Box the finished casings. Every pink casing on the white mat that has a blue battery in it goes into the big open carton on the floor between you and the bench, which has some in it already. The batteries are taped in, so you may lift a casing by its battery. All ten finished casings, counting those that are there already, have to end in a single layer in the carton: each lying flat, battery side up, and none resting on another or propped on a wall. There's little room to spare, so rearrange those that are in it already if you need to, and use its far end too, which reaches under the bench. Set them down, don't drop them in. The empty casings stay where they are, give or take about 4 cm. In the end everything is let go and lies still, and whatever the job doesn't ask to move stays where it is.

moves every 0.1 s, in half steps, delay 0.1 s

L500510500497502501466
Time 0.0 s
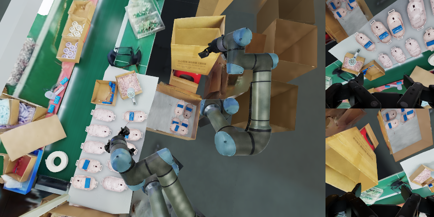C578 R565728392466588533430500429088 L438727264466587536429502430088

L499522502496506500466
L495552504488514500466
L494574506484520499481
L491608506479528499500
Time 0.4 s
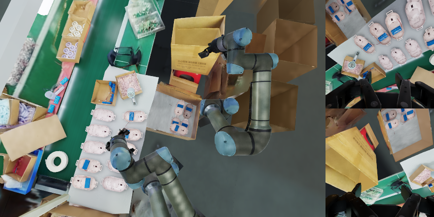C578 R565728392466588533430500429088 L437735264469589533424498435054

L490624508476532497500
L490638508474536496500
L490638508474538496500
L490642508474538496500
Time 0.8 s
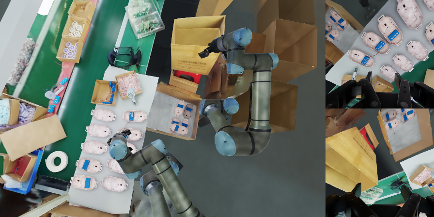C578 R565728392466588533430500429088 L435759265477594525411491455054

L489642510475538494500
L490640508477540492500
L490640508478540491500
L490640508478540491500
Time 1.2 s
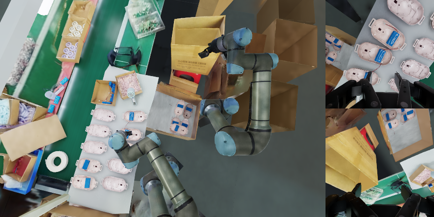C578 R565728392466588533430500429088 L433785267487598515403490480054

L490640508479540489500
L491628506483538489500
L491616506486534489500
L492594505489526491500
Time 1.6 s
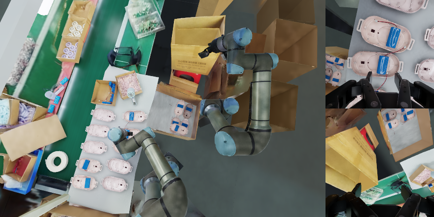C578 R565728392466588533430500429088 L432806268494600506400494502054

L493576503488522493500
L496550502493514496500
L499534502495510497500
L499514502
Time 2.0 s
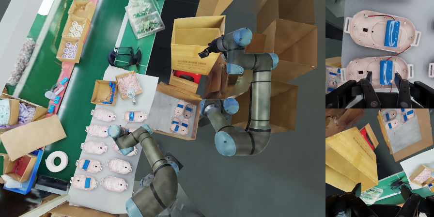C578 R565728392466588533430500429088 L431820269499600500401499516054

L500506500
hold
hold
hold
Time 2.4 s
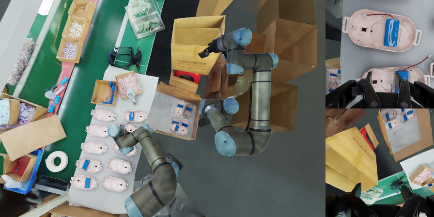C578 R565728392466588533430500429088 L431820269500600500401500517054

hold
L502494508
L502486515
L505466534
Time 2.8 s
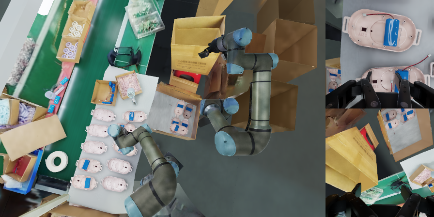C578 R565728392466588533430500429088 L431820270500600499401500517054

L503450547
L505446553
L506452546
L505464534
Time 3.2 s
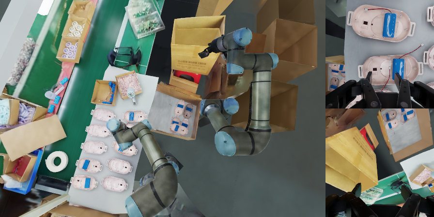C578 R565728392466588533430500429088 L432811278500600499401500517054

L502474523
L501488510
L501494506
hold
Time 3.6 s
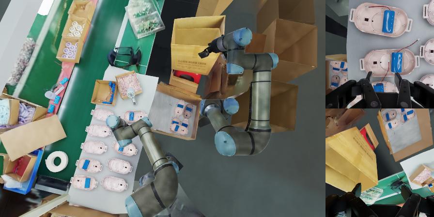C578 R565728392466588533430500429088 L432808281500600499401500517054

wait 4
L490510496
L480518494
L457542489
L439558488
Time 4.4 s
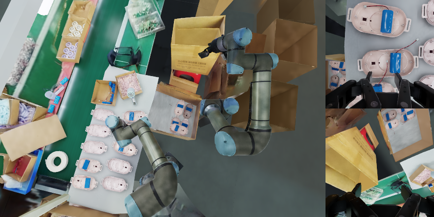C578 R565728392466588533430500429088 L430810281500600500401500517054

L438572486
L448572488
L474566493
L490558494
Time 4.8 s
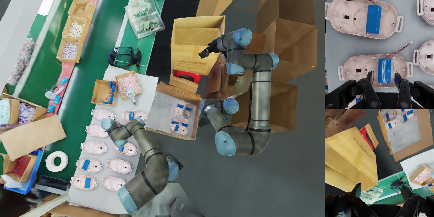C578 R565728392466588533430500429088 L420822279500600500401500517054

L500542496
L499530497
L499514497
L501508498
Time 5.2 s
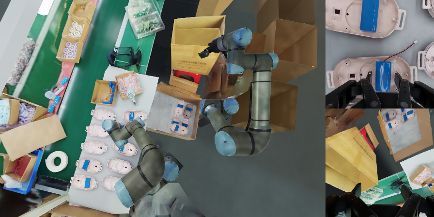C578 R565728392466588533430500429088 L419828279500600500401500517054

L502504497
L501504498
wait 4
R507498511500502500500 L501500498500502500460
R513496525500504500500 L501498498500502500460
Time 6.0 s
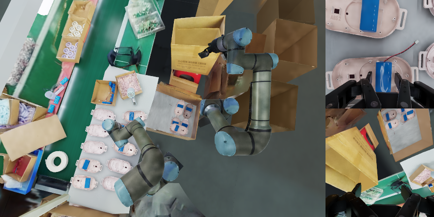C578 R565728392466588533430500429088 L419829279500600500401500517054

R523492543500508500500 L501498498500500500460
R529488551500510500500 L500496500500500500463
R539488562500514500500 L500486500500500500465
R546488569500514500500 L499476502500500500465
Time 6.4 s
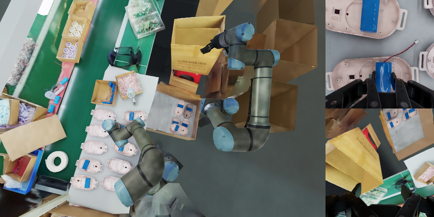C578 R570726401468588535425500433088 L419829278500600499402500517035

R555488577500516500500 L499442502500500500465
R562488585500516500500 L499418502
R572488588500518500500 L511406505502498501490
R580490591500520500500 L525416506
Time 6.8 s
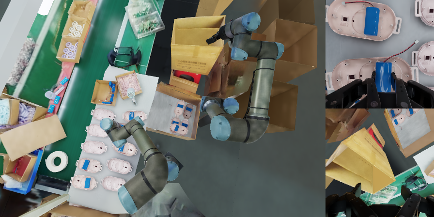C578 R579725414472588538420500441088 L419818278500600499401500517035

R589490592502520501500 L554440513502490501490
R595492593502520501500 L571458519500488500490
R604496590500520500500 L606480527500480500490
R610498588500522500500 L626490530500478500490
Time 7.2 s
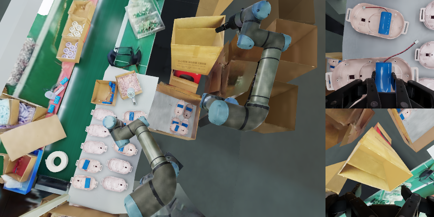C578 R596723431476588541413500451088 L429808281500600500401500511035

R617500581501522498500 L644498534500474500490
R621502579501522498500 L646500535500474500490
R621504570500520500500 L647506536500474500490
R624506566500520500500 L646510538500474500490
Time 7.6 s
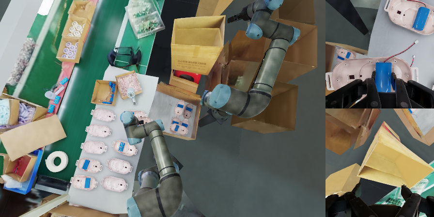C578 R620724447484588545406500465088 L459807288500600500400500493035

R621506555500518500500 L641520542500472500490
R619508552500518500500 L640528544500470500490
R611510542500516500500 L635542548500470500490
R604510538500516500500 L632552550500470500490
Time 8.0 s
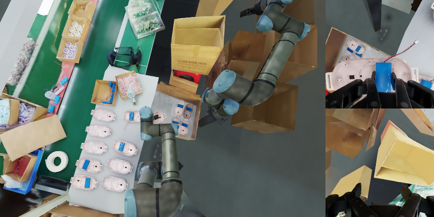C578 R642725457489588546403500477088 L485812297500600500403500474035

R593510528500514500500 L619570554500468500490
R587510524500512500500 L611584553500468500490
R568508517500510500500 L591604555500468500490
R555506514500508500500 L576614555500470500490
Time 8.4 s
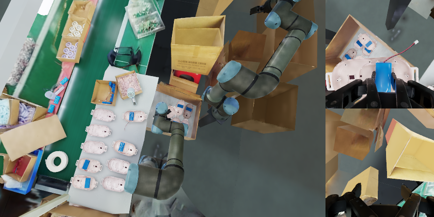C578 R656727461492588547401500484088 L504824306500600500410500457035

R529502507 L552628556498472499490
R514500504 L539634558500474500490
L527640555500474500490
L522642554499474502490
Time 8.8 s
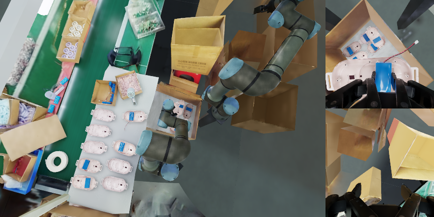C578 R661728462493588547401500486088 L514851317500600500420500440035

L516642553497474501490
L513644554500474500490
L510644551500474500490
L508644550500474500490
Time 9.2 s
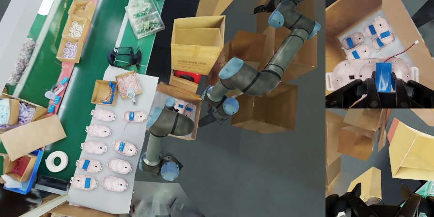C578 R661728462493588547401500486088 L517874326500600500430500429035

L504644550500474500490
L502646549500474500490
L499646549500474500490
L499646547498474499490
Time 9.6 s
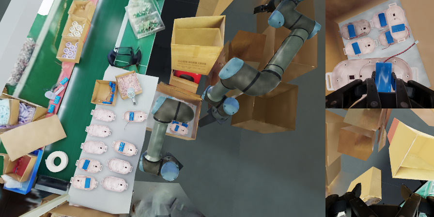C578 R661728462493588547401500486088 L518900336500600500442500418035

L496646547500474500490
L495646544500474500490
L495634542499476502490
L494622536497478501490
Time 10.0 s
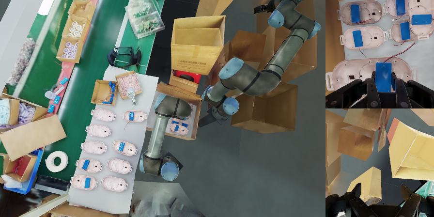C578 R661728462493588547401500486088 L517930346500600500458500409035

L493598529497482501490
L495582523500486500490
L496554514500490500490
L497538508500494500490
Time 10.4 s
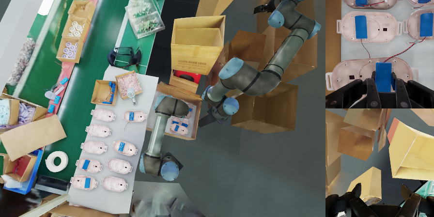C578 R661727462493588547401500486088 L517945351500600500467500406035

L496516502
L498508499
hold
hold
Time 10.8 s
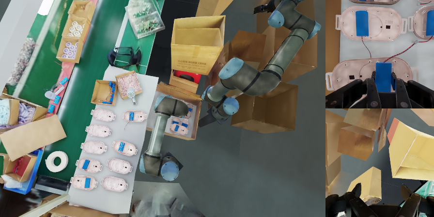C578 R661727462493588547401500486088 L517947352500600500468500405035

hold
L503510499
L505520503
L510538506
L512550507500502500490
L508554505
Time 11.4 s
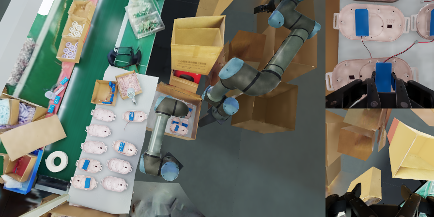C578 R661727462493588547401500486088 L518953352500600500468500405035

L503548502
L500532500
L500522500
L500510500500500500518
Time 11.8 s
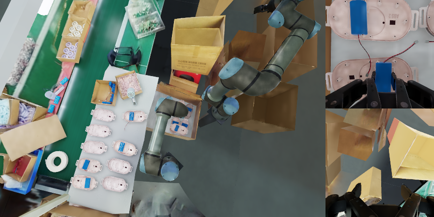C578 R661727462493588547401500486088 L518960353500600500468500405035

L500506500500500500518
L500502500500500500518
L500502500500500500514
hold
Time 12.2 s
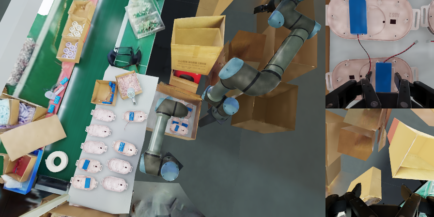C578 R661727462493588547401500486088 L518961353500600500468500405053

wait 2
L500488500
L500476500
L501456498
L506444499501496498500
L510450485501486498500
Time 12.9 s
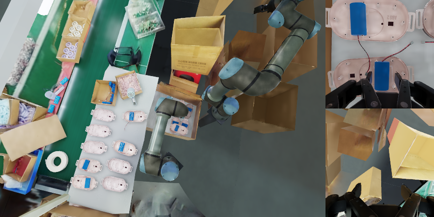C578 R661727462493588547401500486088 L518956352500600499468499405054

L515466472500476500500
L524478447502460501500
L529480431502448501500
L535480415502436501500
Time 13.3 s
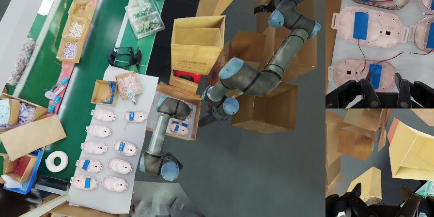C578 R661727462493588547401500486088 L521950344500600499486499401054

L536478409500432500500
L538478406500430500500
L539478404501430498500
L539478404501430498500
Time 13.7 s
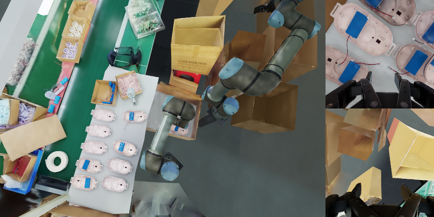C578 R661727462493588547401500486088 L528947325500600499535499406054

L540478403501430498500
L539480401500432500500
L539482401500432500500
L532484412500438500500
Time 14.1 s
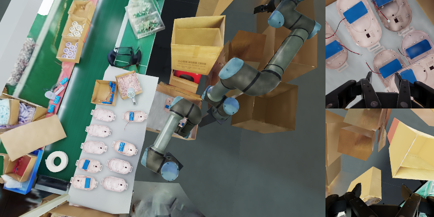C578 R661727462493588547401500486088 L535943306501600500572500430054

L530486419500442500500
L523490437500456500500
L520492446499464502500
L511494467500478500500
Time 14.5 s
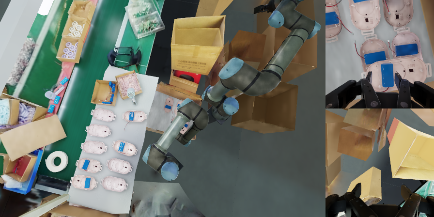C578 R661727462493588547401500486088 L540941294501600500590500456054

L508494477500484500500
L502498489500492500500
L502498494
hold
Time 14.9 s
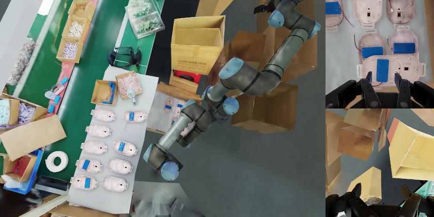C578 R661727462493588547401500486088 L541940291500600500593500463054

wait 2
L500510500500502500500
L502520501
L502542501500506500500
L500554500500506500500
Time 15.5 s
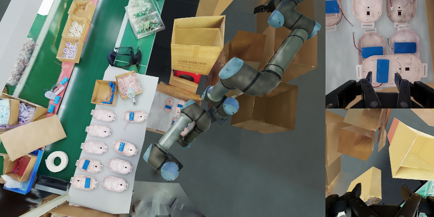C578 R661727462493588547401500486088 L541943291500600500592500462054

L498556499
L500546500
L500532500
L500522500
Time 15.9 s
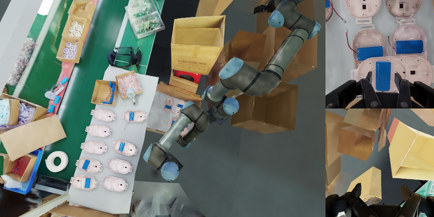C578 R661727462493588547401500486088 L541953291500600500592500460054

L500510500500500500460
L500502500500500500460
L500500500500500500460
L500500500500500500462
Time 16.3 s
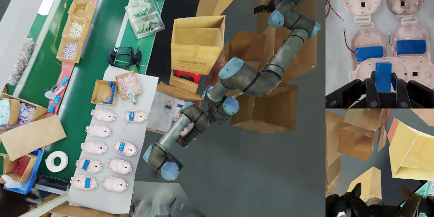C578 R661727462493588547401500486088 L541954291500600500592500460036

L500500500500500500465
L500500500500500500465
L500500500500500500465
L500488500
L500476500
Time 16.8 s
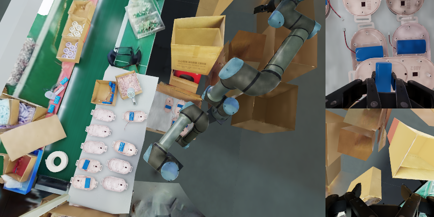C578 R661727462493588547401500486088 L541954291500600500592500460036

L499456502
L500444504500496500490
L491458506500484500490
L486478508500474500490
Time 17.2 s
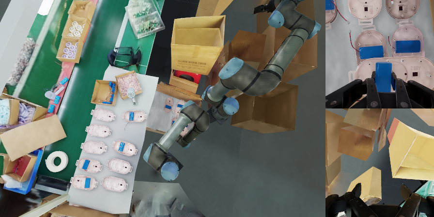C578 R661727462493588547401500486088 L541946291500600500592500461036

L470502510501454498490
L460506510501440498490
L447512516500420500490
L440512516500412500490
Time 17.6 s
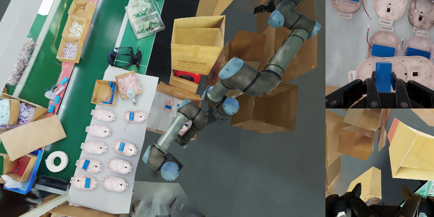C578 R661727462493588547401500486088 L534946293500600500600500498036

L435512516500404500490
L435512516500406500490
L437510517500406500490
L437508517500406500490
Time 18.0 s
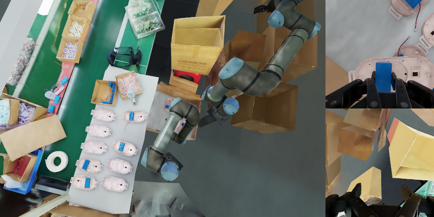C578 R661727462493588547401500486088 L523948296500600500587500549036

L441504515500412500490
L445504512500422500490
L458502514500438500490
L465500514500448500490
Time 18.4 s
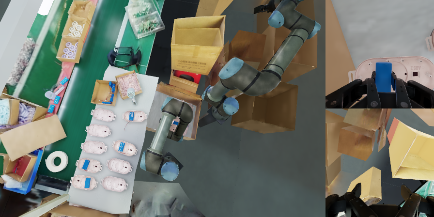C578 R661727462493588547401500486088 L511949298500600500545500590036

L479498510500468500490
L486498508500478500490
L497498505500492500490
L498498503
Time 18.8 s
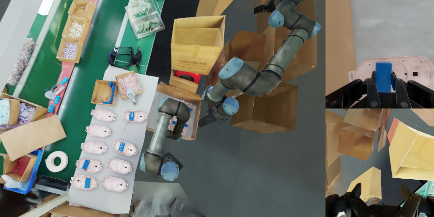C578 R661727462493588547401500486088 L508949299500600500530500595036

hold
hold
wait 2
L500514504
L500528504
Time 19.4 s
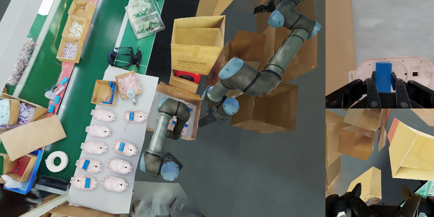C578 R661727462493588547401500486088 L508949300500600500529500596036

L499548502
L499556497
L499548497
L498534496
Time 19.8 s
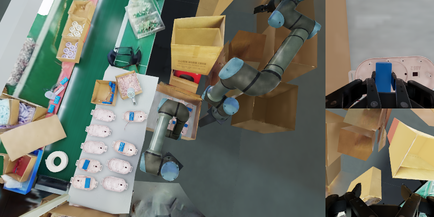C578 R661727462493588547401500486088 L508958301500600500529500596036

L498516496500502500518
L498510496500502500518
L499504497500500500518
L499504497500500500514
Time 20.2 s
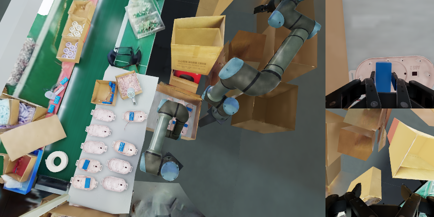C578 R661727462493588547401500486088 L508960301500600500530500595053

L499502497
L499502497
hold
hold
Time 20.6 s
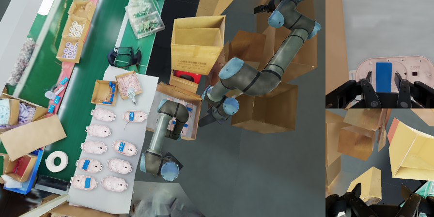C578 R661727462493588547401500486088 L508960301500600500530500595054

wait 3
L500488500
L500476500
L509458501
L514450504
L540460504
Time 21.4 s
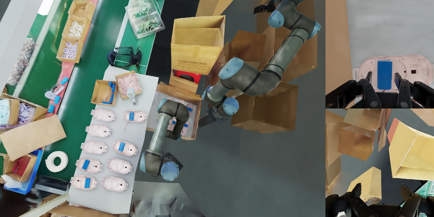C578 R661727462493588547401500486088 L509955300500600500530500595054

L562478504
L602492503500502500500
L624496503500504500500
L647496503500506500500
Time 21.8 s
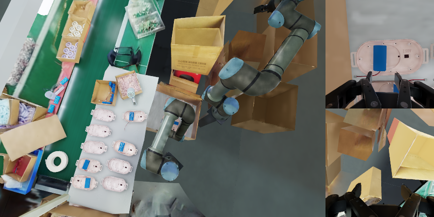C578 R661727462493588547401500486088 L522952300500600500531500595054

L654498503
L644496504501504498500
L634498502501504498500
L605496503
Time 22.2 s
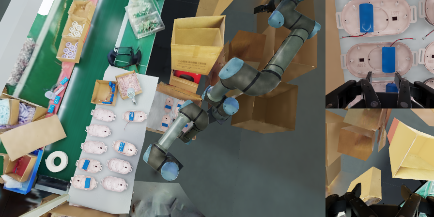C578 R661727462493588547401500486088 L551952300500600500534500594054

L591498503500504500500
L557496503
L541498502
L518496502
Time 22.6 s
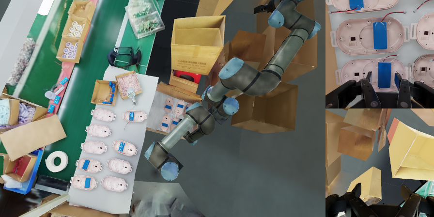C578 R661727462493588547401500486088 L563952300500600500536500593054

L510498504
L502496504
L502498504
L503498502
L503498502
hold
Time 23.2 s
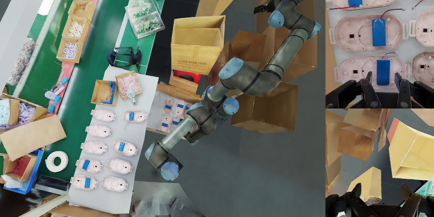C578 R661727462493588547401500486088 L564952300500600500535500593054

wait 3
L498512499
L497524501500498500500
L496540500
L496544500
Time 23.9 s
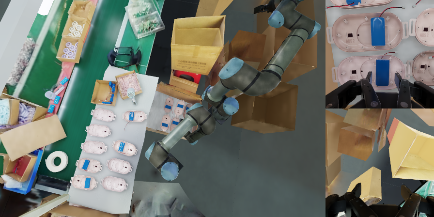C578 R661727462493588547401500486088 L565954301500600500535500594054

L497538498
L497528498
L497514498500498500460
L497506498500498500460
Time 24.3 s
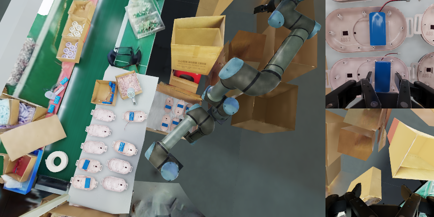C578 R661727462493588547401500486088 L565960301500600500535500594054

L497502498500500500460
L497502498499500502463
L497502498499500502465
L497502498499500502465
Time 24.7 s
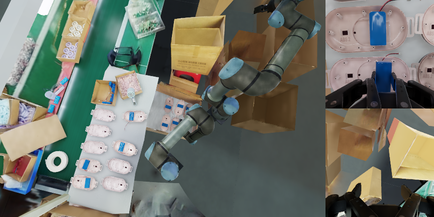C578 R661727462493588547401500486088 L565960301500600500534500594036

L497502498500500500465
hold
hold
hold
hold
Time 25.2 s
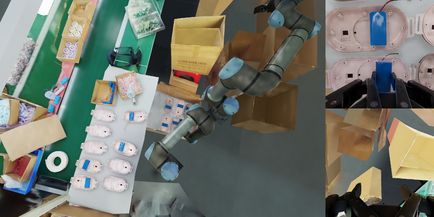C578 R661727462493588547401500486088 L565960301500600500534500594036

L502498497500504500490
L505496496500508500490
L513496491500518500490
L523498493500524500490
L529498492500530500490
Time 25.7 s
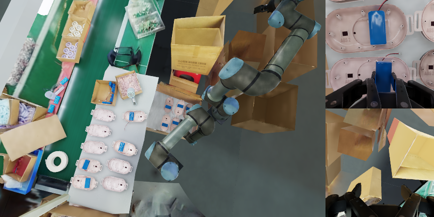C578 R661727462493588547401500486088 L566960299500600500543500590036

L529498495500530500490
L529496495501530498490
L530498498501530498490
L523498501501522498490
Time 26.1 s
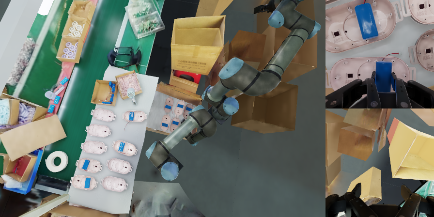C578 R661727462493588547401500486088 L570960298499600500557501582036

L518500502500514500490
L509500501500506500518
L508500503501504498518
L508500503501502498518
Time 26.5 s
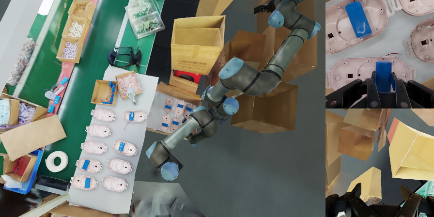C578 R661727462493588547401500486088 L572960297499600500564501577038

L505500503501500498513
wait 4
L500488500
L500474500
L499438502
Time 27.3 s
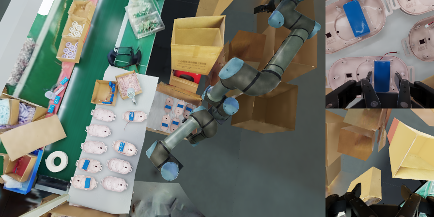C578 R661727462493588547401500486088 L572958297500600500564500577054

L498412506500502500500
L484376514500508500500
L472362522500514500500
L458348528501518498500
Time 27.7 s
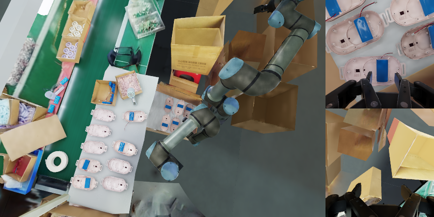C578 R661727462493588547401500486088 L569938299500600500568500574054

L455350530501518498500
L450350527500518500500
L450352527500518500500
L445352524500520500500
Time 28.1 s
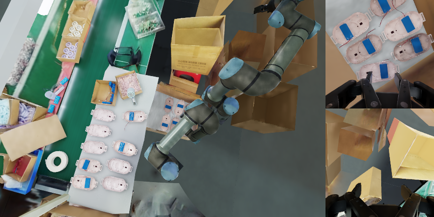C578 R661727462493588547401500486088 L561915303500600500575500566054

L442352525501520498500
L438354520500518500500
L435356520502518501500
L430358517502518501500
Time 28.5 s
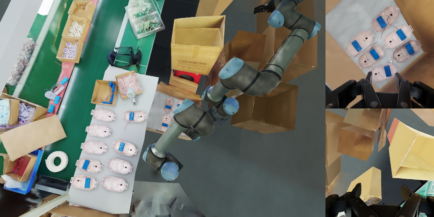C578 R661727462493588547401500486088 L550888307500600500582500557054

L427358515501520498500
L421360512501520498500
L421362509500520500500
L414366505500518500500
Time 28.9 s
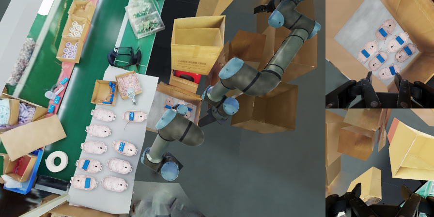C578 R661727462493588547401500486088 L535859310500600500590500545054

L411368503500518500500
L401376499501518498500
L397380499502520501500
L385392498502520501500
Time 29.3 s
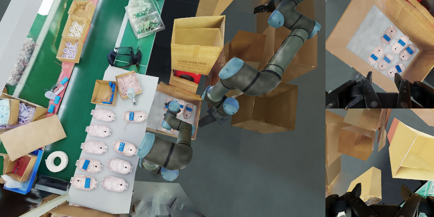C578 R661727462493588547401500486088 L517836310500600500594500534054

L377402496502522501500
L364422494500522500500
L358434493500522500500
L352454491500522500500
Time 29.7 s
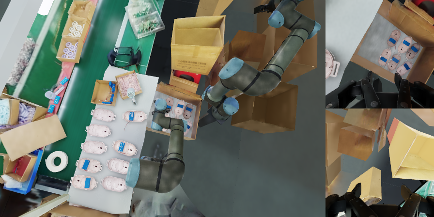C578 R661727462493588547401500486088 L496822309500600500598500522054

L347466488501522498500
L345484487500522500500
L345496487500520500500
L358508488500518500500
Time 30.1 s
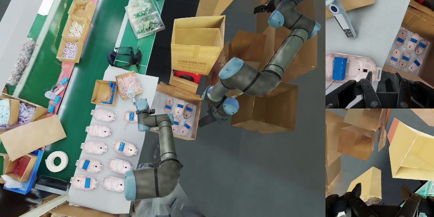C578 R661727462493588547401500486088 L464817307500600500600500506054

L367514489500516500500
L395518490500514500500
L414518493500512500500
L444512495500508500500
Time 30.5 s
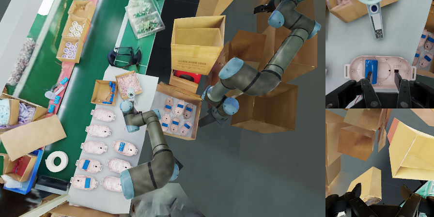C578 R661727462493588547401500486088 L443820305500600500600500497054

L463508498
L484502499
L493502500
hold
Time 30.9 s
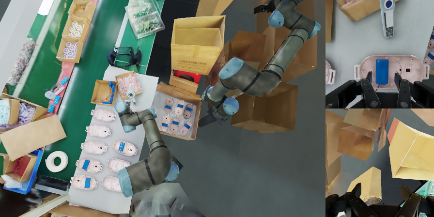C578 R661727462493588547401500486088 L439821304500600500600500495054

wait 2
L500512500
L499524502
L500538500500498500500
L500544500
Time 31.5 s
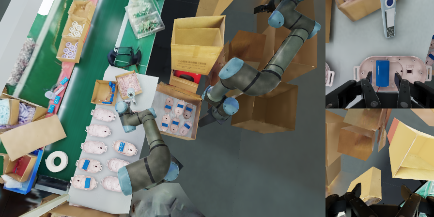C578 R661727462493588547401500486088 L438824305500600500600500495054

L501536498
L500526500
L500510500
L500506500
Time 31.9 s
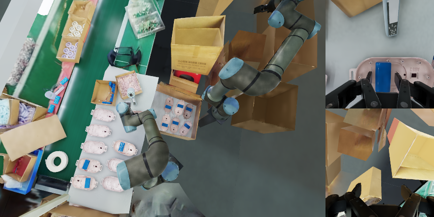C578 R661727462493588547401500486088 L438829305500600500600500496054

L501500498
hold
L501500498500500500460
L500498500500500500460
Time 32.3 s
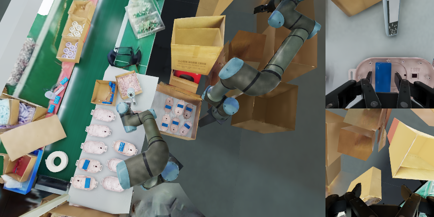C578 R661727462493588547401500486088 L439830305500600500600500496053

L500498500500500500460
L500496500500500500463
L500486500500500500465
L500476500500500500465
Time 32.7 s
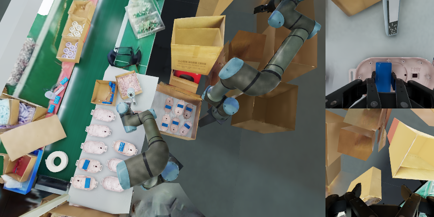C578 R661727462493588547401500486088 L439829305500600500600500496036

L499444502500500500465
L499418502
L511406505502502501490
L523414508502504501490
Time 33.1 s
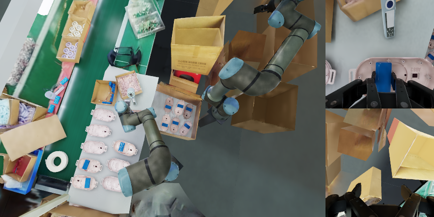C578 R661727462493588547401500486088 L439816305500600500600500496036

L550440515500512500490
L568458519500516500490
L603482528500526500490
L624492531500530500490
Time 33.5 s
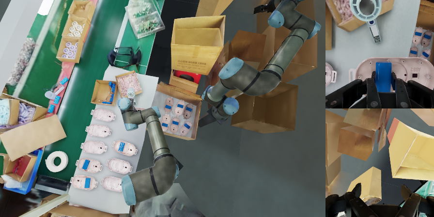C578 R661727462493588547401500486088 L449808307500600500599500488036

L640504537500534500490
L640510537500536500490
L640520537500538500490
L637526537500540500490
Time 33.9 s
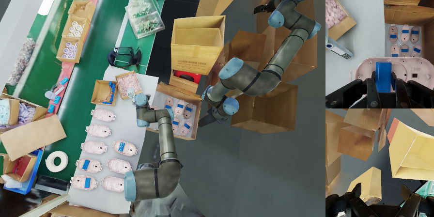C578 R661727462493588547401500486088 L477809315500600500593500464036

L633542537500540500490
L628554536500542500490
L618576534500542500490
L607590532500544500490
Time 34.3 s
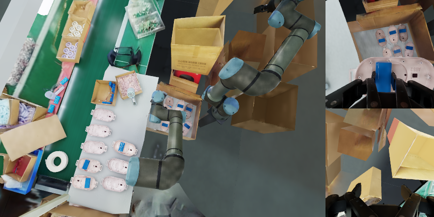C578 R661727462493588547401500486088 L501818322500600501581500441036

L582614528499542502490
L565626525499542502490
L536640518499538502490
L522646514498536499490
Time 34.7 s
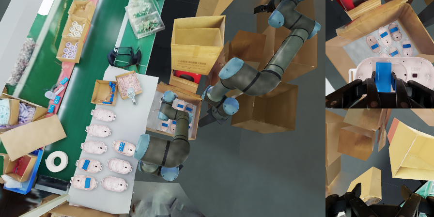C578 R661727462493588547401500486088 L514840327500600500562500422036

L503650507498534499490
L496652502498536499490
L484650499500536500490
L478648498500534500490
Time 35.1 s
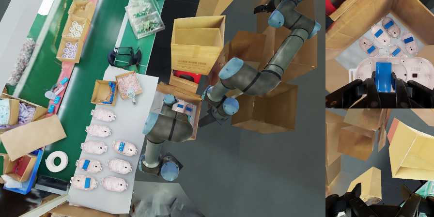C578 R661727462493588547401500486088 L514868328500600500543500410036

L470648495500534500490
L465646492500534500490
L458646488499536502490
L455644486499536502490
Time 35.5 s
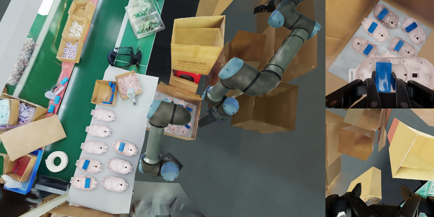C578 R661727462493588547401500486088 L508891327500600500525500403036

L451642483499536502490
L447640483500534500490
L444638481500534500490
L440638479500534500490
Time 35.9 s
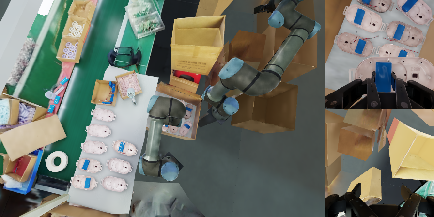C578 R661727462493588547401500486088 L498920324500600500499500400036

L445626479498532499490
L449616480498528499490
L459592483500522500490
L465576485500518500490
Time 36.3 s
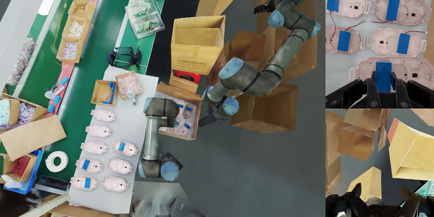C578 R661727462493588547401500486088 L489939322500600500483500402036

L478548491500512500490
L484534492500508500490
L494516494
L497508498
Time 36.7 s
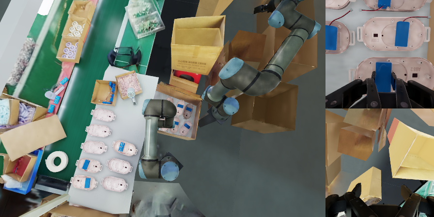C578 R661727462493588547401500486088 L485948320500600500475500403035

hold
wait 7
L498516499
L497530501
L497548501
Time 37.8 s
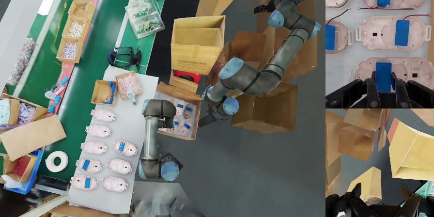C578 R661727462493588547401500486088 L485951320500600500475500403035

L497552501
L498544499
L498530499
L500514500500498500518
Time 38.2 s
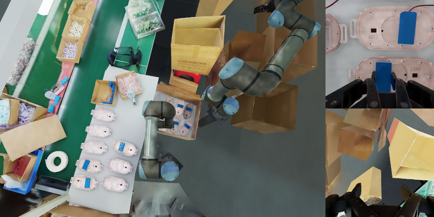C578 R661727462493588547401500486088 L485959320500600500475500403035

L500508500500498500518
L500502500500498500518
L500500500500500500514
hold
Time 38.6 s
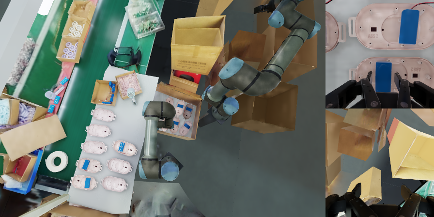C578 R661727462493588547401500486088 L485960320500600500476500403053

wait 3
L500488500
L500476500
L502442504
L506416506500502500500
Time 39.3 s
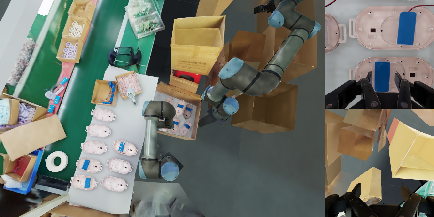C578 R661727462493588547401500486088 L485956319500600500476500403054

L523398512500510500500
L536398514500514500500
L551386516500522500500
L555372514500524500500
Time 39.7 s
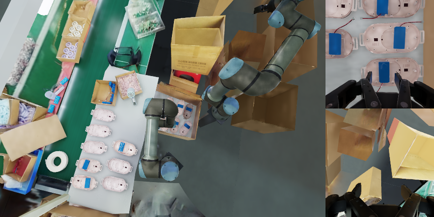C578 R661727462493588547401500486088 L490937321500600499468499405054

L555360506500530500500
L549358501502530501500
L541356491502530501500
L536356485501530498500
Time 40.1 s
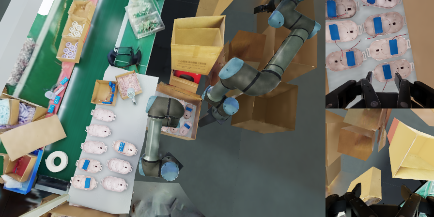C578 R661727462493588547401500486088 L499914321500600499453499412054

L528356475501528498500
L524354470501530498500
L516354463502528501500
L511356460500530500500
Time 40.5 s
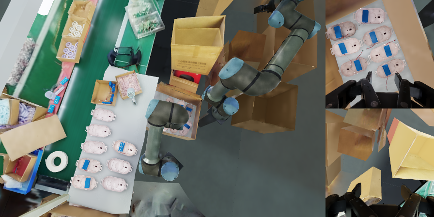C578 R661727462493588547401500486088 L504884315500600500435500424054

L504358453500528500500
L502358449500528500500
L496360443502528501500
L493362441502528501500
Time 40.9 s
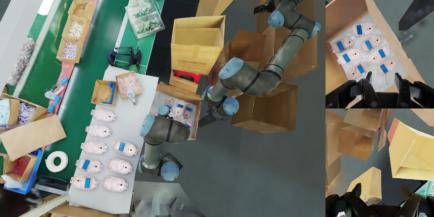C578 R661727462493588547401500486088 L504861307500600499424499435054

L479368437500530500500
L471370434501530498500
L453382428501534498500
L444390424501534498500
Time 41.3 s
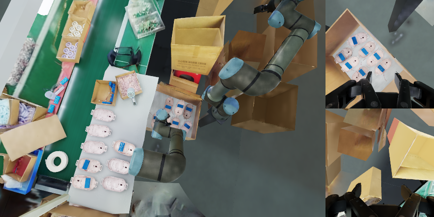C578 R661727462493588547401500486088 L499834293500600500412500453054

L425406420500536500500
L415416418500534500500
L399436417502536501500
L389450420502534501500
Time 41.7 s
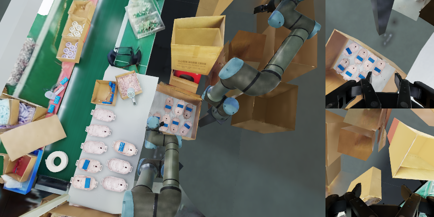C578 R661727462493588547401500486088 L486820280500600499404500472054

L382468425502534501500
L377478425500532500500
L371492428500532500500
L368502428500530500500
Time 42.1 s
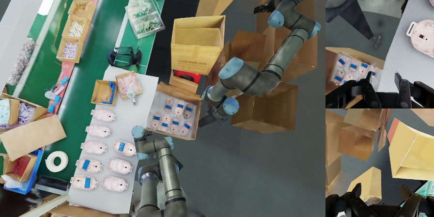C578 R661727462493588547401500486088 L464814265500600500400500493054

L367514433500530500500
L368518435500528500500
L378520442500526500500
L388520448500522500500
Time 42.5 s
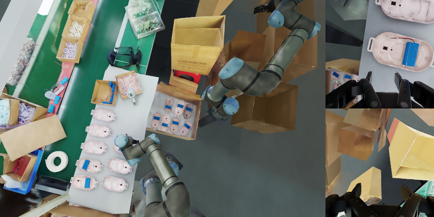C578 R661727462493588547401500486088 L440817253500600500401500512054

L412516459500518500500
L427512466500514500500
L453508477500510500500
L466506486500506500500
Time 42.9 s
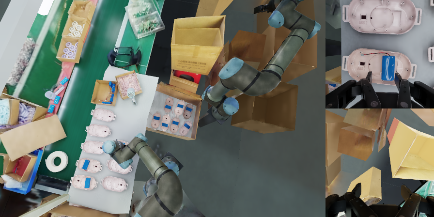C578 R661727462493588547401500486088 L423820244500600500403500524054

L484502495
L492500497
hold
hold
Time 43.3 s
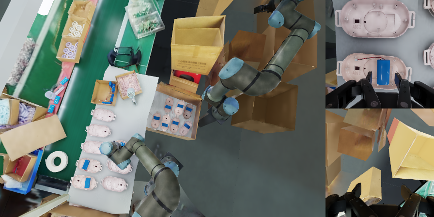C578 R661727462493588547401500486088 L422820244500600500403500525054

L499512502
L497524501
L499540502
L500544500
L500536500
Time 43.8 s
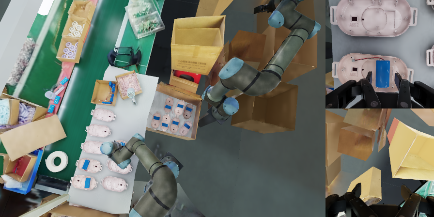C578 R661727462493588547401500486088 L421826244500600500403500525054

L500524500
L500510500
L501506498
hold
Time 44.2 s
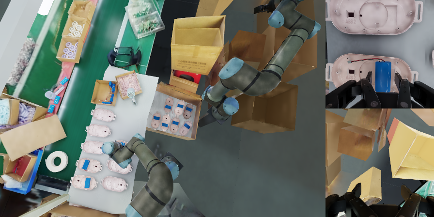C578 R661727462493588547401500486088 L421829244500600500403500525054

hold
L500500500500500500460
L500500500500500500460
L500498500500500500460
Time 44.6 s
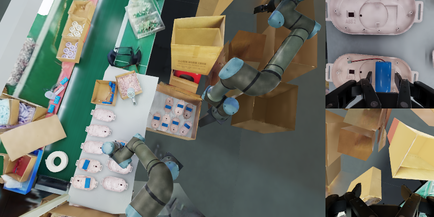C578 R661727462493588547401500486088 L421829244500600500403500525038

L500498500500500500462
L500486500500500500465
L500474500500500500465
L499440502500500500465
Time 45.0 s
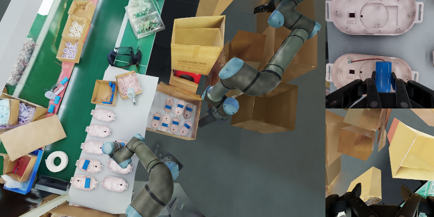C578 R661727462493588547401500486088 L421828244500600499403500525035

L499416502
L511406509502498501490
L525416516502494501490
L555442530502488501490
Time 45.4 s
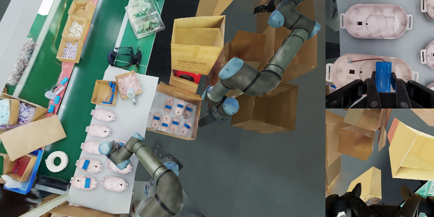C578 R661727462493588547401500486088 L424812245500600500403500523035

L572462539500484500490
L606484553500480500490
L624490562500476500490
L637498568502472501490
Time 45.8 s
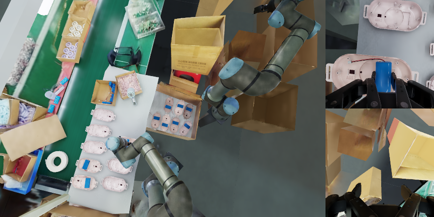C578 R661727462493588547401500486087 L438808252500600499401500513035

L636500569500472500490
L637506572500472500490
L637510575500470500490
L634520576500470500490
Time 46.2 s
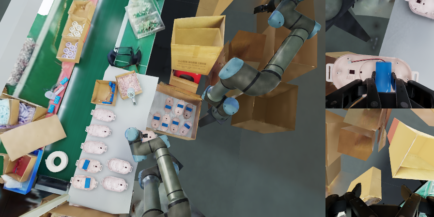C578 R661727462493588547401500486087 L463808265500600499400500495035

L631526578500470500490
L625540579500468500490
L621550581500468500490
L611564582500468500490
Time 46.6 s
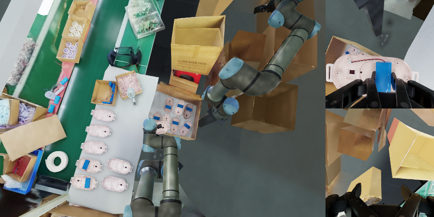C578 R661727462493588547401500486087 L487814280500600500403500475035

L604574582500468500490
L592588582500468500490
L583598581500468500490
L567612581500470500490
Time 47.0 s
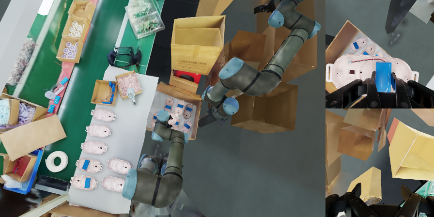C578 R661727462493588547401500486087 L507831296500600499411500454035

L557620579500470500490
L539626577500472500490
L532630577500470500490
L518634576500470500490
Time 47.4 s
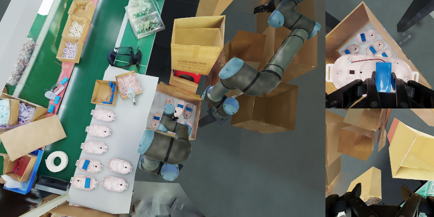C578 R661727462493588547401500486087 L516854311500600500422500438035

L511636576500470500490
L498636574500472500490
L492634576500472500490
L482634574500470500490
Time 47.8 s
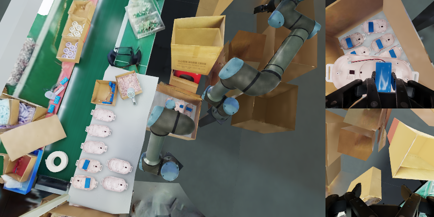C578 R661727462493588547401500486087 L516879325500600500435500424035

L477634573500470500490
L468634570500470500490
L465632570500472500490
L456632569500470500490
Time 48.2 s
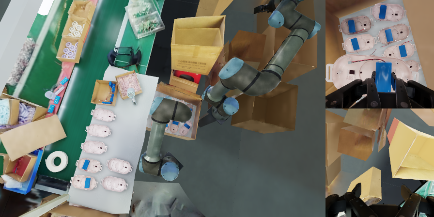C578 R661727462493588547401500486087 L512900336500600500448500414035

L453632570500470500490
L447630566499470502490
L447630566499472502490
L446618558500474500490
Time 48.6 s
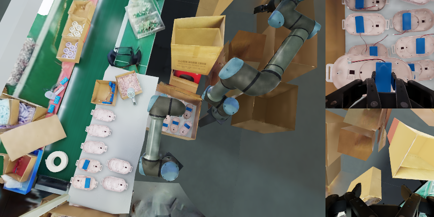C578 R661727462493588547401500486087 L502927351500600500468500405035

L450608553500476500490
L459586543500482500490
L468572536500486500490
L479546522500490500490
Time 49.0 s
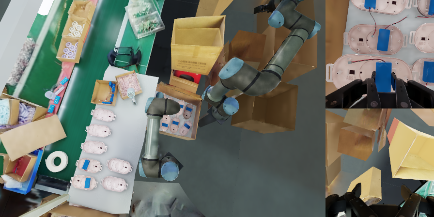C578 R661727462493588547401500486087 L495943359500600500479500402035

L486532515500492500490
L496514507
L498506503
hold
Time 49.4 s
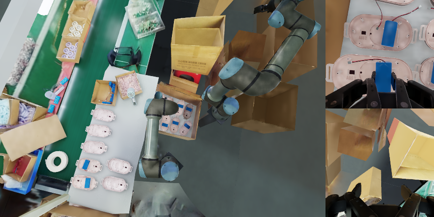C578 R661727462493588547401500486087 L492949362500600500483500401035

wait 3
L501514503
L501530503
L502548501
L501556498
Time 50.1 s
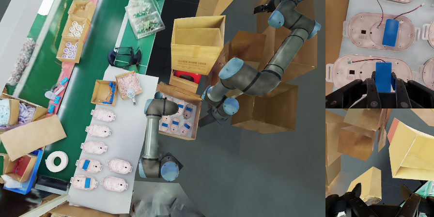C578 R661727462493588547401500486087 L492953362500600500483500401036

L501546498
L501532498
L501514498500500500518
L500508500500500500518
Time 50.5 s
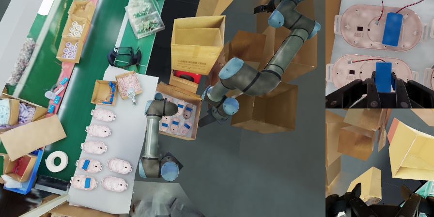C578 R661727462493588547401500486087 L493960362500600500483500401036

L500502500500500500518
L500502500500500500514
hold
hold
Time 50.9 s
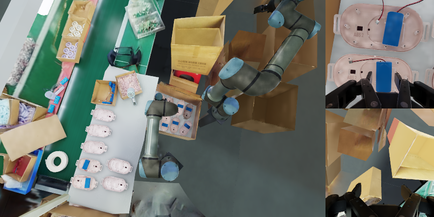C578 R661727462493588547401500486087 L493960362500600500483500401054

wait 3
L500486500
L500474500
L503438499500498500500
L507410500
L523378482500492500500
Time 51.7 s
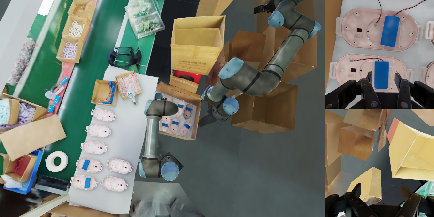C578 R661727462493588547401500486087 L493954361500600499484499401054

L538366467500486500500
L546356453502482501500
L547356452503482499500
L546354446503482499500
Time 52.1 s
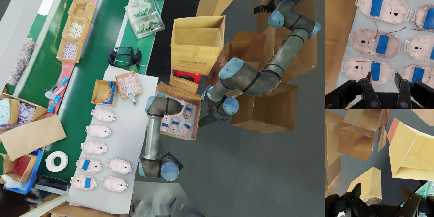C578 R661727462493588547401500486087 L500927352500600499494499400054

L545354448501480498500
L539354446500480500500
L534354446500480500500
L527352446502480501500
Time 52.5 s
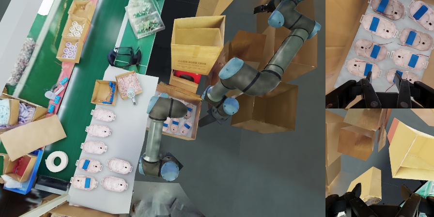C578 R661727462493588547401500486087 L507900341500600499507499400054

L523350446503480499500
L515350446501480498500
L509350444501480498500
L498350447500480500500
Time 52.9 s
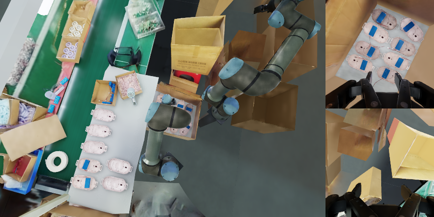C578 R661727462493588547401500486087 L510873331500600499520499402054

L491348447502480501500
L478350448500480500500
L469352447500480500500
L453360444500480500500
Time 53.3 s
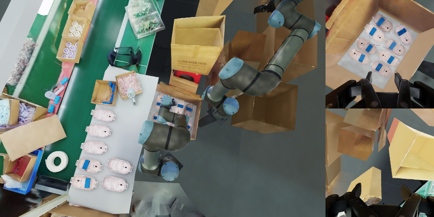C578 R661727462493588547401500486087 L507846321500600499532499405054

L441366439503480499500
L422382432503478499500
L412394425500478500500
L398416419500476500500
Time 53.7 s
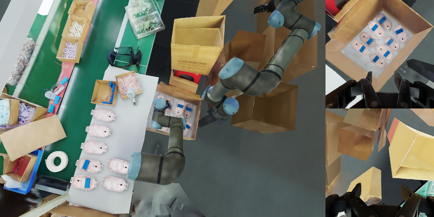C578 R661727462493588547401500486087 L494823309500600500545500411054

L391428414500478500500
L381448411500478500500
L380458410500478500500
L376474407500478500500
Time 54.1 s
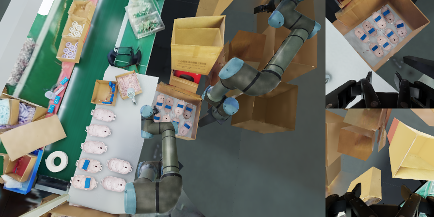C578 R661727462493588547401500486087 L473813293500600499557499418054

L375482406503478499500
L374494408500480500500
L374498408500480500500
L371504409500480500500
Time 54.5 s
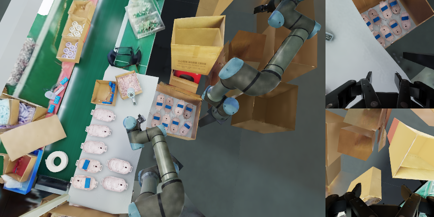C578 R661727462493588547401500486087 L449811276500600499568499426054

L371508409502480501500
L371512411500482500500
L371512411500482500500
L370512410500480500500
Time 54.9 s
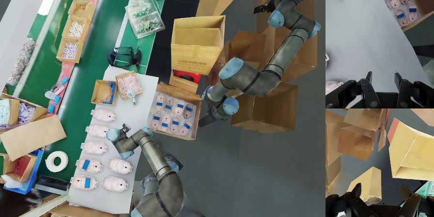C578 R661727462493588547401500486087 L425812259500600499576499435054

L370512410502480501500
L370512410500480500500
L370512410500482500500
L371512411500482500500
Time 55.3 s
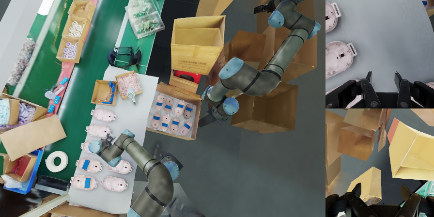C578 R661727462493588547401500486087 L401815242500600500584500446054

L371512411500482500500
L371512411500480500500
L372512410500480500500
L383512416500482500500
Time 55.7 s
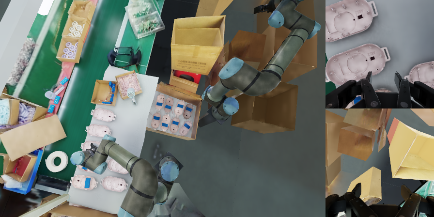C578 R661727462493588547401500486087 L380817228500600500589500455054

L391512422500484500500
L414510438500488500500
L428508450500490500500
L455504469500494500500
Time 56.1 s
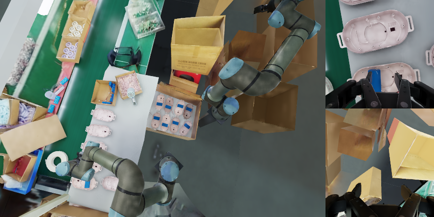C578 R661727462493588547401500486087 L360819214500600500593500464054

L469502478
L489500491
L493500496
hold
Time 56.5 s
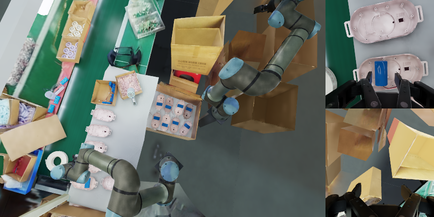C578 R661727462493588547401500486087 L356819211500600500594500466054

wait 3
L497512498500496500500
L494524498500494500500
L492538497500492500500
L494544498
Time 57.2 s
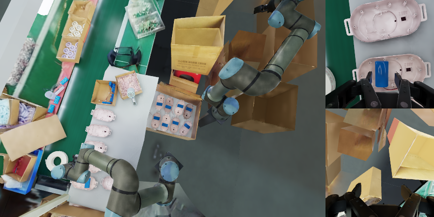C578 R661727462493588547401500486087 L355823211500600500595500469054

L498538499
L501528498
L501512498
L501506498
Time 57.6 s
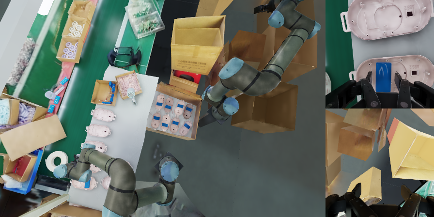C578 R661727462493588547401500486087 L355828211500600500595500469054

hold
hold
L501502498500498500460
L500500500500498500460
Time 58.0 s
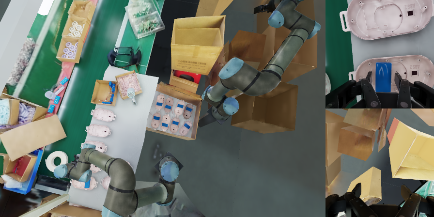C578 R661727462493588547401500486087 L355828211500600500595500470054

L500500500500500500460
L500498500500500500463
L500486500500500500465
L500476500500500500465
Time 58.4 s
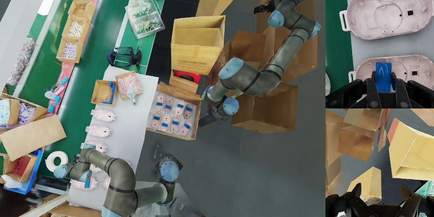C578 R661727462493588547401500486087 L355828210500600500595499470035

L499440502502500501465
L499412502
L512404510502502501490
L527416517
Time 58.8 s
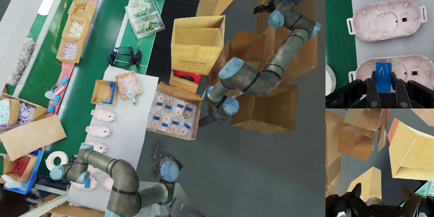C578 R661727462493588547401500486087 L355818211501600500595499470035

L559444535500508500490
L579464543500510500490
L609484560500516500490
L623488568501518503490
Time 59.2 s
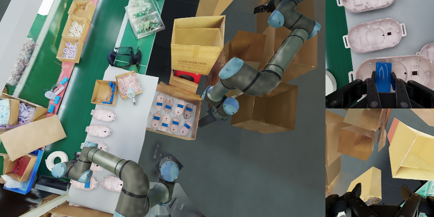C578 R661727462493588547401500486087 L369808218501600500593499464035

L639494576501520503490
L639494576501518503490
L639494576500518500490
L639494576500518500490
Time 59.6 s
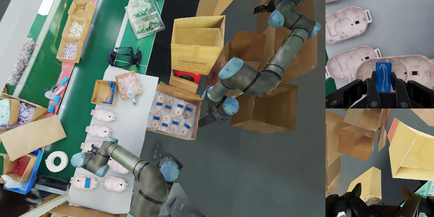C578 R661727462493588547401500486087 L395808232500600500588500453035

L639494576500520500490
L640496574502520501490
L639496576502520501490
L640496574502518501490
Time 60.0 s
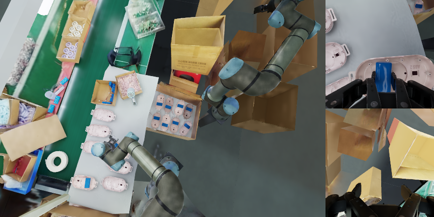C578 R661727462493588547401500486087 L418807244500600500582499443035

L639496576500518500490
L640496574500518500490
L642496575500518500490
L642496575502518501490
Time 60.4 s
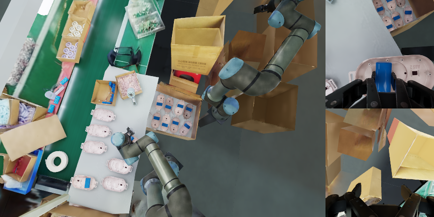C578 R661727462493588547401500486087 L447807260501600500574499433035

L639498576500520500490
L639500576500520500490
L639508576500520500490
L639516576502520501490
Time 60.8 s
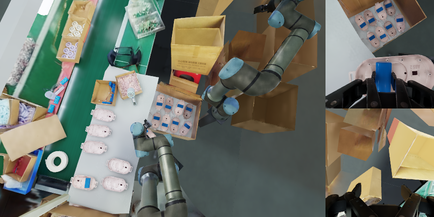C578 R661727462493588547401500486087 L470807272500600500566499425035

L632530579502522501490
L629542580500522500490
L620562580500524500490
L613576579500524500490
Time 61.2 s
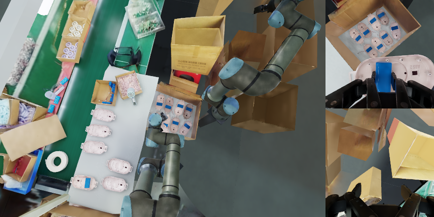C578 R661727462493588547401500486087 L497815288500600500554500416035

L597594575500526500490
L585608571500524500490
L566622568500524500490
L556632564500524500490
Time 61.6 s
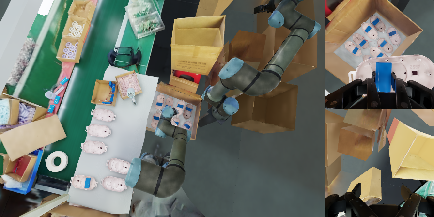C578 R661727462493588547401500486087 L513834302500600500540500408035

L537642557500524500490
L527648550500522500490
L512650545500520500490
L505652541500520500490
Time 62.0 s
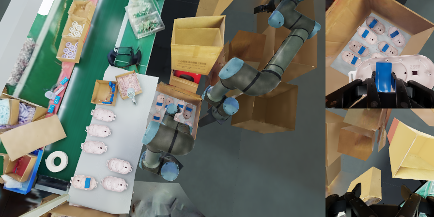C578 R661727462493588547401500486087 L518858311500600500527500404035

L497654538500520500490
L495656537500520500490
L486654536500520500490
L480654535500520500490
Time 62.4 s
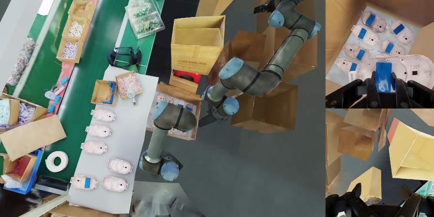C578 R661727462493588547401500486087 L518886318500600500515500401035

L465650532500520500490
L458648533500522500490
L437640531500524500490
L425634528500524500490
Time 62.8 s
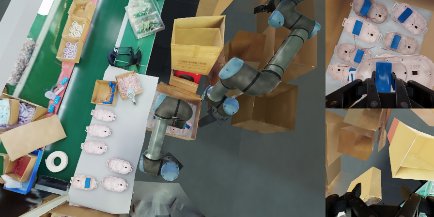C578 R661727462493588547401500486087 L511914324500600500501500400035

L404620524500524500490
L395612521501524498490
L377594515501524498490
L367582508500524500490
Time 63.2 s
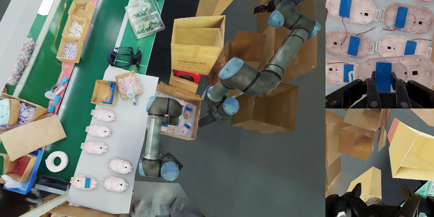C578 R661727462493588547401500486087 L491938329500600500484500401035

L366558505500520500490
L373544502500518500490
L396526500500514500490
L414518498500512500490
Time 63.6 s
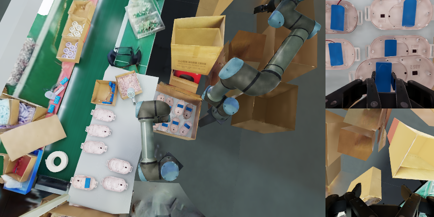C578 R661727462493588547401500486087 L467947329500600500472500404035

L444508498500508500490
L462506500
L485502502
L494502501
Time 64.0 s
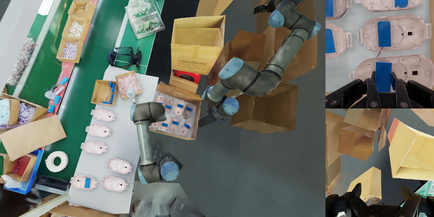C578 R661727462493588547401500486087 L460949329500600500468500405035

hold
hold
L501514503
L500528504
L500546504
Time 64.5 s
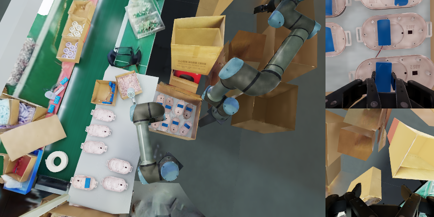C578 R661727462493588547401500486087 L459951329500600500468500405035

L499552502
L500544500
L500530500
L500514500500498500518
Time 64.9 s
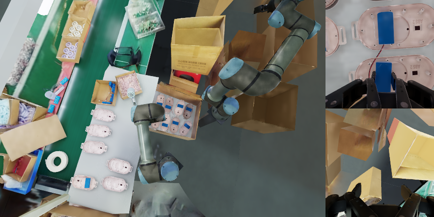C578 R661727462493588547401500486087 L459959330500600500468500405035

L500506500500498500518
L500500500500500500518
L499500502500500500514
hold
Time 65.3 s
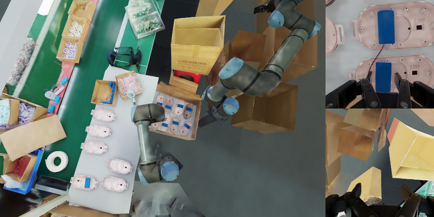C578 R661727462493588547401500486087 L459959329500600500469500405053

hold
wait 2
L500488500
L500476500
L508448503
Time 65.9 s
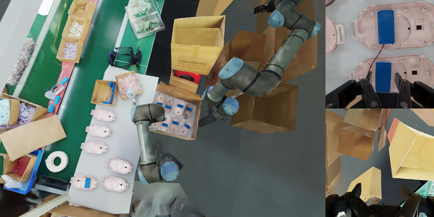C578 R661727462493588547401500486087 L459958329500600500469500405054

L514430504500502500500
L536438506500504500500
L555456506500506500500
L590472507500510500500
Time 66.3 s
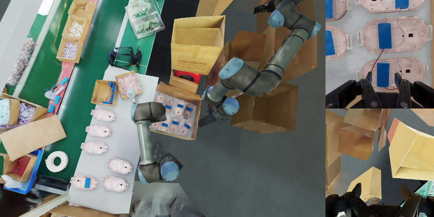C578 R661727462493588547401500486087 L465948329500600499467499406054

L613470505502514501500
L634458502503518499500
L637442497503520499500
L629418491500522500500
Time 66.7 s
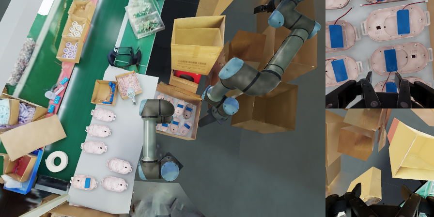C578 R661727462493588547401500486087 L487941329500600500458500409054

L620402486500522500500
L596380480500522500500
L579368477501522498500
L555356473503522499500
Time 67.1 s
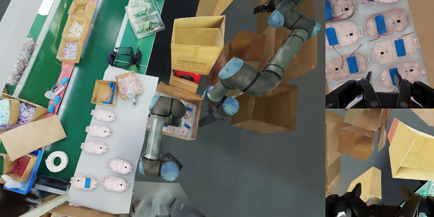C578 R661727462493588547401500486087 L504924325500600499446499416054

L543352470502520501500
L524348466500520500500
L513346465500520500500
L499346464501518498500
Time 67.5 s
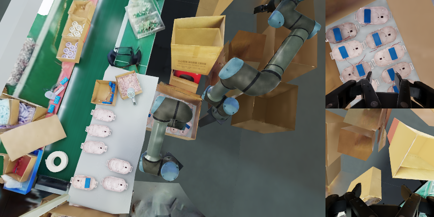C578 R661727462493588547401500486087 L511897319500600499436499423054

L495346466502516501500
L489348465500516500500
L487348464500518500500
L480350457501518498500
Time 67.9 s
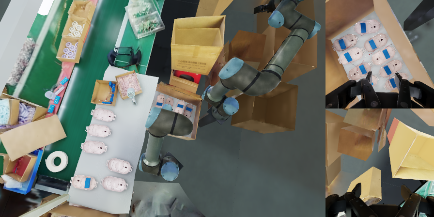C578 R661727462493588547401500486087 L509866311500600499427499432054

L475350453503518499500
L464358444501518498500
L456362439500520500500
L442374430500520500500
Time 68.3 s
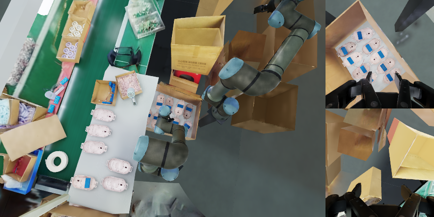C578 R661727462493588547401500486087 L503839301500600499419500441054

L434382425502520501500
L420398416502520501500
L412410411500522500500
L402430405500522500500
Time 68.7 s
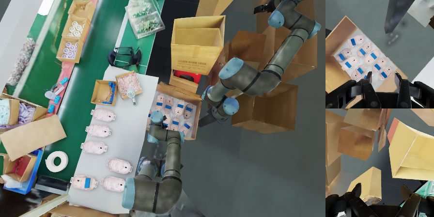C578 R661727462493588547401500486087 L492821288500600500413499451054

L394444402501520498500
L389462399501520498500
L386472399500518500500
L383488400500518500500
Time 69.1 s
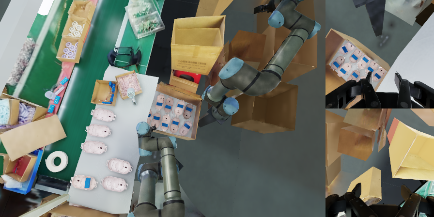C578 R661727462493588547401500486087 L469812267500600499406500465054

L381496401502518501500
L379506400500518500500
L380508402500516500500
L380510402500516500500
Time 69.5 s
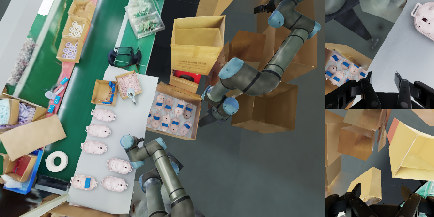C578 R661727462493588547401500486087 L447812249500600499403500475054

L380510402502516501500
L380510402500516500500
L378512401500516500500
L378512401500516500500
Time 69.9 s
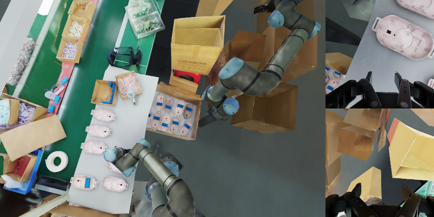C578 R661727462493588547401500486087 L427814233500600500401500484054

L379512400500516500500
L380512402500516500500
L379512400500518500500
L379512400500518500500
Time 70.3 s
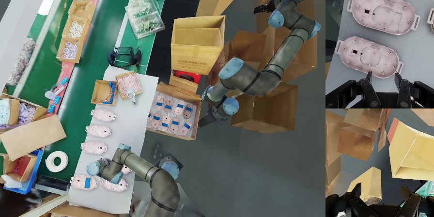C578 R661727462493588547401500486087 L402816212500600500400500496054

L379512400500516500500
L381512401500516500500
L381512401500516500500
L390510409500516500500
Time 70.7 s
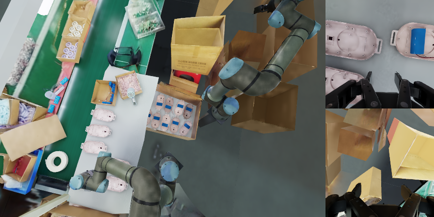C578 R661727462493588547401500486087 L383818196500600500400500506054

L399510417500514500500
L421508434500510500500
L434508444500508500500
L459506464
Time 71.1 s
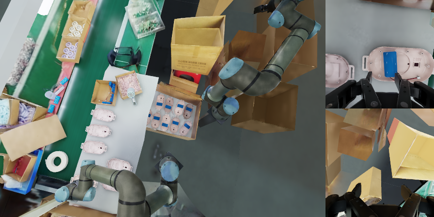C578 R661727462493588547401500486087 L364820181500600500401500514054

L470504476500504500500
L489502491
L493500496
hold
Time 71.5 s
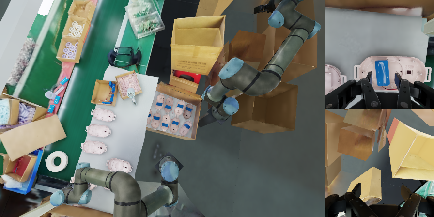C578 R661727462493588547401500486087 L360820178500600500401500516054

hold
L502508501500492500500
L502516501500484500500
L503532502500480500500
L502542504500482500500
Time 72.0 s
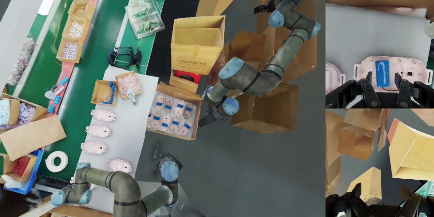C578 R661727462493588547401500486087 L360823178500600500400500508054

L502538504500490500500
L501526503
L500512500
L500506500
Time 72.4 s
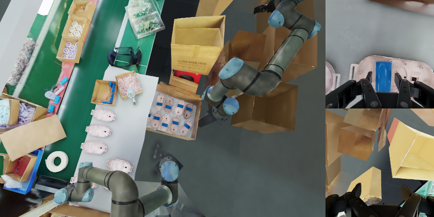C578 R661727462493588547401500486087 L360828178500600500400500504054

hold
hold
hold
L500500500500500500460
L500500500500500500460
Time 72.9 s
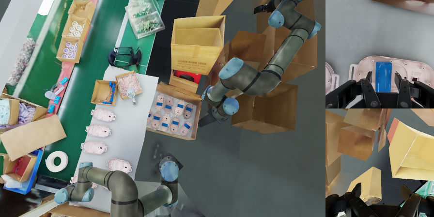C578 R661727462493588547401500486087 L360828178500600500400500504054

L500498500500500500460
L500498500500500500463
L500484500500500500465
L500472500500500500465
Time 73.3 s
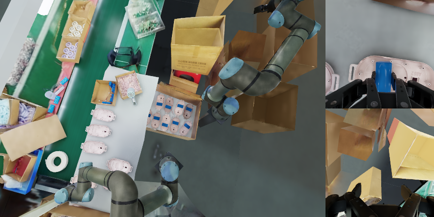C578 R661727462493588547401500486087 L361828178500600500400500504036

L502434501500500500465
L501406503
L516400515499498502490
L531418526499496502490
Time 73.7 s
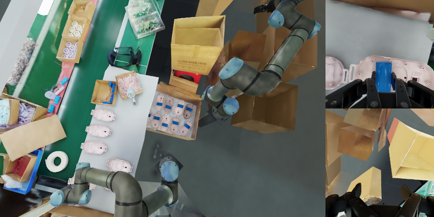C578 R661727462493588547401500486087 L362814179500600500400500504036

L566450549499490502490
L587472565500488500490
L616488585502484501490
L625490594502484501490
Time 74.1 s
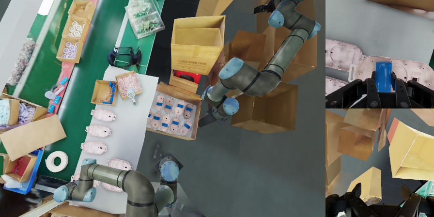C578 R661727462493588547401500486087 L377808190501600500400501497036

L636494603501482503490
L634494602499482502490
L634494602499482502490
L636494600500482500490
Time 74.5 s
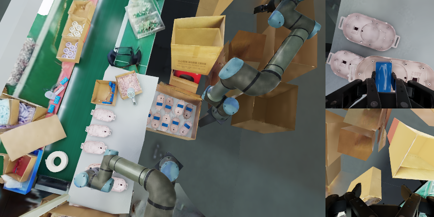C578 R661727462493588547401500486087 L399808206500600500401500486036

L634496602500482500490
L636496600500482500490
L634496602500482500490
L636496600502482501490
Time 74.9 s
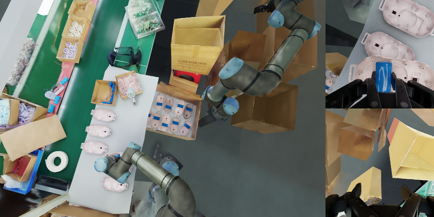C578 R661727462493588547401500486087 L428807227500600499404500474036

L636496600502482501490
L637496601502482501490
L637496601500482500490
L637498601500482500490
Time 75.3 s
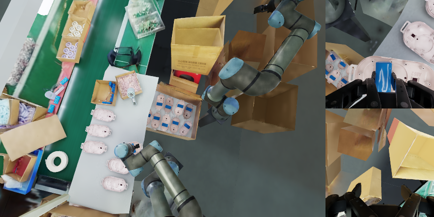C578 R661727462493588547401500486087 L453807246500600500407500462036

L637500601500482500490
L636502600500482500490
L633510601500480500490
L632518602500480500490
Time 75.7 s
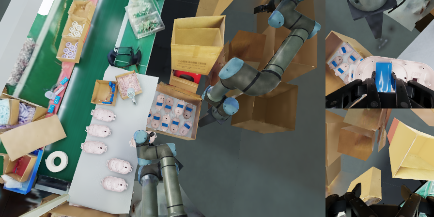C578 R661727462493588547401500486087 L475807262500600500412500453036

L625538605500478500490
L621550605500478500490
L609572605500478500490
L601586602500478500490
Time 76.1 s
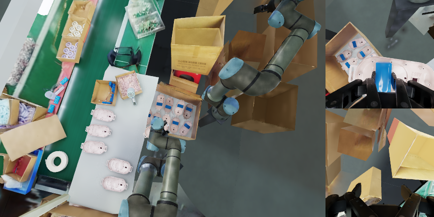C578 R661727462493588547401500486087 L501816284500600500420500440036

L585608594499476502490
L574618589500476500490
L555634582500478500490
L542642576500478500490
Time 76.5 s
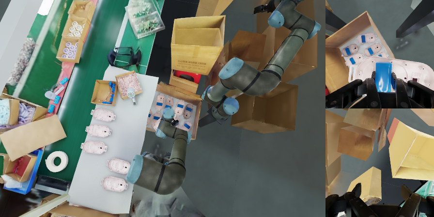C578 R661727462493588547401500486087 L513834299500600500429500430036

L528654565500478500490
L517658558500480500490
L506660551500482500490
L501662550500482500490
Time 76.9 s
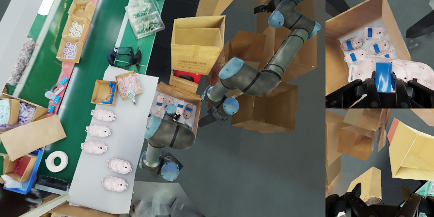C578 R661727462493588547401500486087 L519866312500600500439500420036

L495662549500480500490
L491662551500480500490
L482658558500480500490
L477656563500480500490
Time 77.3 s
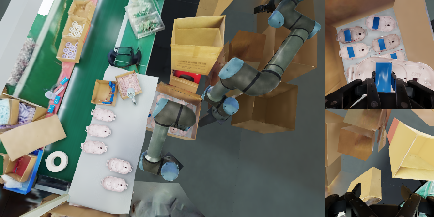C578 R661727462493588547401500486087 L517896322500600500450500413036

L465646575500480500490
L458640582500480500490
L443628590499478502490
L436622597499478502490
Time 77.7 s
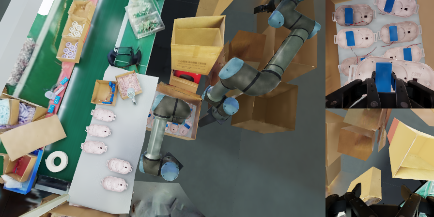C578 R661727462493588547401500486087 L510923337500600500462500408036

L421604606500478500490
L414594609500478500490
L406574615500478500490
L402564618500478500490
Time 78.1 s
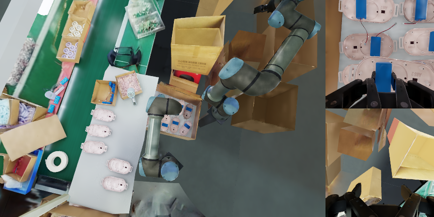C578 R661727462493588547401500486087 L497939354500600500473500404036

L398546616500480500490
L401538608500482500490
L418522588500486500490
L432514570500490500490
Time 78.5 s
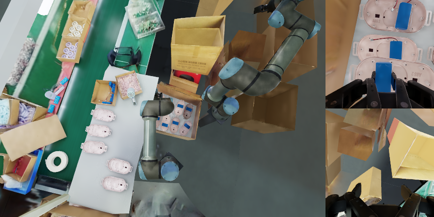C578 R661727462493588547401500486087 L479947375500600500485500401036

L457508546500494500490
L471506531
L487502513
L494500506
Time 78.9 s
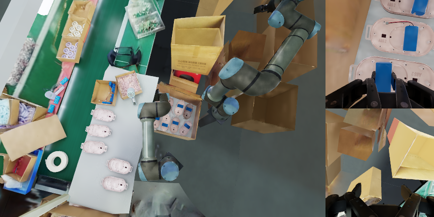C578 R661727462493588547401500486087 L471949384500600500489500401036

hold
hold
L500514500500498500490
L501530498
L501548498
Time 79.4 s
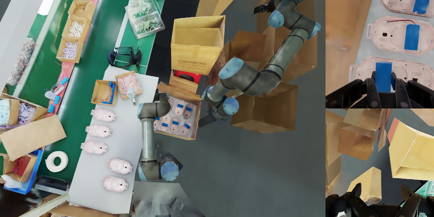C578 R661727462493588547401500486087 L471950384500600500490500401036

L501554498
L500544500
L500530500
L500514500500500500518
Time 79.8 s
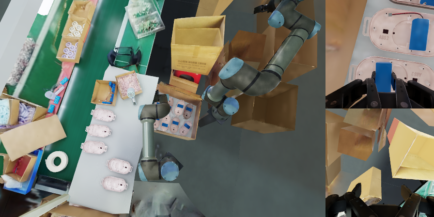C578 R661727462493588547401500486087 L471959384500600500490500400036

L500508500500500500518
L500502500500500500518
L500500500500500500514
hold
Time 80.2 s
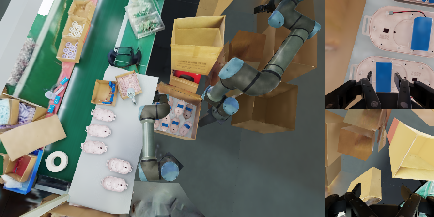C578 R661727462493588547401500486087 L471960384500600500490500400053

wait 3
L500488500
L500476500
L506448499
L509428496
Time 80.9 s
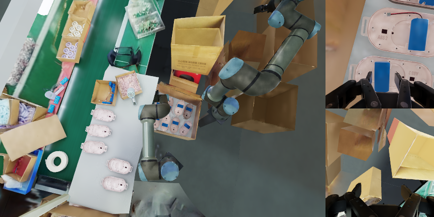C578 R661727462493588547401500486087 L471957383500600499490499401054

L524430480
L539444465
L564458436501500503500
L580462418
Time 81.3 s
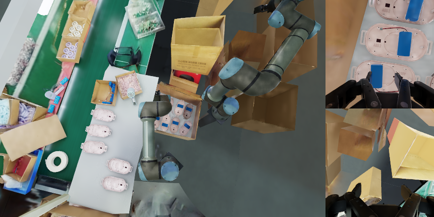C578 R661727462493588547401500486087 L477946376500600499490499400054

L594464403501500506500
L599462399
L600452398501500506534
L596442400502500504534
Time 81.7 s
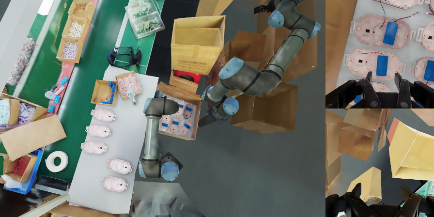C578 R661727462493588547401500486087 L495940357497600499490499400054

L592424407502500504534
L587412411502500504522
L577394423501500506508
L570382431
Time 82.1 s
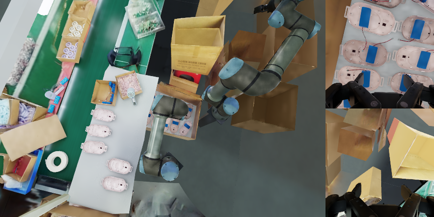C578 R661727462493588547401500486087 L510927341495600500490499400088

L554366449502500504500
L544358457502500504500
L529350473
L522348481500500504500
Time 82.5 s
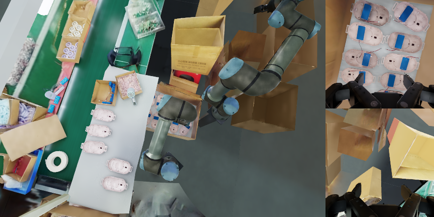C578 R661727462493588547401500486087 L519903331492600501490500400088

L511346493
L506344499501500506500
L501358503
L501370503
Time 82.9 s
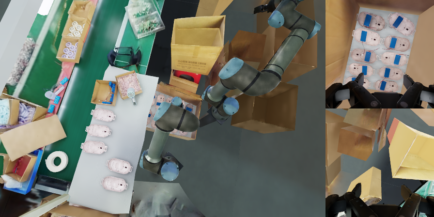C578 R661727462493588547401500486087 L521875329490599500490499400088

L501398503
L501414503501500503500
L500446500
L500462500
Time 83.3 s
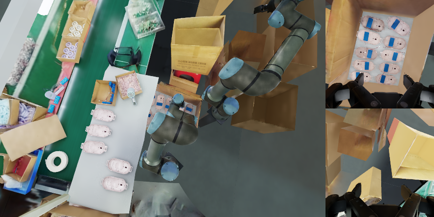C578 R661727462493588547401500486087 L521857329488599500490499400088

L501482503
L501492503
hold
hold
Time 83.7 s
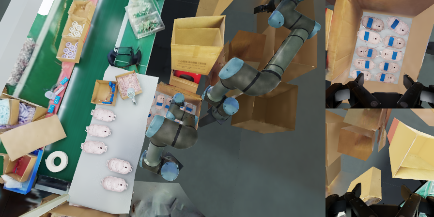C578 R661727462493588547401500486087 L521853329488599501490499400088

hold
hold
hold
hold
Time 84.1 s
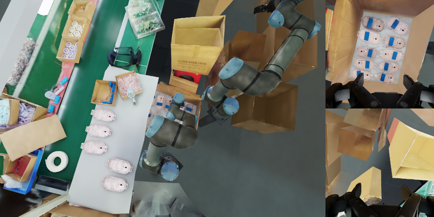C578 R661727462493588547401500486087 L521853329488599501490500400088

hold
hold
hold
hold
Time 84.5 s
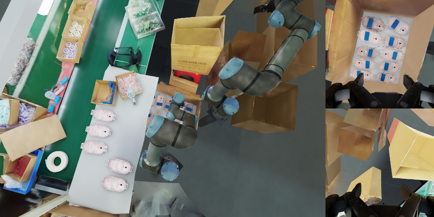C578 R661727462493588547401500486087 L521853329488599501490500400088

hold
hold
hold
hold
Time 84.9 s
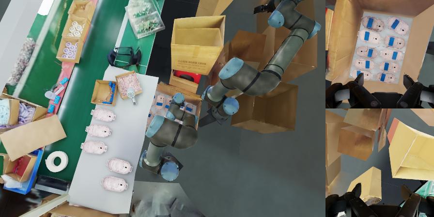C578 R661727462493588547401500486087 L521853329488599501490500400088

done
